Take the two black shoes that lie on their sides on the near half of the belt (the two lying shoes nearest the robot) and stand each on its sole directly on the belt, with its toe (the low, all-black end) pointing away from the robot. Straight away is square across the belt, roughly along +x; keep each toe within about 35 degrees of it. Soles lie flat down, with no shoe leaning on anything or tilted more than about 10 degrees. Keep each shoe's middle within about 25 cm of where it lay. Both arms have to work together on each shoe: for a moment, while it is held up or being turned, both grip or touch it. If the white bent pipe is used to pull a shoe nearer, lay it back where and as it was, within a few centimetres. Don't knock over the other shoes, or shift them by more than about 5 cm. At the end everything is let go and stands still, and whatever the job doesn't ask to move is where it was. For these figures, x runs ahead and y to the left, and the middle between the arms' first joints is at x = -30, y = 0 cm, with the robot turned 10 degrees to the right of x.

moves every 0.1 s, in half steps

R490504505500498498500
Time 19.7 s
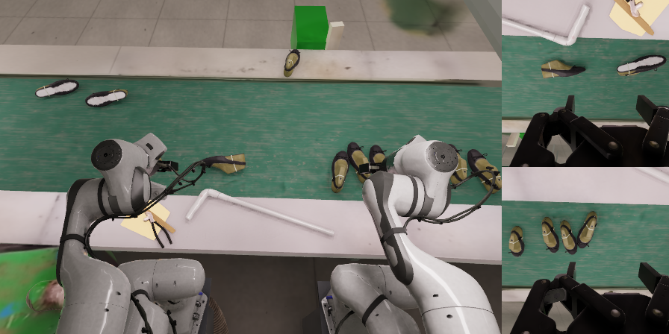C557 R602708380500589545400499502089e584662233 L423709384501589546400501500088e434664235

R481508508500494498500
R452520523499488494500
R427528536499482492500
R393544554499474490500
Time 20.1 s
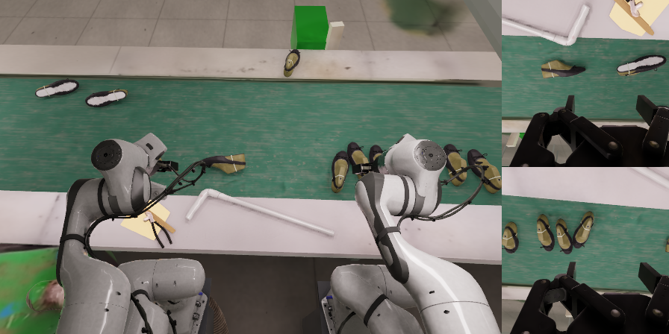C557 R595711383500589545400502495089e586660235 L423709384501589546400501500088e434664235

R368556566499468488500
R353564574497464488500
R345570579497462486500
R344574581495462487500
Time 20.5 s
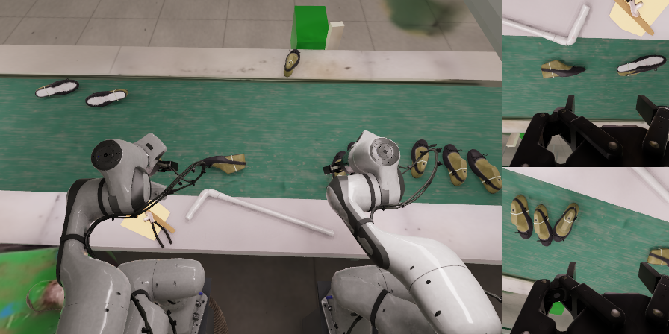C557 R574720392499590544404511476089e590651246 L423709384501589546400501500088e434664235

R342574583495462487500
R342572587495462487500
R343570591495462487500
R343574593495462487500
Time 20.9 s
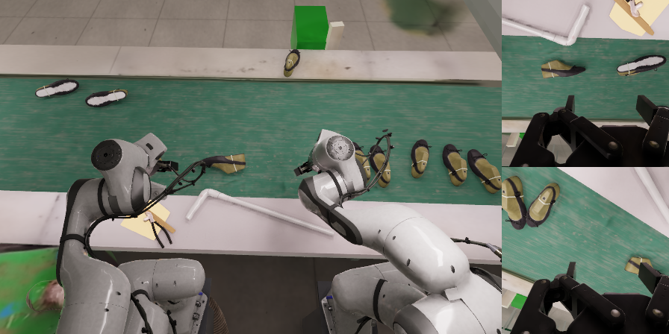C557 R551732401497591542412517456089e587641266 L423709384501589546400501500088e434664235

R343576595494462485500
R341580597494462485500
R341580597497462486500
R342582599497462486500
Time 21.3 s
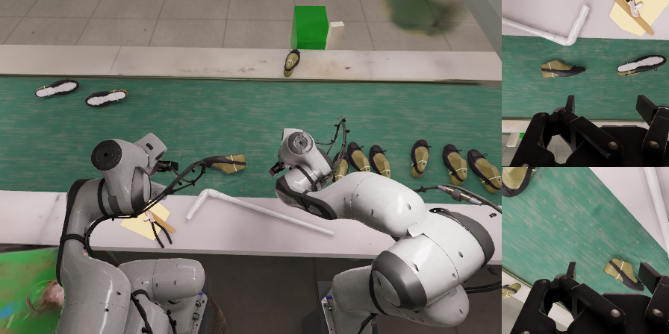C557 R528743411497592539425523438089e580637292 L423709384501589546400501500088e434664235

R344584601497464486500
R344586601497464488500
R342588603497464488500
R344590601497464488500
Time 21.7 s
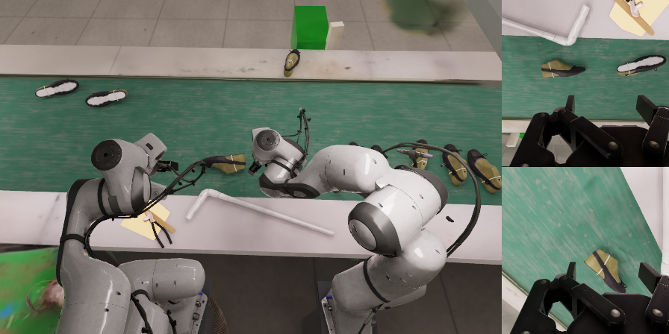C557 R505756421495593537441528424089e573642318 L423709384501589546400501500088e434664235

R344592599497466486500
R343592595496466484500
R343592595498466482500
R347592597498464482500
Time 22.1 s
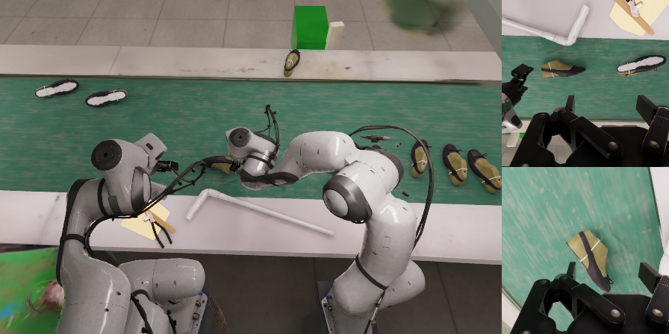C557 R483770431494594534458529414089e564655340 L423709384501589546400501500088e434664235

R352592598500464480500
R369584592500466482500
R385574587500470484500
R415554573503478488500
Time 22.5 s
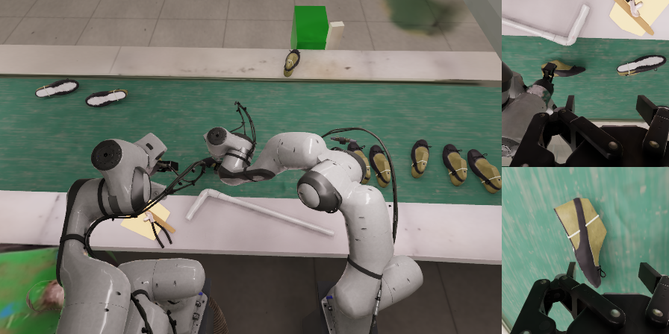C557 R464783439495595531475529408089e553673352 L423709384501589546400501500088e434664235

R440536561503484490500
R469514548503492492500
R486500536503494494500
R495490527503496494500
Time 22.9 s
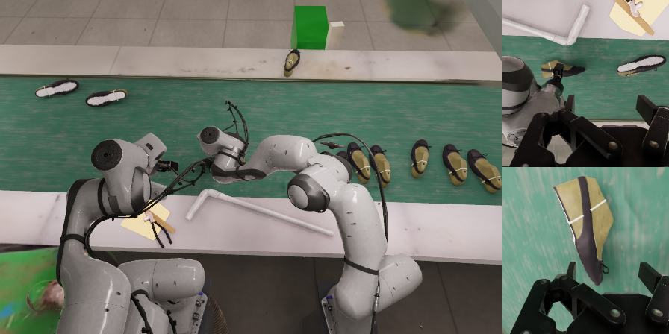C557 R458787444495595531479529407089e548682355 L423709384501589546400501500088e434664235

R500488520503498494500
R501490514503498494500
R501492510504498496500
R501494508
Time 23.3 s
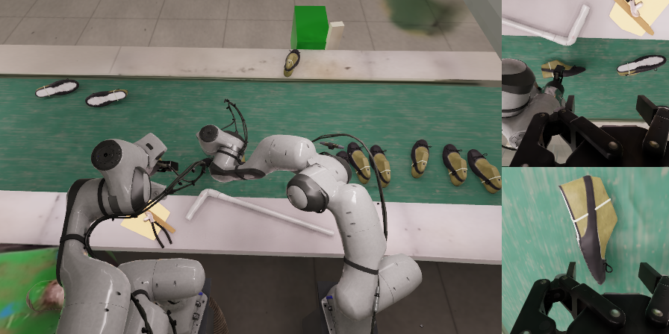C557 R458786445496595532480530407089e547683355 L423709384501589546400501500088e434664235

R501498506
R503500506
hold
hold
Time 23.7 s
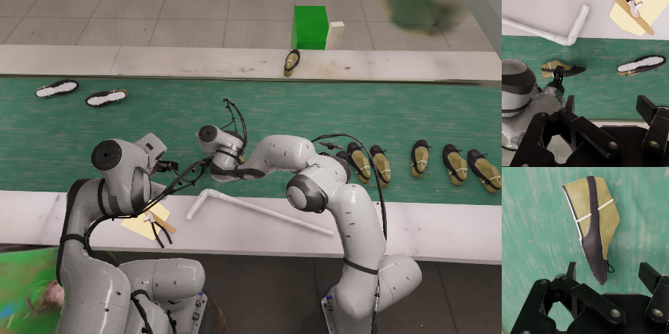C557 R458786446497595532481531407089e547683355 L423709384501589546400501500088e434664235

hold
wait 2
R494502503500504496500
R491506509499506492500
R488532519499510488500
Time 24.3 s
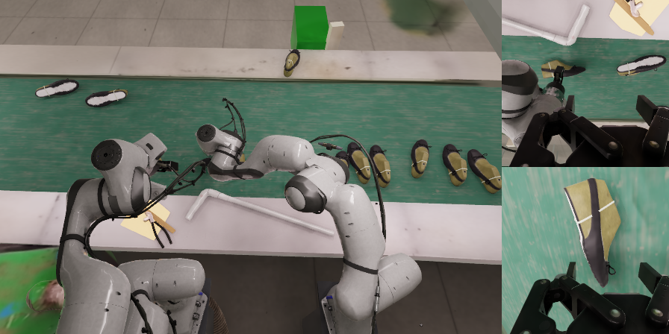C557 R458786447500595532481532407089e545686355 L423709384501589546400501500088e434664235

R487558530499512486500
R490592539497514488500
R495616545497512492500
R497616545498510496500
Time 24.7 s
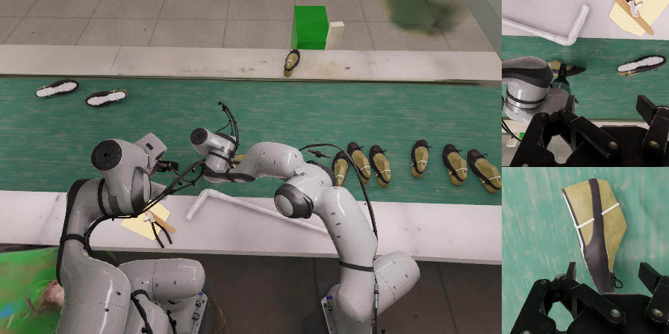C557 R459798451509594532479533408089e539698356 L423709384501589546400501500088e434664235

R498606542498506500500
R498580536
R495558531
R494538523
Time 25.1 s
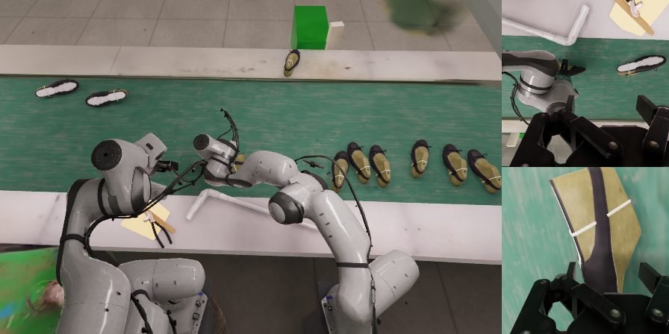C557 R460811456511594532478534408089e537713357 L423709384501589546400501500088e434664235

R494528517
R493518509
R492510505
R494504501
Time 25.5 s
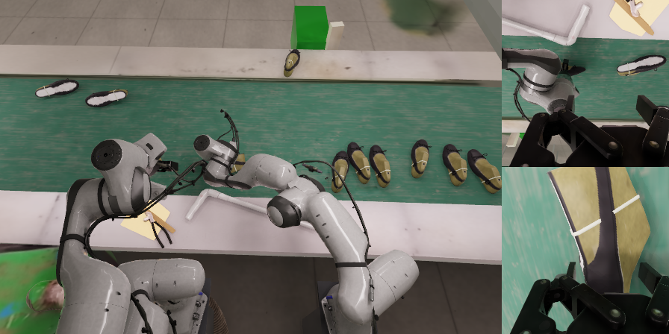C557 R459813457511594533478534409089e536718357 L423709384501589546400501500088e434664235

R496502498496502504500
R498502498496502504500
R498502496494502505500
R498502498496502502460
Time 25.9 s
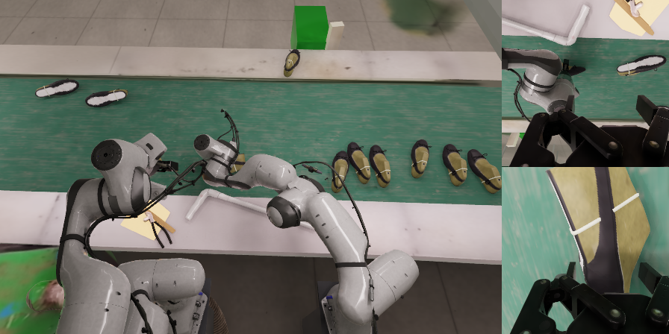C557 R459813457510594532477533408087e536719356 L423709384501589546400501500088e434664235

R498502498498502502460
R500502500498500500460
R500504498500500500460
R500504498500500500460
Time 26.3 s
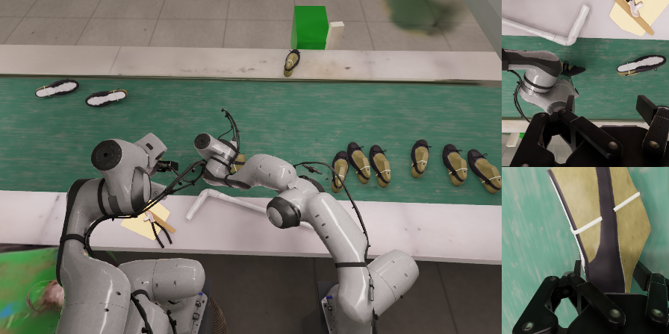C557 R459813458509595531477533408074e536719356 L423709384501589546400501500088e434664235

R500504498500500500460
R500492498500500500460
R500480498
R502462498489510509490
R504446498482522516490
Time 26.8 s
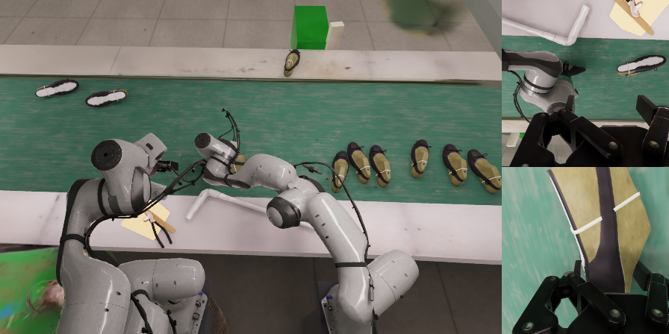C557 R459813457508595529474530408074e536719357 L423709384501589546400501500088e434664235

R508426499469536527490
R513408507462544536490
R516400516458550541490 L507502509
R518402520456554543490 L512506517500500496500
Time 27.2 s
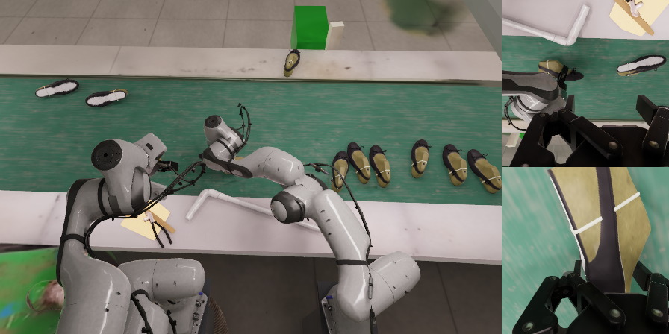C557 R461805455497600507452505413074e540719359 L423709385501589546400501500088e434663236

R516412520457558545490 L533514543497500492500
R512424519455560547490 L551522565495498487500
R514434519455562547490 L579536598492498479500
R518436518453562545490 L596544623489496475500
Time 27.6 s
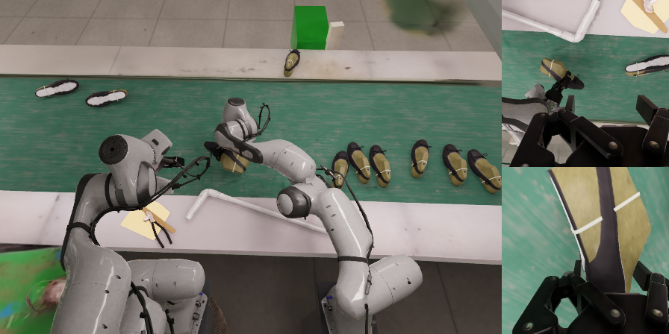C557 R465798457474596488432473432074e545722363 L429713392506589546400507500088e431657243

R520434520453562545490 L608554641487496473500
R522430518451562546490 L613560653485496473500
R524426516450562544490 L613566657483496474500
R525424511448562544490 L613570659483496474500
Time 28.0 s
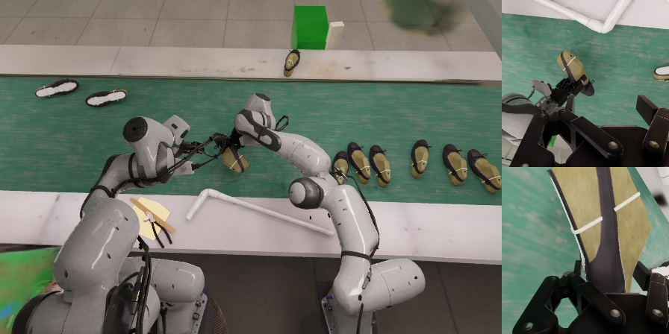C557 R469794461447582477426443464074e556722368 L445722410518589541402520499088e428643267

R531418507448560544490 L612574659485494475500
R532414501448558542490 L609576657487494475500
R538412498448558540490 L607578656488496477500
R542412494446556538490 L605580656489498477500
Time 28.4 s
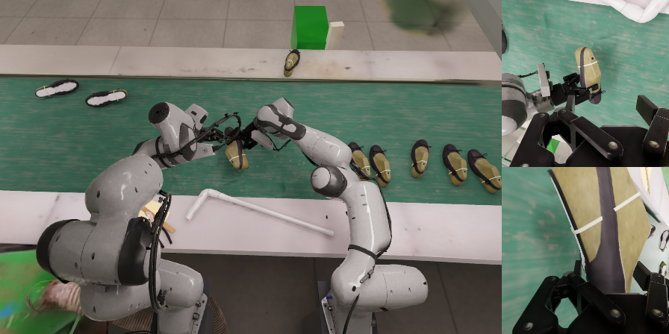C557 R475789465423560479438421502074e573717373 L461734429528589535406532494088e431636296

R550414493446554538490 L603580654492498479500
R556414494448554538490 L601580652494498479500
R558418494453546533490 L589572635494498483500
R557420492459540527490 L577562620496500484500
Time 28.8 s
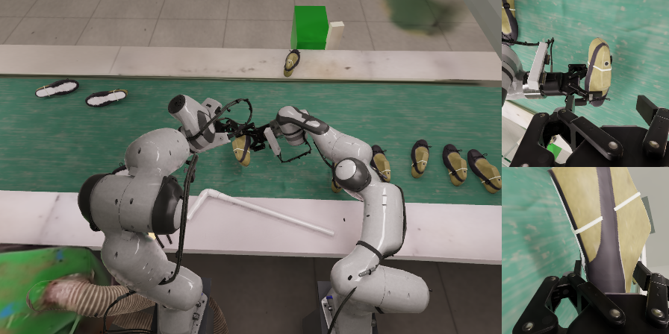C557 R485785468408537490462415536074e590714374 L475746447537588531409541491088e439640321

R545426487468528518490 L558542594499500488500
R531432487475520511490 L546524572499500490500
R512438483484510504490 L533506545499502494500
R498442482490506499490 L523494526
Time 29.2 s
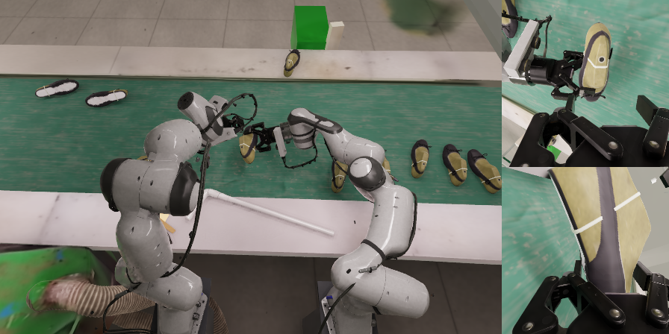C557 R491783469404529496473416548074e599713373 L480752456539587530410543490088e444644332

R490446483494502497490 L518488514
R488446483496502496490 L515486506
R492446485496500496490 L513488505
R495448488496500496490 L512490503
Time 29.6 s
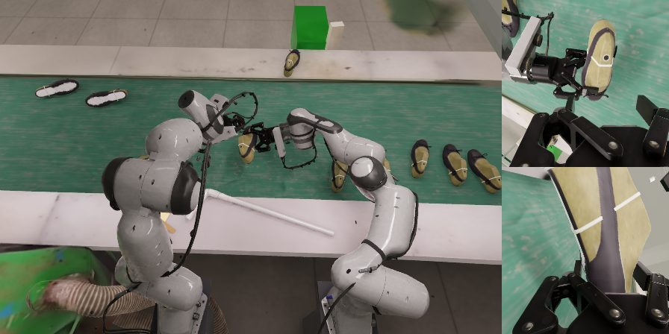C557 R491781468404528497474417549074e600712373 L481752457539587530411544490088e444645333

R497452486 L510492503
R497464486 L506496501
R496480484 L504498502
R495496487
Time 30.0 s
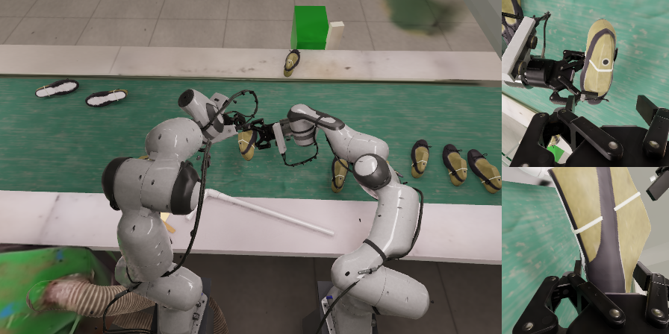C557 R491775467405530496472418550074e601707372 L482751457541586530411545491088e444645333

R495504492
R498508498
R500506504
R501502508
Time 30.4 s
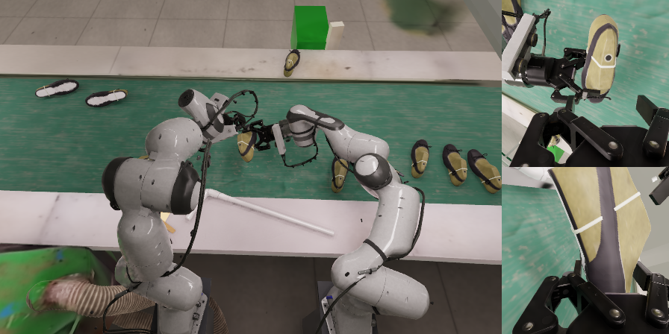C557 R490775466405530496472418551074e601706372 L482751457541586530411545491088e444645333

R501502508
R501502508
R499502506
R499502506
R497500506
R497500506
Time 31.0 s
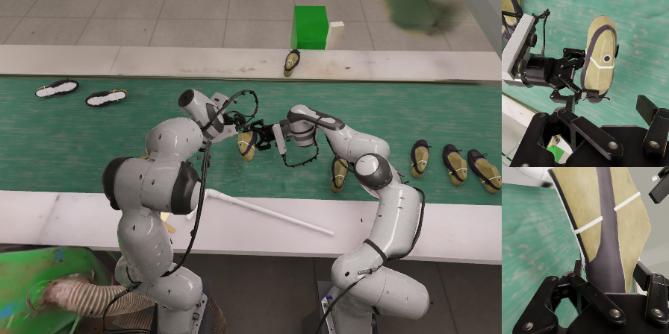C557 R491776466405530496472418551074e601706372 L482751457541586530411545491088e444645333

R496502504
R494502503
R494502501
R496500498
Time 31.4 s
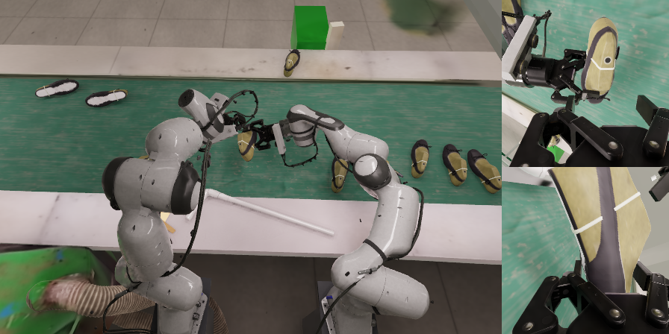C557 R490776467405530497472418550074e601707372 L482751457541586530411545491088e444645333

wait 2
R504498498
R504498498
R502498496
R502498496
R502498496 L500508502
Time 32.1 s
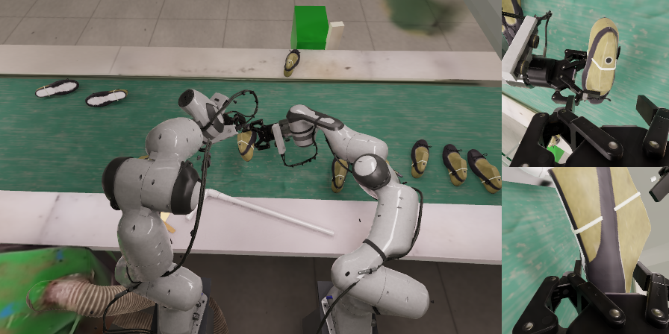C557 R490776467405530496472418550074e600707372 L482751457541586530411545491088e444645333

L502516504
L509538511
L514558519500500498500
L521580530
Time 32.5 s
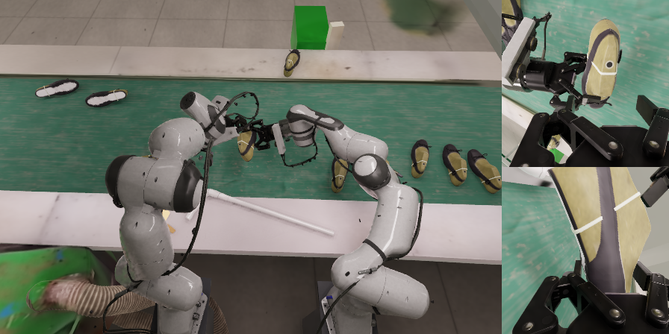C557 R490776467405530496472418550074e600707372 L484755457542586529412546491088e446647336

L526594537498498498500
L526590539
L527578541
L520560538
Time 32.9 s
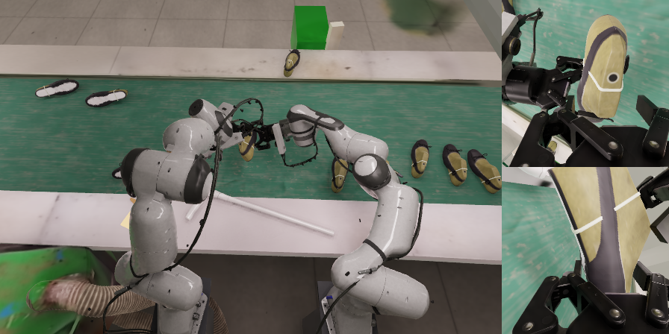C557 R490776467405530496472418550074e601707372 L489769461542586527412546489088e449653344

L518544532
L511532527
L506524521
L502512516
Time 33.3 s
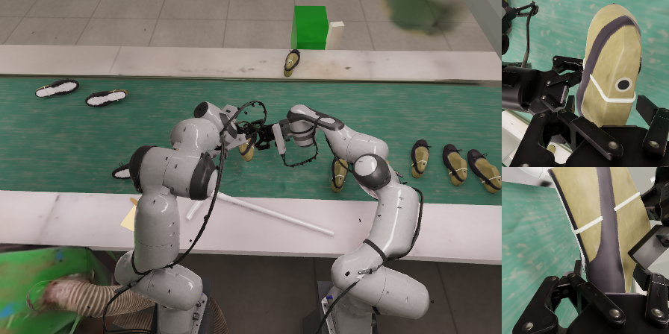C557 R490776467405530496472418550074e601707372 L492774463542586527412546489088e451657349

L497506512
L495500511
L495498509
L495498507
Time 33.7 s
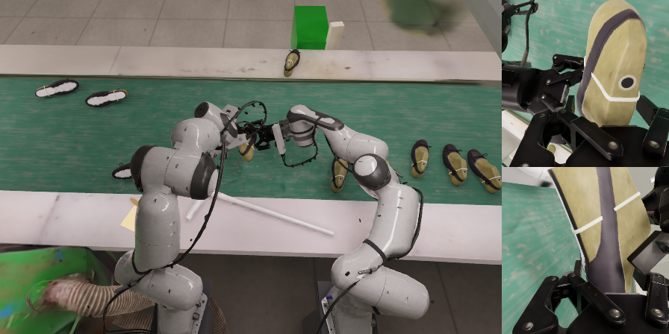C557 R490776467405530496472418550074e601707372 L492775464542586528412547489088e451657349

L495500507
L494500505502500502460
L496500502502500502460
L498500502502500500460
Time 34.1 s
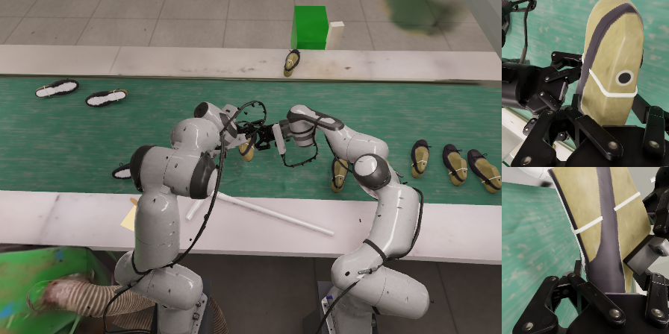C557 R490776466405530496472418550074e601707372 L491774465542586529412546490072e451657349

L500502500500500500460
L498502498500500500460
L496504498500500500460
L496504498500500500460
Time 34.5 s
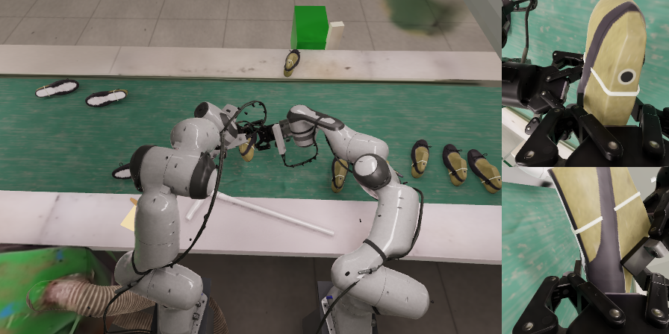C557 R490776466405530496472418550074e601707372 L492774465542586529412547490065e451657349

L496504498500500500460
L496504498
L496504498
L496504498
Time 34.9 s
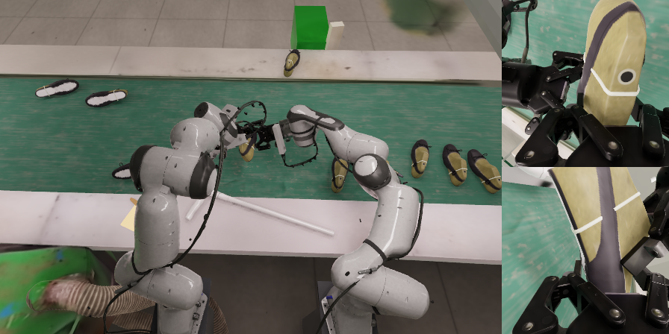C557 R490776466405530496472418550074e601707372 L492774465543586529412547490065e451657350

L496504498
R500498500500500500515 L496504498
R500498500500500500515 L496504498
R508496501500500500515 L496504498
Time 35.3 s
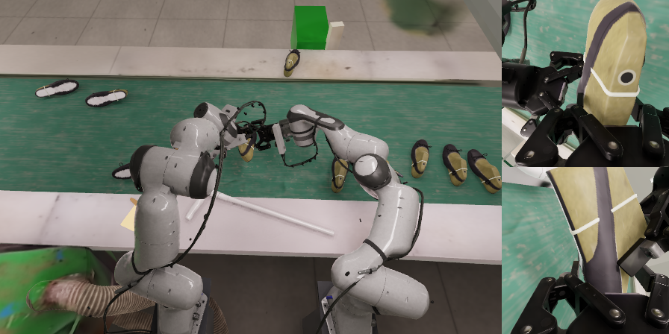C557 R490775466405529496473418550084e601707372 L491775465542586529412547490065e451658350

R518496502500500498509
R547494503 L506492497
R573488506 L512490497
R606480509 L513490495
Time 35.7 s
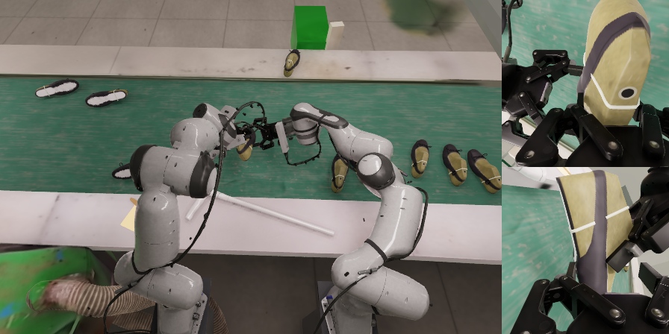C557 R494772467405529496473418550089e603704371 L490776465542586529412547489064e451658350

R628474509 L512490495
R500500500500500500500 L500500500
R500500500 L500500500
R471524491 L499492506
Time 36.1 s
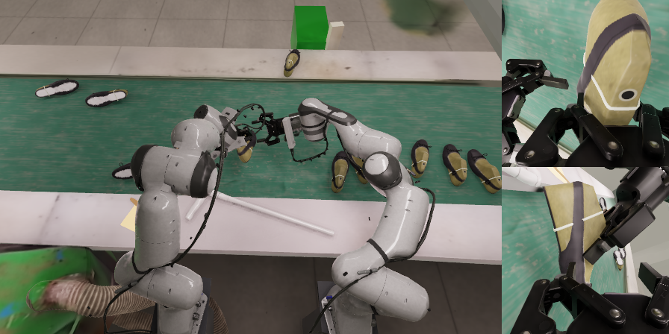C557 R498765467404527496475417550089e606701370 L490779464542587528412546490064e451659351

R471542489 L501484508
R488548497 L501476510
R503548506501502494500 L501474512
R507542509 L501474512
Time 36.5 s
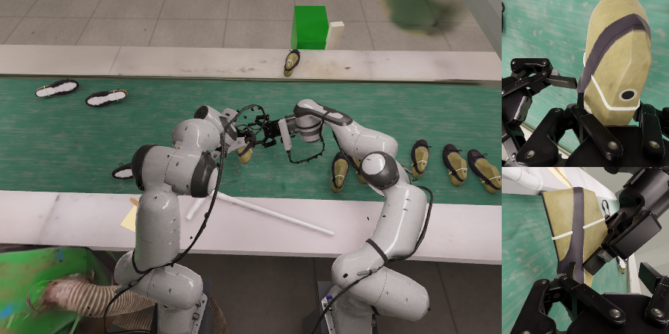C557 R496768465404528495473418550089e605701370 L490779464542587527412546490064e451659351

R505532510 L501474512
R499518508 L501474512
R495510507 L501476510
R503502506 L501480506
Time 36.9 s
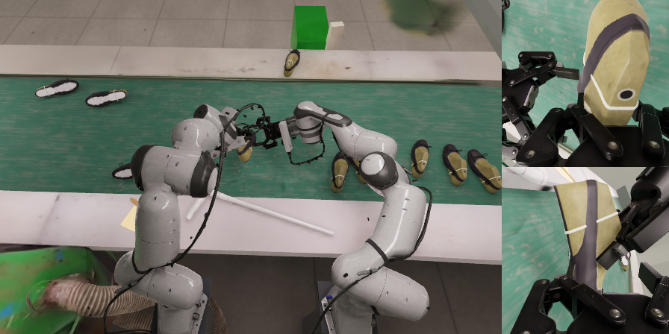C557 R496771466405529496473418550089e605701370 L490777465542586529412546490063e451659351

R513496507 L502486502
R541486508 L502494498
R567476507 L500502496
R587462503 L502510496500498504490
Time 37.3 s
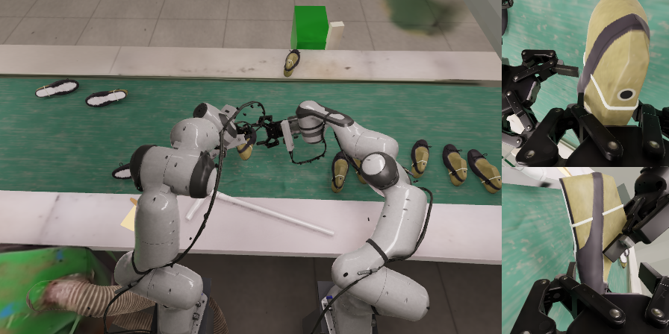C557 R500770468404529498474417550089e606701370 L490775466542586530412547491063e451658350

R596446496 L504516496501500510490
R577444488 L508530497509502525490
R554446480498494498500 L508544497516504540490
R527460475498492498500 L508566499522506556490
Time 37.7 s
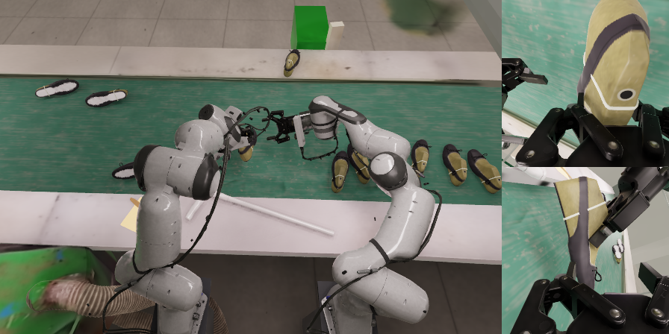C557 R511765471404528500475416549089e611699368 L491777466534588533408538494063e455659350

R509474471496492498500 L506582501527508565490
R503482470496494498500 L502594504527508565490
R503486472494494499500 L499600510529508561490
R505486473494494499500 L496598515523506544490
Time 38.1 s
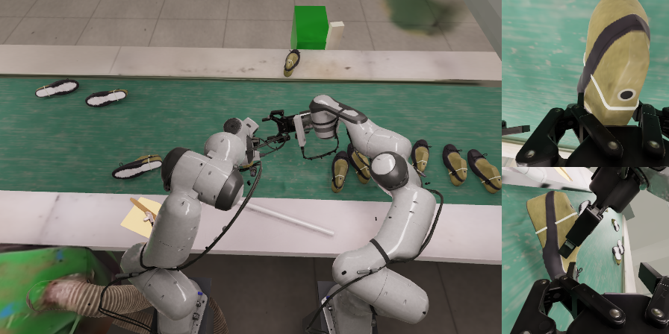C557 R511764470404528498474416549089e611698368 L494790464510590542401511500063e469665349

R508484477496496498500 L492590519517504530490
R510484479496496498500 L488574523512502519490
R510488485 L485556530509502513490
R507492489 L489538531509504509490
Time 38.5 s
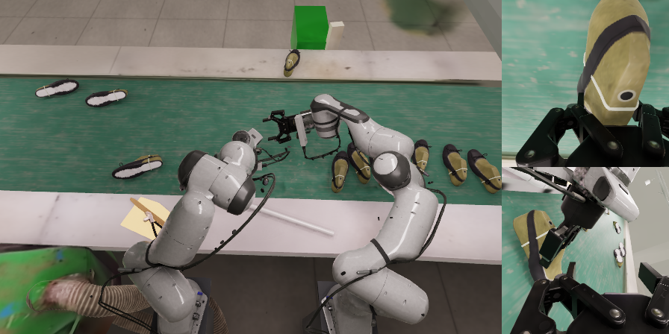C557 R512762468404529496473417549089e612696367 L492802463502590544400503500063e476673351

R502496496 L495528529509504507490
L501524526509504505490
R496502500 L504524522506504503490
R496502502 L504520520506504503490
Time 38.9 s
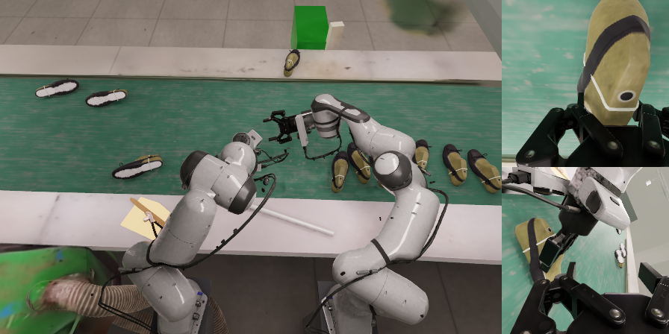C557 R513762467404529496473418550089e613695366 L492805464502590545400502500063e477675352

R498502504 L504514520506504503490
R499500506 L502510520507504505490
R499500506 L504508518507504505490
R499500506 L504506518506504503490
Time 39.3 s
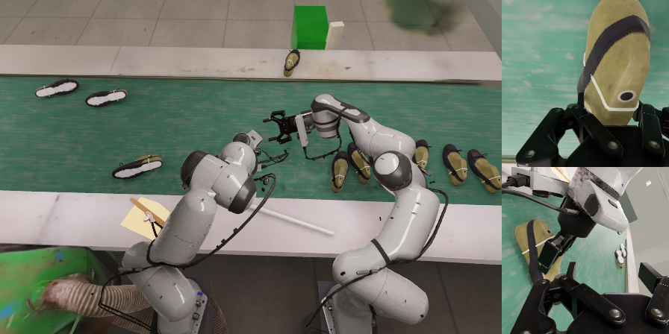C557 R512762467404529496472418550089e613695366 L492805464502589545400502500063e477676353

R499500506 L502506516506504503490
R499500506 L501506514506504503490
R499500506 L499506510
R499500506 L501504506
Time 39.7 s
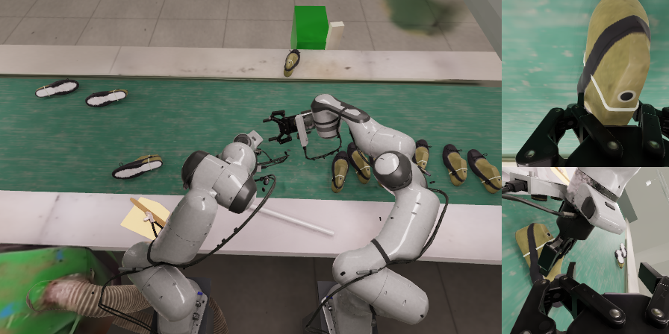C557 R513762467404529496473418550089e613695366 L492806466501588547400500502063e477678354

R499500506
R498502504
R496502504
R496502502
R498502502
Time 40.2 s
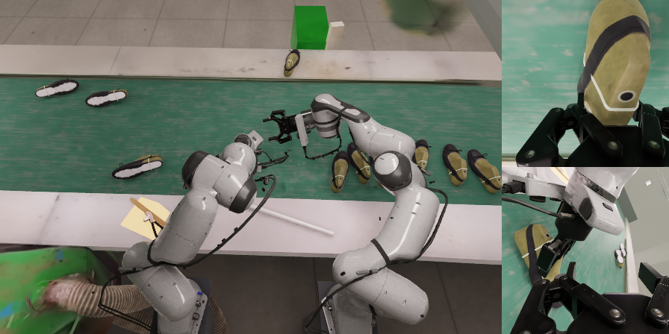C557 R512761467404529496473418550089e612695366 L492806467501588548400500502063e477678354

R498504502
R500504502
hold
hold
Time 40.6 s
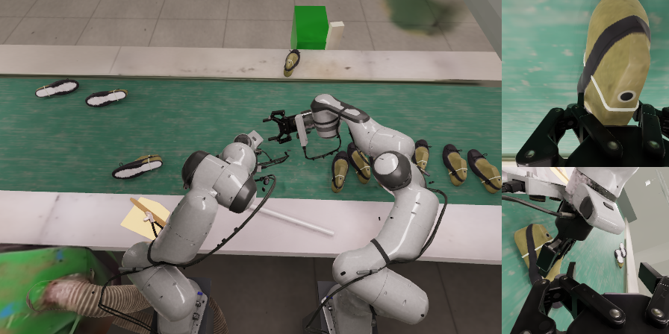C557 R512762467404529496473418550089e612696367 L492806467501588548400500502063e477678354

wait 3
L500506496
L500512496
L498518498
L498520498
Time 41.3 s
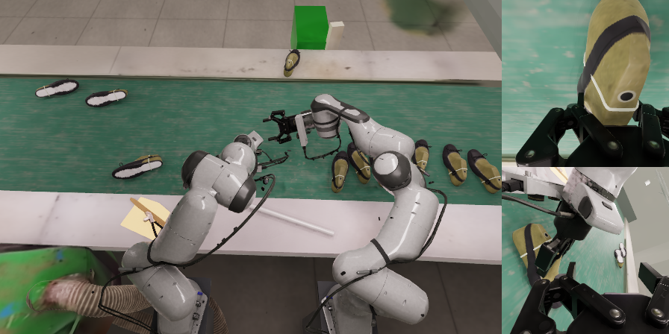C557 R512762467404529496473418550089e612696367 L493807466502588547400501502063e477678355

L496518500
L496516500
L496512502500500502525
L496510502500500502525
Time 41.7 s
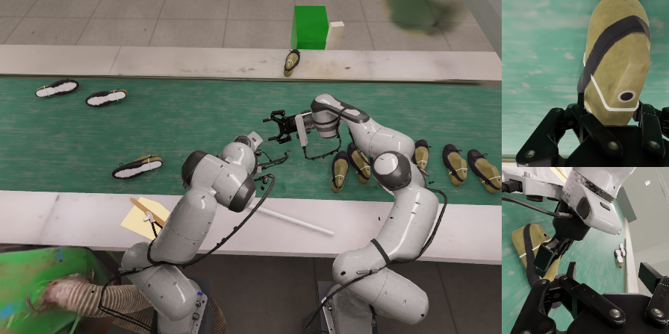C557 R512762467404529496473418550089e612696367 L493807466502588548400501502066e476679355

L496510502500500502525
L496516496498500502520
L493520493496500502511
L493520493
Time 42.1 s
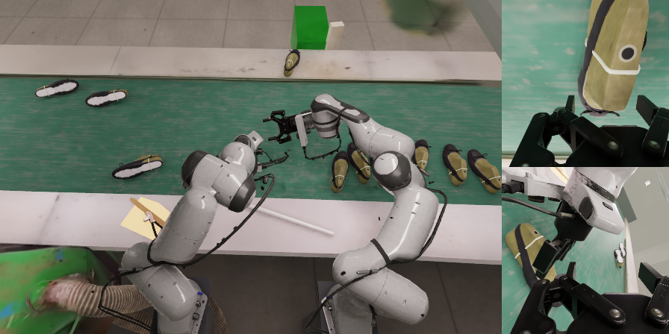C557 R512762467404529496473417550089e612696367 L493807467502587548400501502088e476679355

L493520493
L495516494
L498510496
L500504498
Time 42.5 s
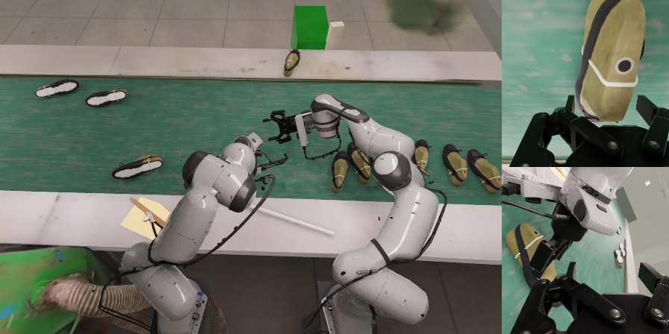C557 R512762467404529496473417550089e612696367 L492809466501588547400500502088e477680355

hold
hold
L502496502
L502486498
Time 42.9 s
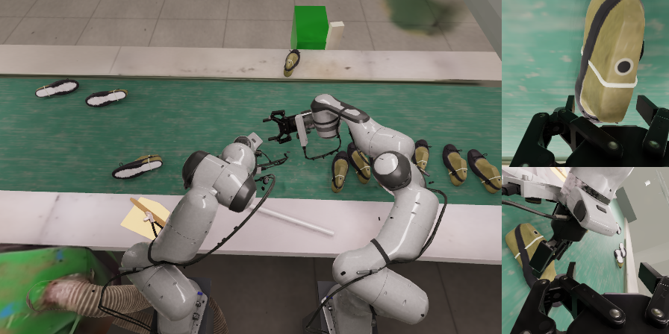C557 R512762467404529496473417550089e612696367 L492809466501588547400500502088e477680355

L503476490
L501448472
L501418454
L475396434496482496500
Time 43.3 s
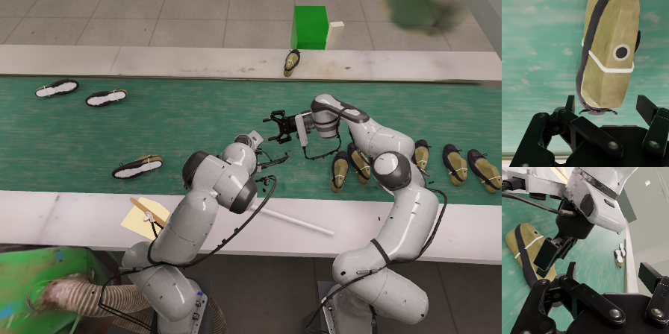C557 R512762467404529496473417550089e612696367 L492804466500587548400500502088e478677352

L447382419491466495500
L403398422487444491500
L370420427485430488500
L347446438484424486500
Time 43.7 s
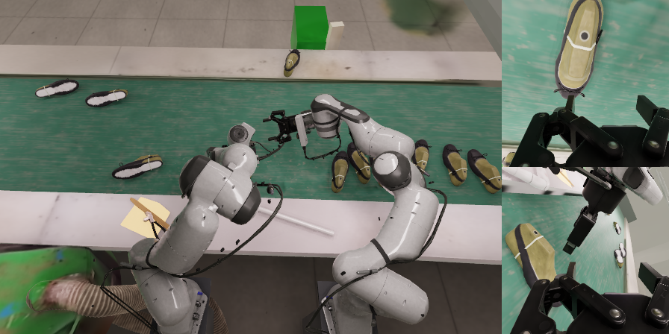C557 R512762467404529496473417550089e612696367 L478789460490590543403501476088e479666341

L334464449484420486500
L333474460486422485500
L337478465488422485500
L342482471490424485500
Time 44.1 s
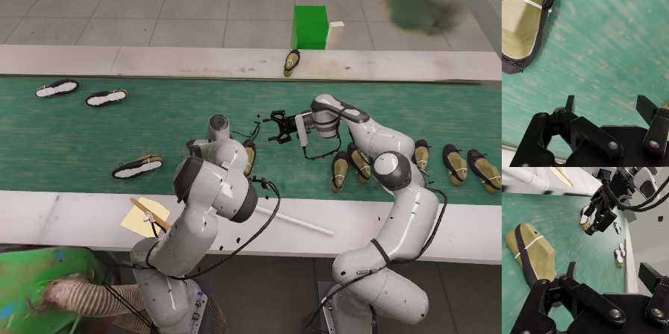C557 R512762467404529496473417550089e612696367 L450785456479593529420501439088e477663340

L345486476490424485500
L343492485490426485500
L342494493491426487500
L341496503491426487500
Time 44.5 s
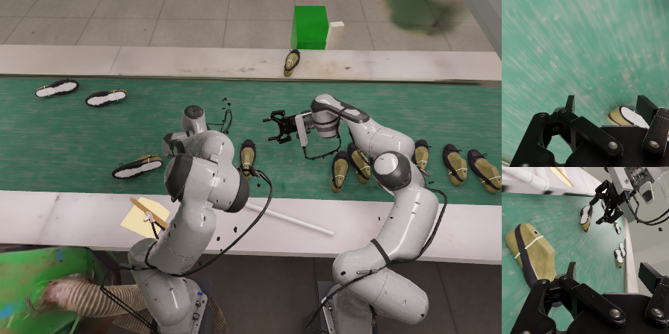C557 R512762467404529496473417550089e612696367 L424782451477596514449500414088e471663345

L342498509491426489500
L343502515491426491500
L341504517491426491500
L343508521491424491500
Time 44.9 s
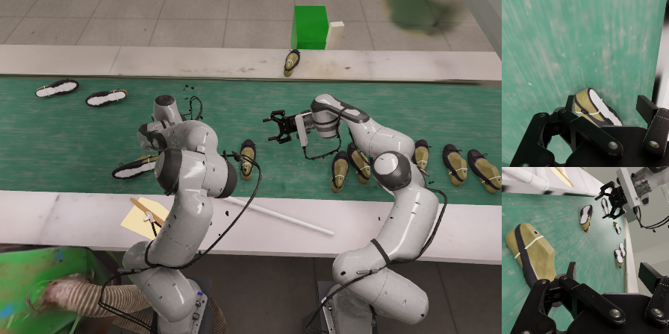C557 R512762467404529496473417550089e612696367 L398781450479598498485495401088e462667354

L342512523491424491500
L344516525491422491500
L346520526491422491500
L352526530489422491500
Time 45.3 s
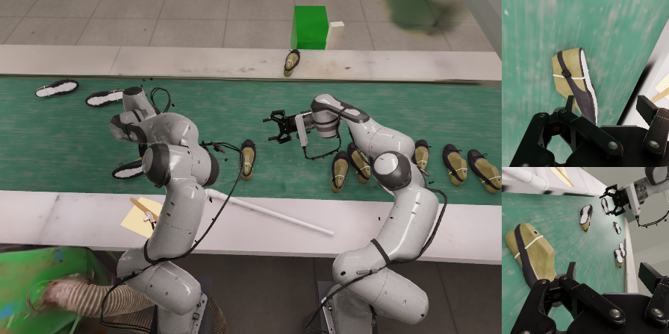C557 R512762468404529496473417550089e612696367 L373780448486598484526488404088e448676365

L359532533489420489500
L385536536491426491500
L408540538493432491500
L447538536495450492500
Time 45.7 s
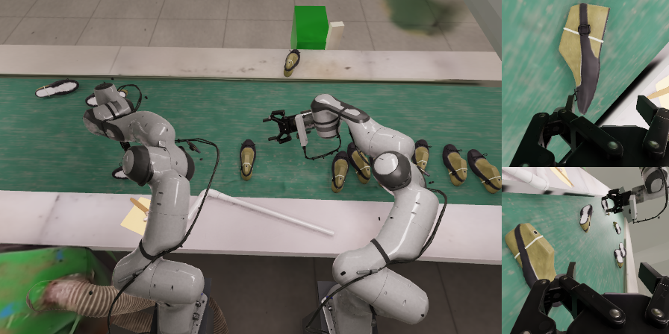C557 R512762468404529496473417550089e612696367 L353782448498597475559481422088e429688373

L478534537497464494500
L500526534500480496500
L510518533502490498500
L511512529504496498500
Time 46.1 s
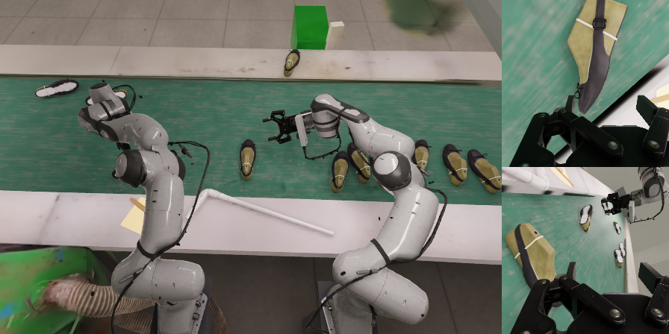C557 R512762467404529496473417550089e612696367 L351785450501596472568478430088e422695375

L511510525506498495500
L506508519506498495500
L504510516506498495500
L503510514506498495500
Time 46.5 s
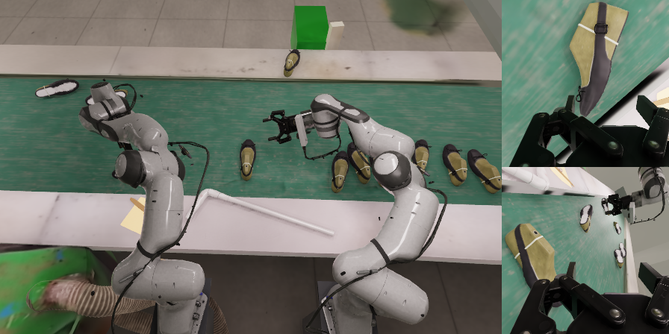C557 R512762467404529496473417550089e612696367 L352785452502596473568479430088e421696375

L503508510
L503504506
L500502504
hold
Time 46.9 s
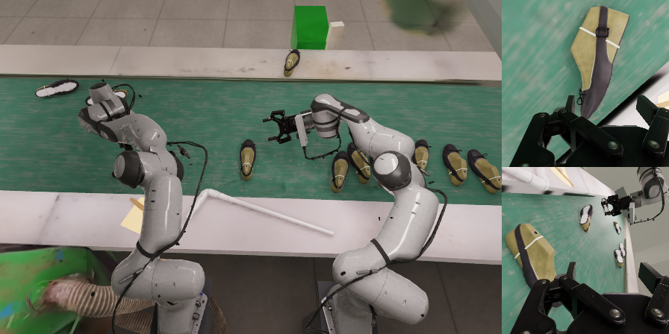C557 R512762467404529496473417550089e612696367 L352786452504597474568478430088e420697375

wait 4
L505506506500498504500
L511512509499496506500
L517538504497494508500
L520564500497492512500
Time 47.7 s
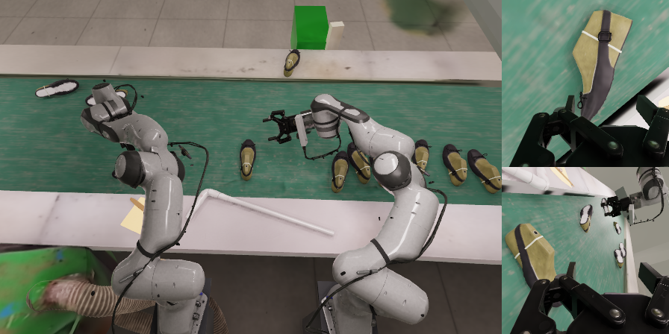C557 R512762467404529496473417550089e612696367 L353788454503597475570480431088e421698375

L513594487497492512500
L507616473497494510500
L502610464497496506500
L498596464
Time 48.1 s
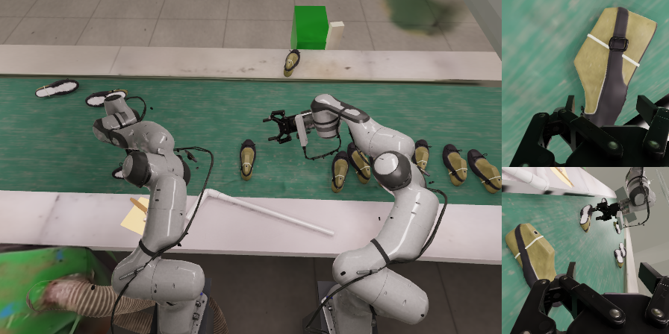C557 R512762467404529496473417550089e612696367 L355805452499596474573482434088e424703377

L497570468
L499550474
L500534480
L502526484
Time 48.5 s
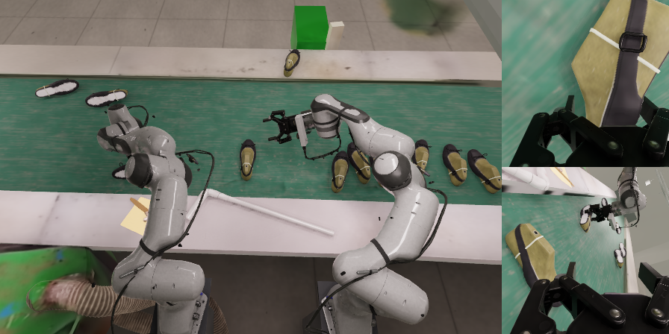C557 R512762467404529496473417550089e612696367 L354814449499596473573483434088e424706377

L502514486
L501506488
L501502490
L501500492
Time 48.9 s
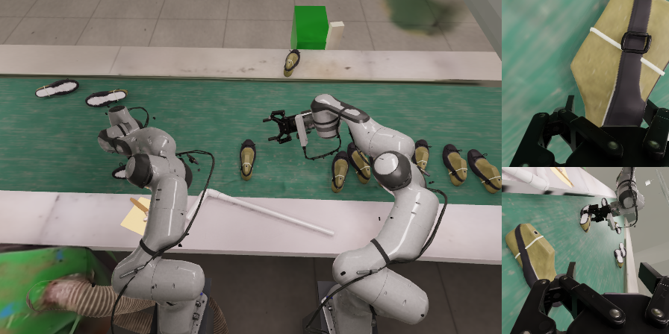C557 R512762467404529496473417550089e612696367 L354815449499596473574483434088e424707377

L501498492
L501498492
L501498492500502500460
L503498492500502500460
L503496494500502500460
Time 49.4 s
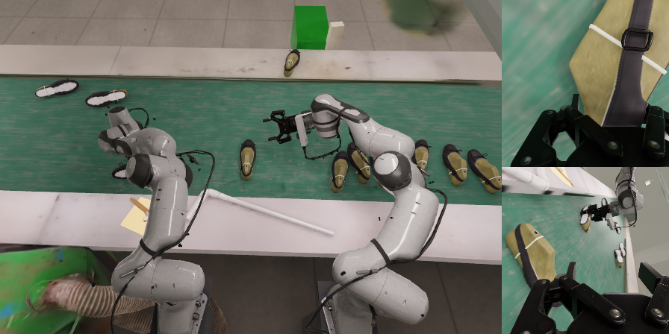C557 R512762467404529496473417550089e612696367 L354816448498596473574483434076e425707377

L504494498500502500460
L504494498500502498460
L504492498500502498460
L504482498500500498460
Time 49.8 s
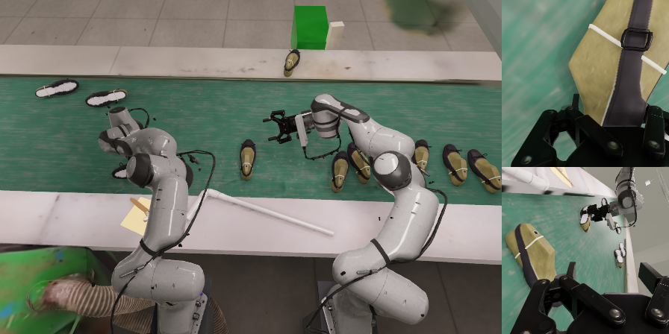C557 R512762467404529496473417550089e612696367 L354816448498596473573483434075e425706377

L506470497
L512450501509510491490
L517432504520520484490
L531414507533532474490
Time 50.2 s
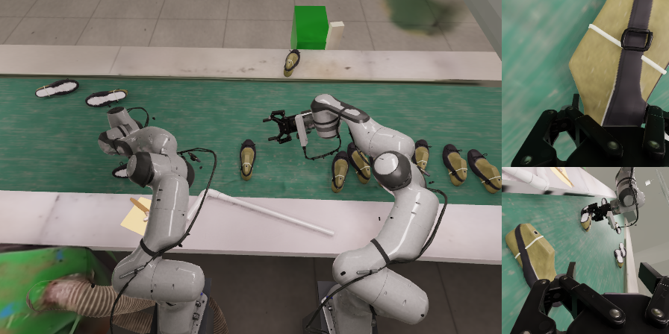C557 R512762467404529496473417550089e612696367 L355813448500597478568484428075e427702377

L545402505543540465490
L565402503550546458490
L577404504553550454490
L585410505555550452490
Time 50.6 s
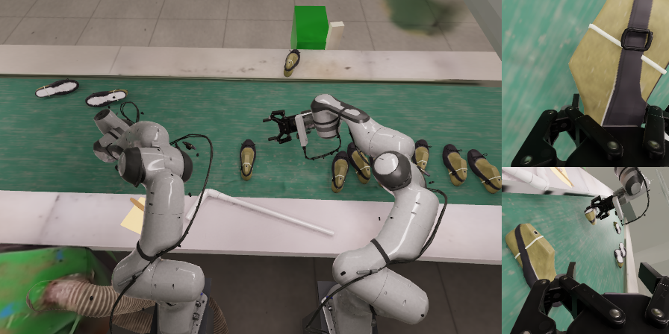C557 R512762467404529496473417550089e612695367 L364804449516599497546490412075e427686372

L587414509555552454490
R492496497502498496500 L586414513557550454490
R485492496505498493500 L586416517560550455490
R464480488512494483500 L592416518560550455490
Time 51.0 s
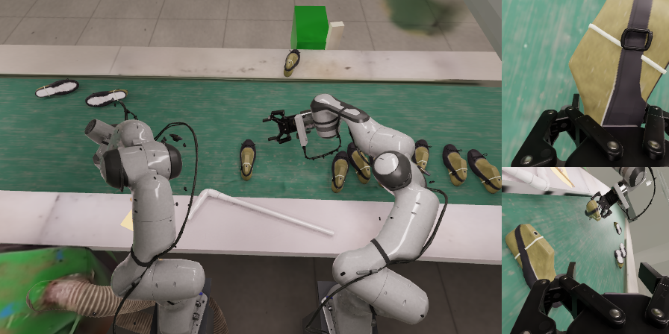C557 R512761467405530496472417549089e611694366 L378798449539591514519507402075e422675366

R444472480519490474500 L596414518558550456490
R412462469528484459500 L605414519558550456490
R389458462536480446500 L607414521556548456490
R373460457542478437500 L615416522556548456490
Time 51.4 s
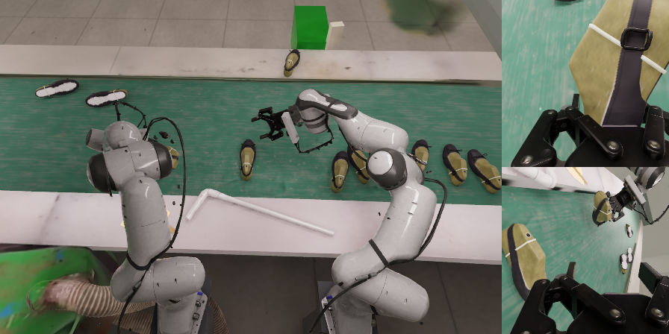C557 R499755463411545494456417534089e603685365 L397792450562575522497531405075e417671362

R367464456543480433500 L619420522554546456490
R367474458543480431500 L629422522552544456490
R369482460543482433500 L635424524550542458490
R372494467542482437500 L639428525544538461490
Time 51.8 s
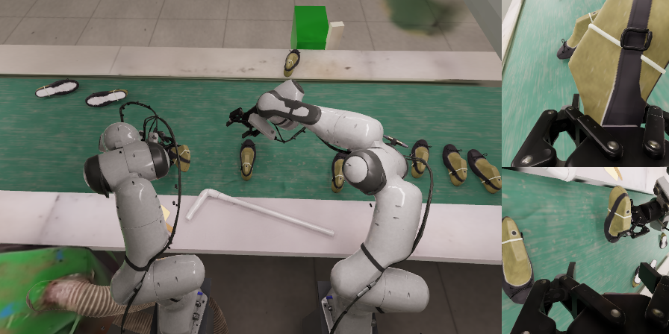C557 R476750455431572498428431510089e582672360 L420786451581556519482554418075e415671361

R370502474540482441500 L643434525540534464490
R384510486535486450500 L625442525533526470490
R397516493530488459500 L609450525527520473490
R426522502521492470500 L571458523520512480490
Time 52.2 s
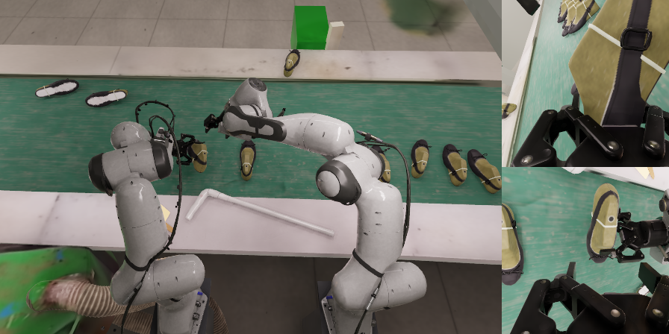C557 R459748450450586508413450492089e565669354 L443782452589543514478568431075e417672363

R449526508514494478500 L541462522512506485490
R473526513506496485500 L508464521509502487490
R487528513501498490500 L488466521505498489490
R491530511497500492500 L480468520503498490490
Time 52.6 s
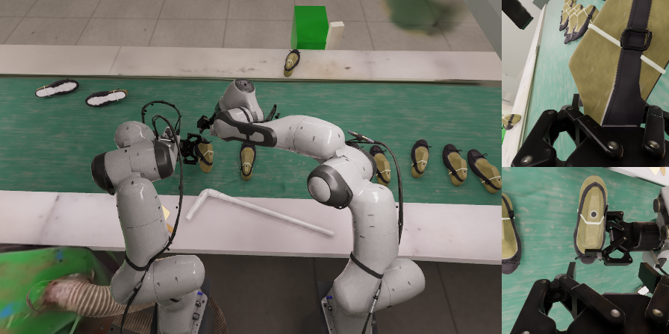C557 R455747450455588512411456488089e560670353 L449781453591540512477571434075e418672363

R491532507497500494500 L478468520503498490490
R486532503495500494500 L478468518503498492490
R484532502495498494500 L478468520503498492490
R482528502 L478472518501498492490
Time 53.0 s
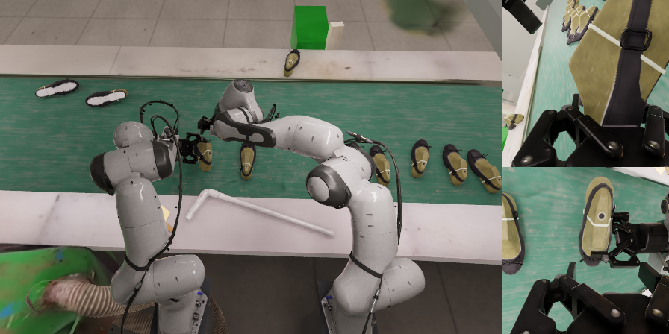C557 R455749450457590511410458488089e559671354 L448779453591538513479572434075e417672363

R485518506 L484478516501498494490
R491506507 L491490511
R496498504 L499500508
R500492502 L504506504
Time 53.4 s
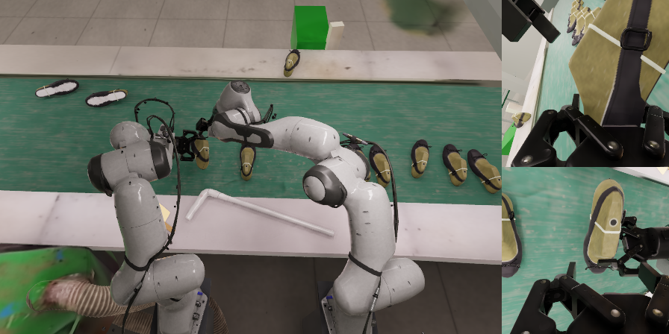C557 R453752452457590511410458488089e558674355 L446777455592536514481574435075e416672363

R502492498 L506506501
R504494496 L506504501
R504498496 L504502502
R506500495 L504498502
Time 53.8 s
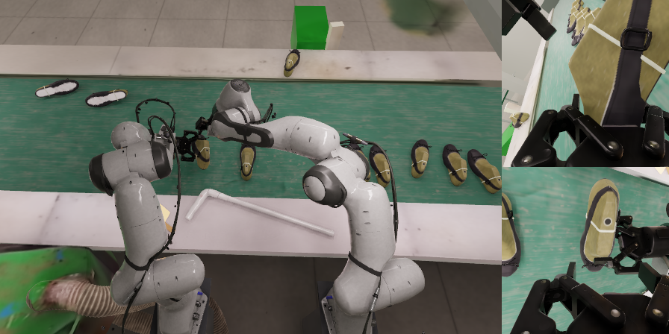C557 R453751452457590511410458488089e558674356 L446778455592536514481573434075e416673363

R506500497 L500498500
R506500495
R506500495
R504500496
R504502496
R500508496
R496514496
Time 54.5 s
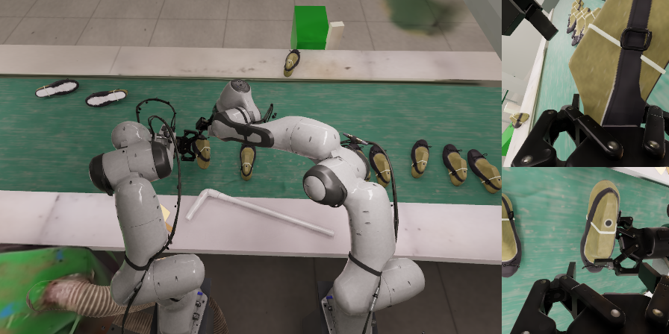C557 R453751451457590510410458489089e558675356 L447777455592536514481573434075e416673363

R484532500502502500500
R472548505
R459570510504504500500
R448586520506506501500
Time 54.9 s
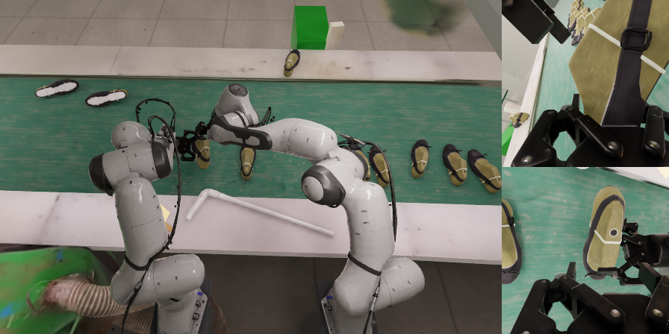C557 R452757449459591509409460489089e556677356 L446778455592536514481573434075e416673363

R444584526506506501500
R445576532506504503500
R451560535506504503500
R458546537509504505500
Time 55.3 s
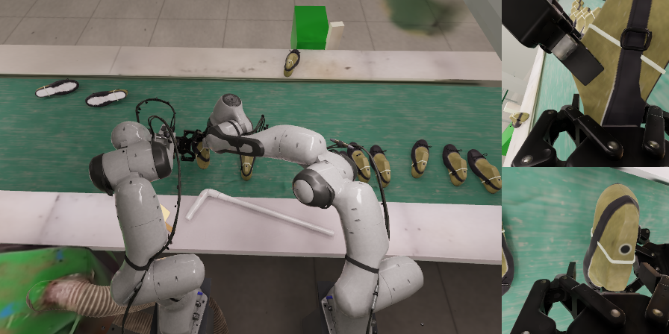C557 R447769449460591509409461490089e552684358 L446778455592536514481573434075e416673363

R466534536509504505500
R469528531509504505500
R473518529506504503500
R477512527506504503500
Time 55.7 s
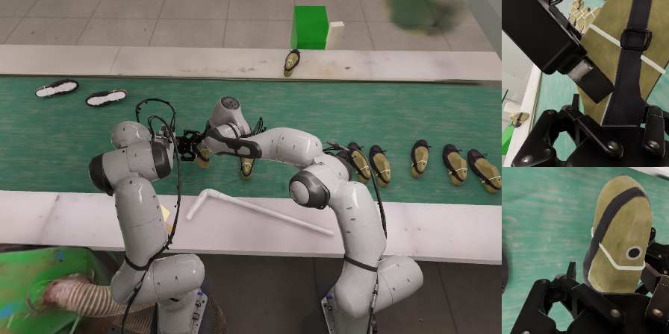C557 R445772451459591509409460490089e550688359 L446777455592536514481573434075e416673363

R478506524506504503500
R482506520506502501500
R484506520506502501500
R484506518506502501500
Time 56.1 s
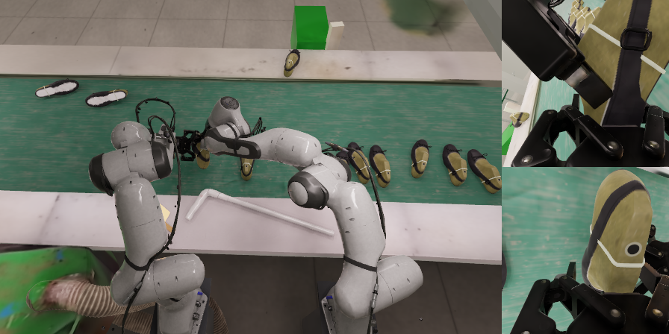C557 R444772452459591510409460490089e549689359 L446777455592536514481573434075e416673363

R486506516504502502460
R487504511504502502460
R493502509502502502460
R499500506502502502460
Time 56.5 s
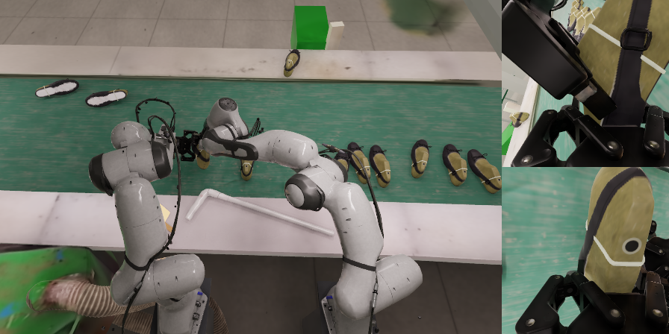C557 R442773453459590512409460490067e547691359 L446777455592537514481573434075e416673363

R502498504500500502460
R502498502500500500460
R502498502500500500460
R502498502
R502498502
R502498502
R502498502
R502498502
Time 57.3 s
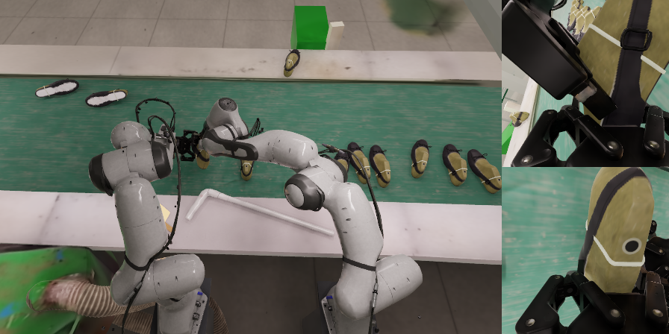C557 R442773453458590512409460490067e547691359 L446777455592537514481573434075e416673363

L504500498500502500514
L504500498500502500513
L492496497500502500513
L477494496500500500509
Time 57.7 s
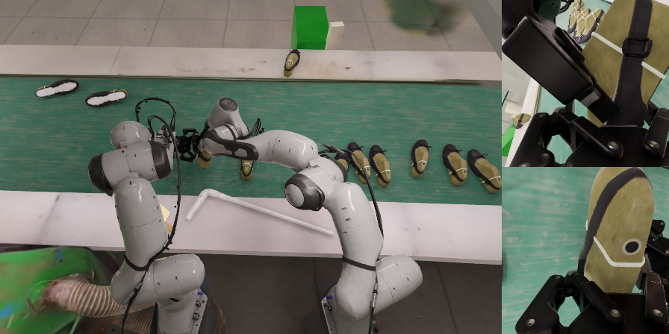C557 R443774454459590513409460490067e547692359 L447776455592536514481573435088e416672362

R496492496 L441490490
R495492492 L406480484
R495494492 L371476478506504517500
R495496490 L351480476512508533500
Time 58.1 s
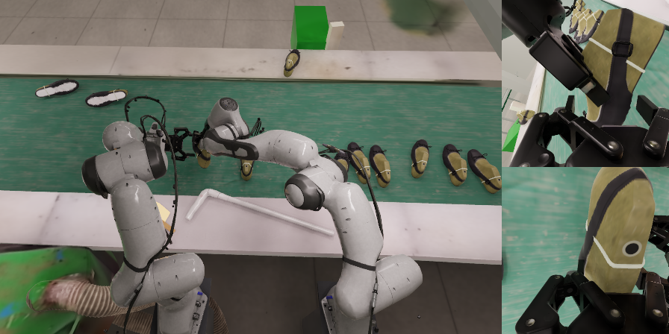C557 R443774454459590513409460490067e547692359 L435771453592537515480574436088e414670360

R497504492504500498490 L357494477524516558500
R501512494505502493490 L371510480532522577500
R508532497516506482490 L383528482540526590500
R512550501525512473490 L391538481542528596500
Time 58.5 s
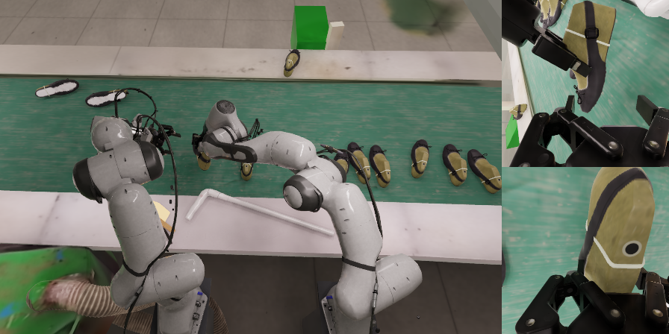C557 R443777454464592516407465489067e545692358 L415768452575564516449572452088e415662353

R514572502538516460490 L389542474543528598500
R512584501545520453490 L382544468543528598500
R508588503543518455490 L367544462540528596500
R505588508540516462490 L357542457540528594500
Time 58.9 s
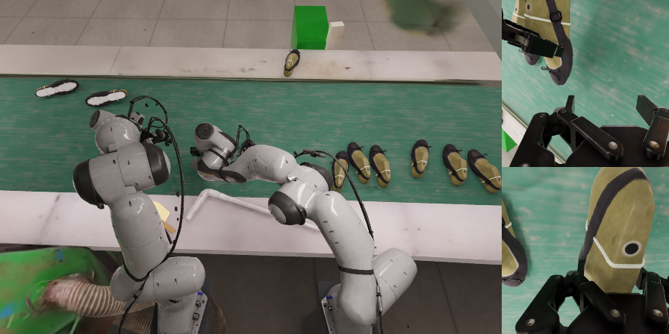C557 R445791451488593535401490493066e535696352 L398772450540587528416547474088e422653345

R504580516529510475490 L344544454538526589500
R505572528521508486490 L336544453535526585500
R506556534513504495490 L345542458526522570500
R508542537510502499490 L357538465520518556500
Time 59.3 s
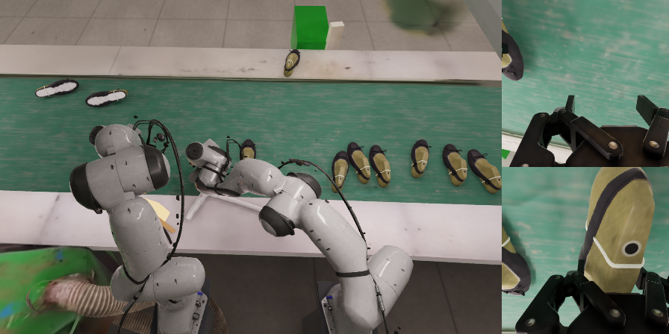C557 R445804450498590543400500496066e528704348 L376777444508591541401514490088e423650341

R504526534508500501490 L391532479514512539500
R501518528508500501490 L417528491509508527500
R499512524506500501490 L446526502504506518500
R498510522506500501490 L467524508501504512500
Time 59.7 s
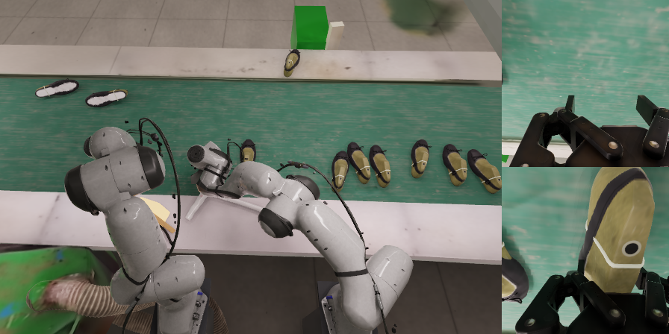C557 R446809451498590544400500496066e528709349 L366778440500589546400503494088e420650341

R498504522506500501490 L477522511499502508500
R500498522506500501490 L479522512499500508500
R502496520 L479522512499500508500
R502496520 L479522512499500508500
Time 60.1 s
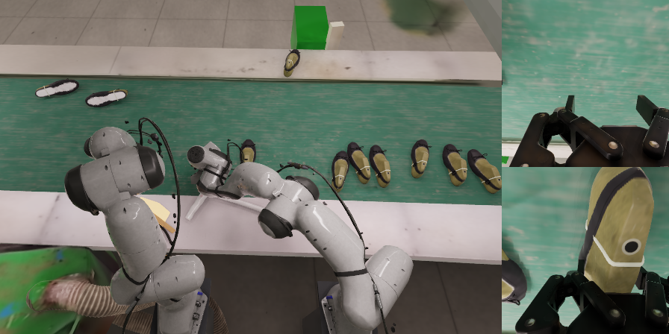C557 R445809452498590544400500496066e528710349 L365778440498589546400501495088e420651342

R504496518 L481522512
R504496518 L485516512
R502496516 L487508511
R501496512 L493500509
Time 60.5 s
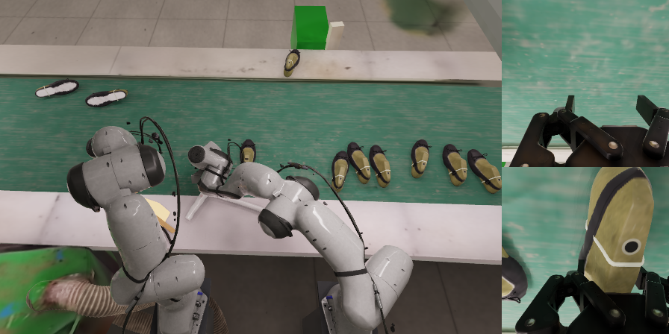C557 R446809453498589545400500496066e528711349 L363781442496589545400499495088e419652344

R499496506 L496496504
L500494500
L504496498
L504498496
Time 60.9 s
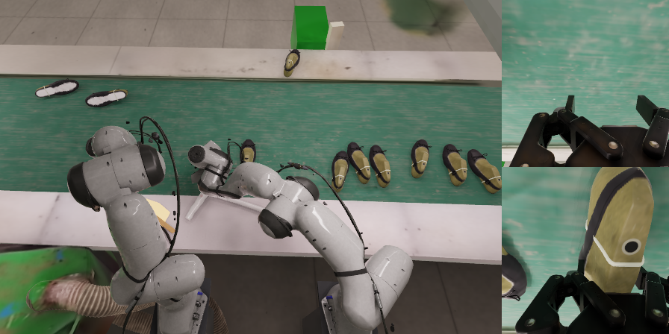C557 R446809454498589546400500496066e528711349 L363781442496589546400498495088e419653345

L504498496
L504498496
L504498496
L504498496
L504498496
L504498496
R500502498500500500522 L504498496
R500500498500500500522 L504498496
R501490494500500500522 L504498496
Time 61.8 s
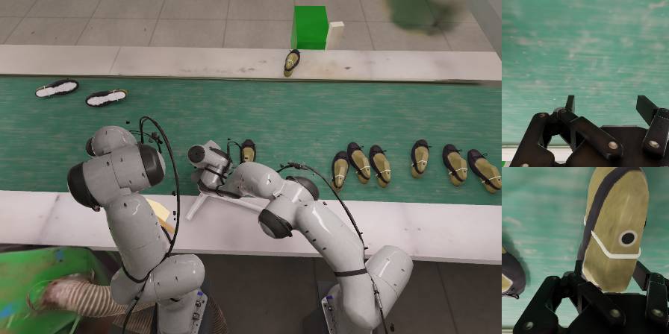C557 R445808455497588547400499496077e528711349 L363781442496589546400499495088e419653345

R504486485498502498516 L504496496
R510464465496502498507 L516496496
R515442448 L528494497
R551422432495502494500 L562492497
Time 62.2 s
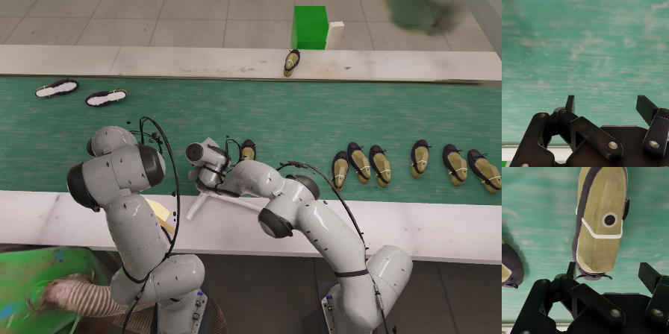C557 R443800454495587549400497495089e528705348 L365781442497589546400499495088e420652344

R588412420493502495500 L590490496
R646428420493502493500 L632490494
R691448423491502493500 L664488493500494500500
R725474422489502493500 L684488488500494500500
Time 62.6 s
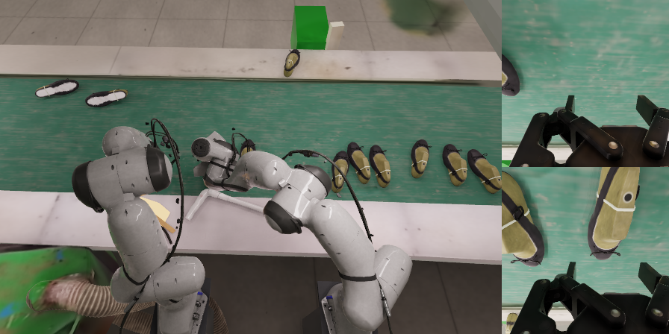C557 R454785453495585552400497495089e533685344 L384780442497589546400499496088e426649341

R742498414485502494500 L690490486500494500500
R742508410483502496500 L690492486500492500500
R730502413486500498500 L686496486500492498500
R716492417488500499500 L682500487500494500500
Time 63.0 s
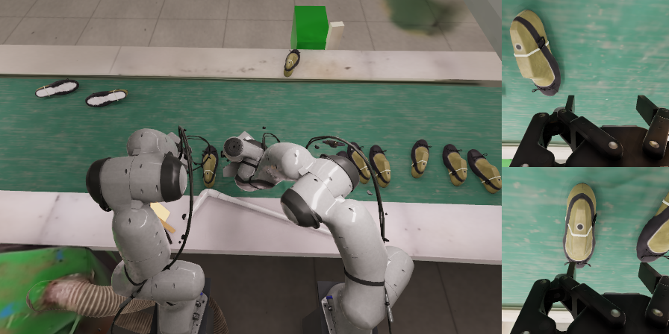C557 R487785449498587550400499497089e544667341 L415780441497589546400500495088e436647337

R709488421490498499500 L678502489
R701486426490498499500 L654504492
R696488431492496499500 L632504496500494502500
R672490435492496499500 L591504500500494502500
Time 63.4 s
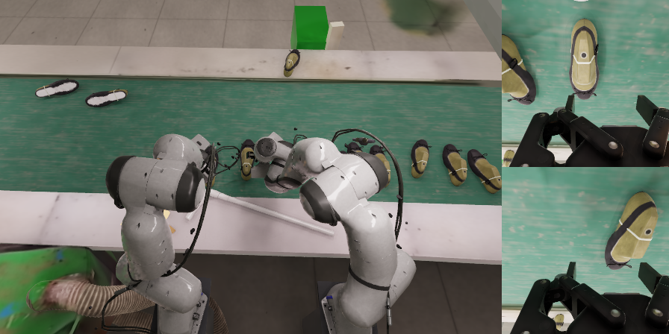C557 R515782446498587549400499498089e555657338 L440780438498589545400501495088e446646334

R650492438492496499500 L559504506502494502500
R607496444492496499500 L523506512502496504500
R573498450494494499500 L501506514502496504500
R541500455494494501500 L492506515500496504500
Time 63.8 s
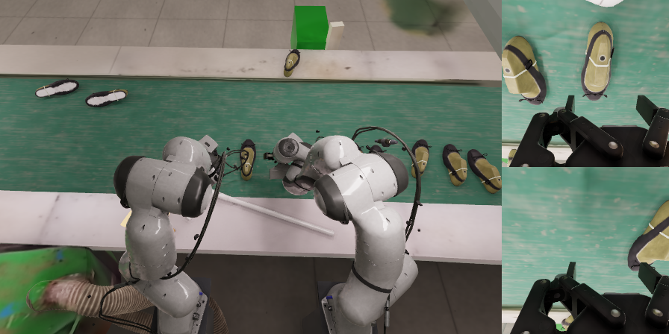C557 R531781443498588548400499498089e563653336 L446780437498589546400501493088e450646333

R522502461494496501500 L492504515
R514504464496496498500 L494504515
R509504467496496498500 L499506514
R509504469496496498500 L501506512
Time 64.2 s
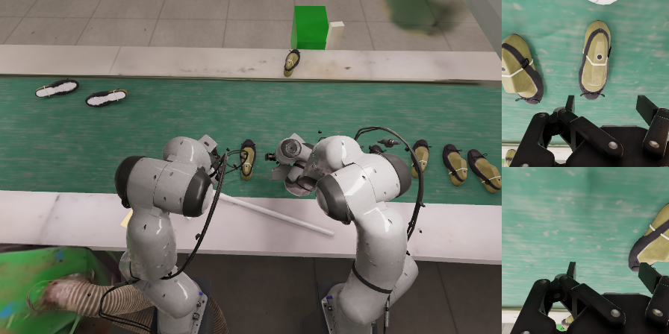C557 R532781442498588548400499497089e564652335 L445780438497589546400500493088e451646333

R511504469 L503504512
R509504473 L501502512
R506500481 L501498510
R503498492 L499498508
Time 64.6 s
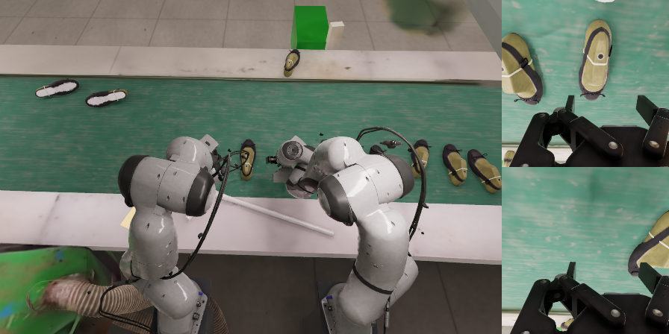C557 R533781439498589546400500496089e564651334 L446781439496589546400499492088e452647334

L498498504
hold
R500502504
R500504504
R500504504
R500504504
R500504504
R500504504
R500504504
R500504504
R500504504 L500510500
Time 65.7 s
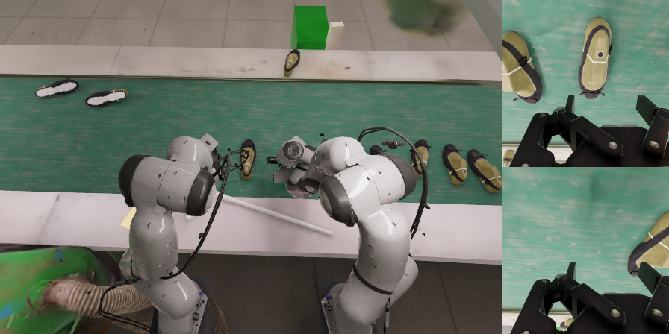C557 R533781438498589546400500496089e565650333 L445781440496589546400499492088e452647335

R500504504 L500518504
R498504502 L499544514
R498502502 L497566526
R498502504 L495594543502502502500
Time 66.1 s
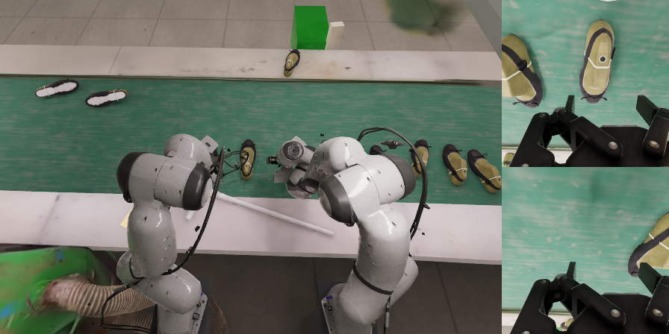C557 R534781438498589546400500496089e565650334 L446786440497589545400500493088e449650340

R498500504 L494614553
R498500504 L494614557
L498606557
L501584550
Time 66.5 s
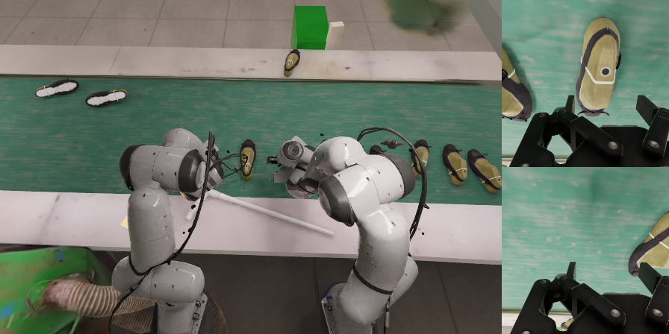C557 R534781439498589546400500496089e565651334 L444801446497589545400500492088e443660354

L505566544
L506546536
L505534530
L504522520
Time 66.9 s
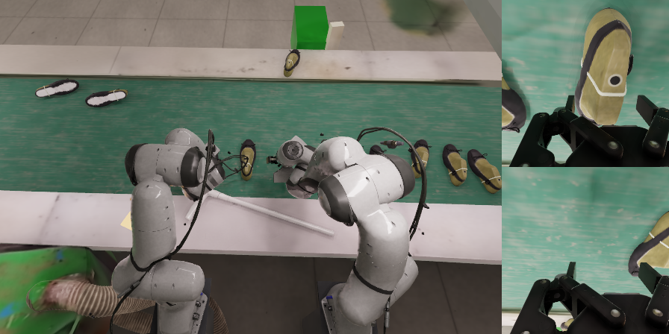C557 R534781439498589546400500496089e565651334 L444808450497589545400500492088e442666360

L503512514
L503506508
L505504506
L504502504
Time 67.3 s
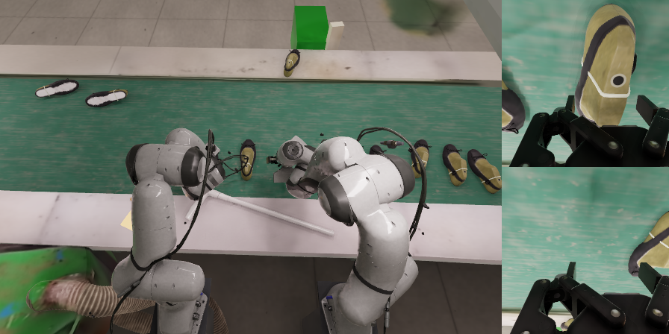C557 R534781439498589546400500496089e565651334 L444809451497589545400500492088e442668361

L504502504
L502504504502502502460
L500504502500502502460
L498502502500502502460
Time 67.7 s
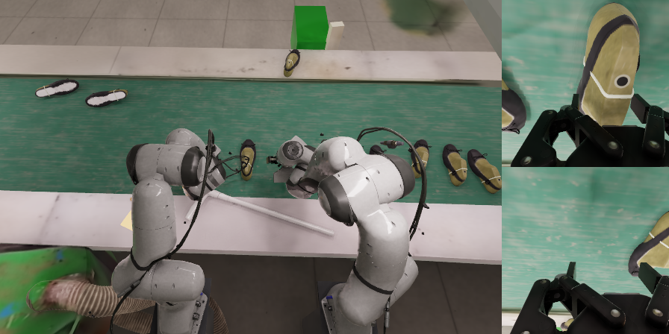C557 R534781439498589546400500496089e565651334 L445809452497589546400500493071e442668362

L498500500500500502460
L498500500500500502460
L498500500500500500460
L498500500500500500460
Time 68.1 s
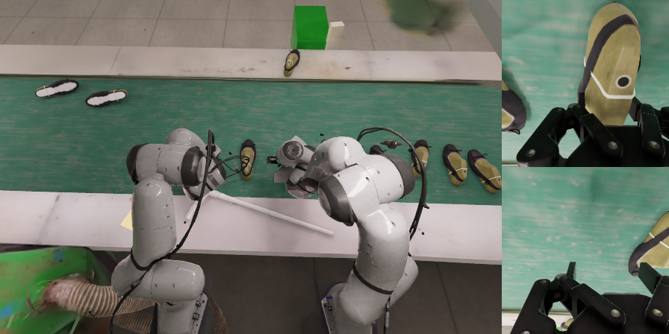C557 R534781439498589546400500496089e565651334 L445809452497589546400500493061e442668362

L498500500500500500460
L498488500
L498476500
L476454501500502500490
L456434503500504500490
L404432506500506500490
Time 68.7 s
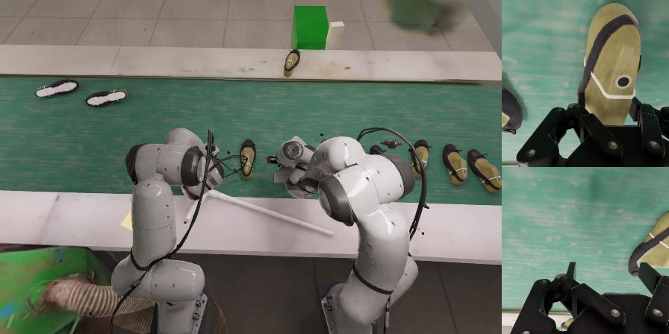C557 R534781439498589546400500496089e565651334 L441808453496589546400498494061e440668361

L362432507500508498490
L329442504500508498490
L315454500500508496490
L339464497500508496490
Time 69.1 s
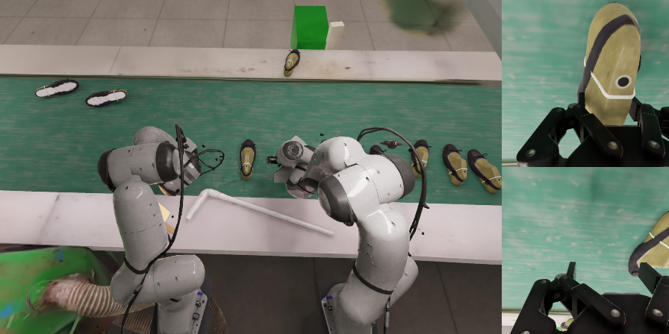C557 R534781439498589546400500496089e565651334 L414805454496589546400498496061e423666359

L369470498502510496490
L412476505502510496490
L443484514502510496490
L478498518502508496490
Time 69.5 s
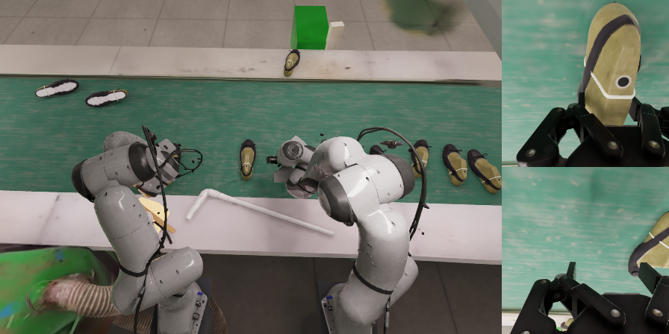C557 R533781439498589546400500496089e565651334 L396805453498589545400498500061e409666356

L500508520504506496490
L512512519504504496490
L514510519
L508502519
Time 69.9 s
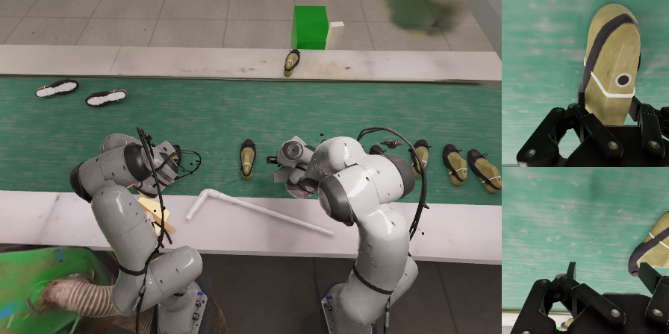C557 R533781439498589546400500496089e565651334 L396809453500589545400499502061e406670357

L506502517
L505502513
L505502512
L505502510
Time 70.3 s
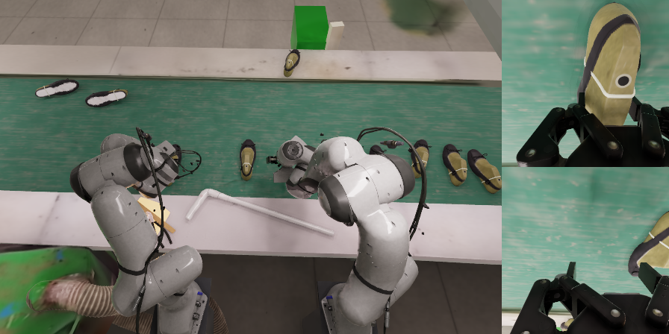C557 R533781439498589546400500496089e565651334 L396809454500589546400499502061e405670357

L505502510
L505502508
L505502506
L504502504
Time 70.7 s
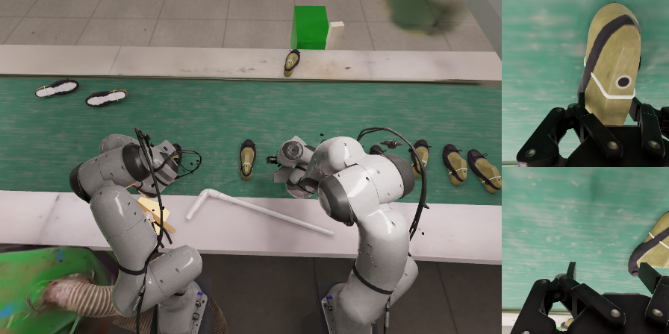C557 R533781439498589546400500496089e565651334 L396809455500588547400499502061e405671357

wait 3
L502502498
L502502498
L502502498
hold
L502502498
hold
L502502498498500500528
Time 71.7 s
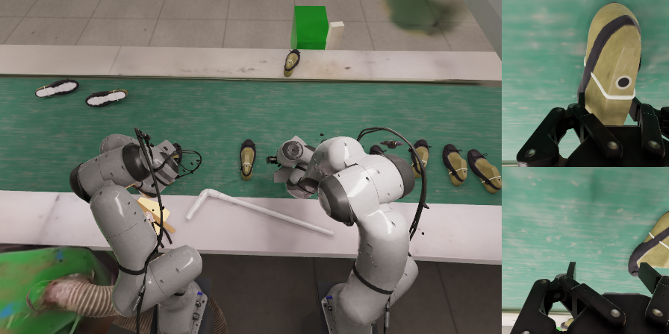C557 R533781439498589546400500496089e565651334 L396809455500588547400499502061e404671357

L502502498498500500528
L503492492498500500528
L501480488498500500521
L497446474500498500512
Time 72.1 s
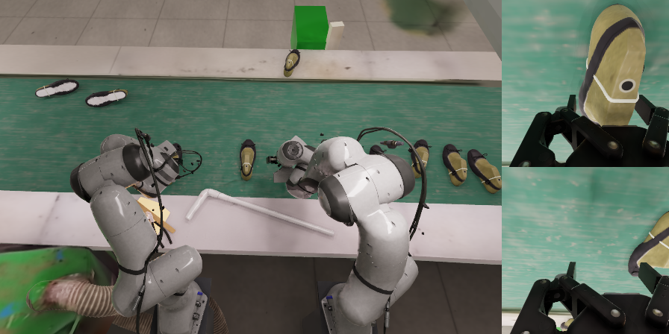C557 R533781439498589546400500496089e565651334 L397810455501589546400500502087e405670357

L496416460
L495374438
L495342414
L496338406
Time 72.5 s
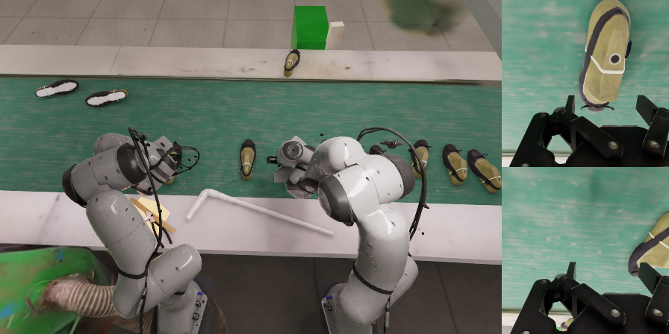C557 R533781439498589546400500496089e565651334 L397797453502588548400501502088e406662350

L498346402494500503500
L499382414494500505500
L502414425494498505500
L502448441
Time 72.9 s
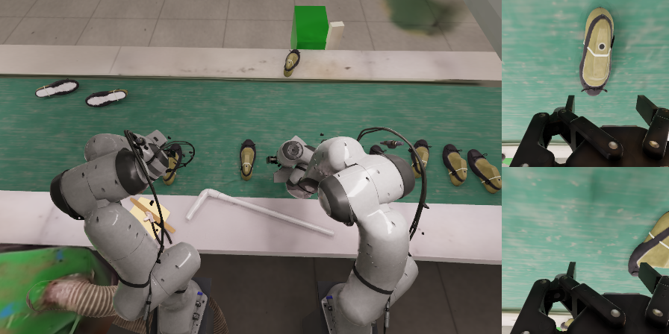C557 R533781439498589546400500496089e565651334 L396781447501588547400500503088e412650338

L503472453
L500482464
L499486470
L499486472
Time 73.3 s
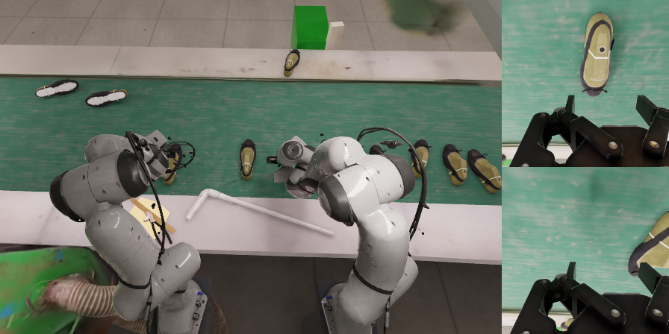C557 R533781439498589546400500496089e565651334 L396780445501588547400500503088e413648335

L499486474
L499484476
L500486482
L501490488
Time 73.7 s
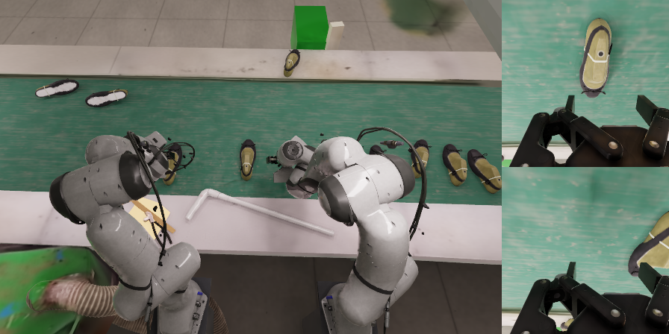C557 R534781439498589546400500496089e565651334 L396778442500589546400499502088e415647334

L500496496
L500500500
L500504504
L498504504
L499504506
L499504506
L501504506
L501504506
L501504506
L501504506
L499504506
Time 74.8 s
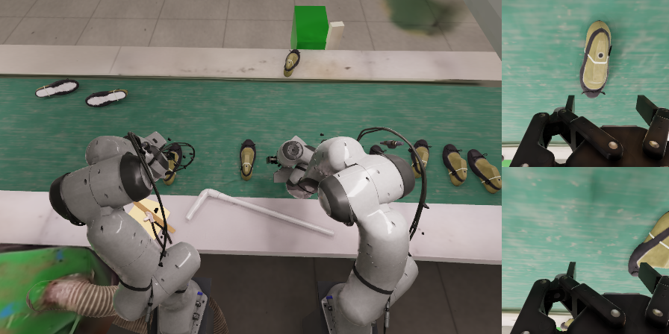C557 R534781439498589546400500496089e565651334 L396777441500589546400499501088e416646332

L499502506
L499502506
L499500506
L498500504
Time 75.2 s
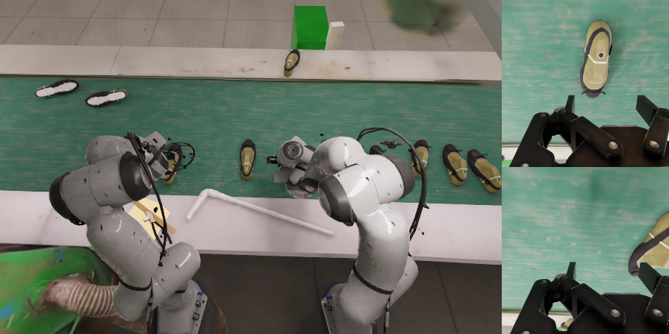C557 R534781439498589546400500496089e565651334 L396778441500589546400499502088e416647333

hold
hold
hold
hold
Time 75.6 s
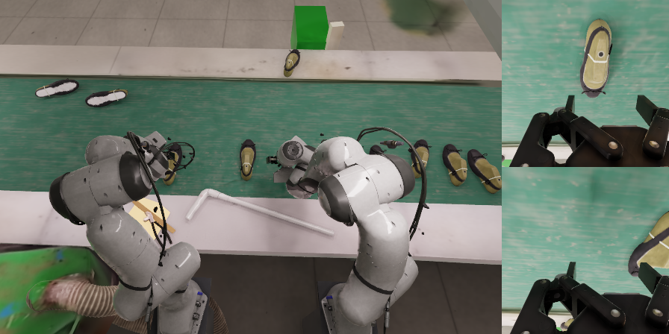C557 R534781439498589546400500496089e565651334 L396778441500589546400499502088e415647333

hold
hold
hold
hold
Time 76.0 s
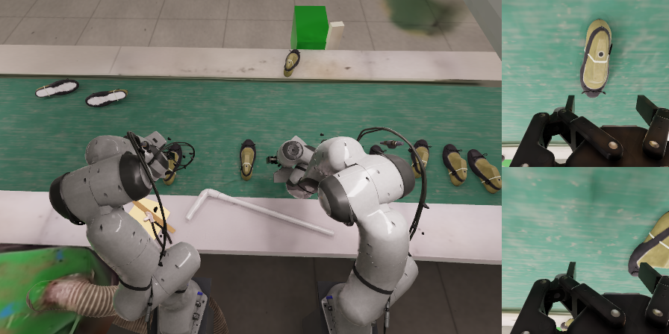C557 R533781439498589546400500496089e565651334 L396778441500589546400499502088e415647333

done
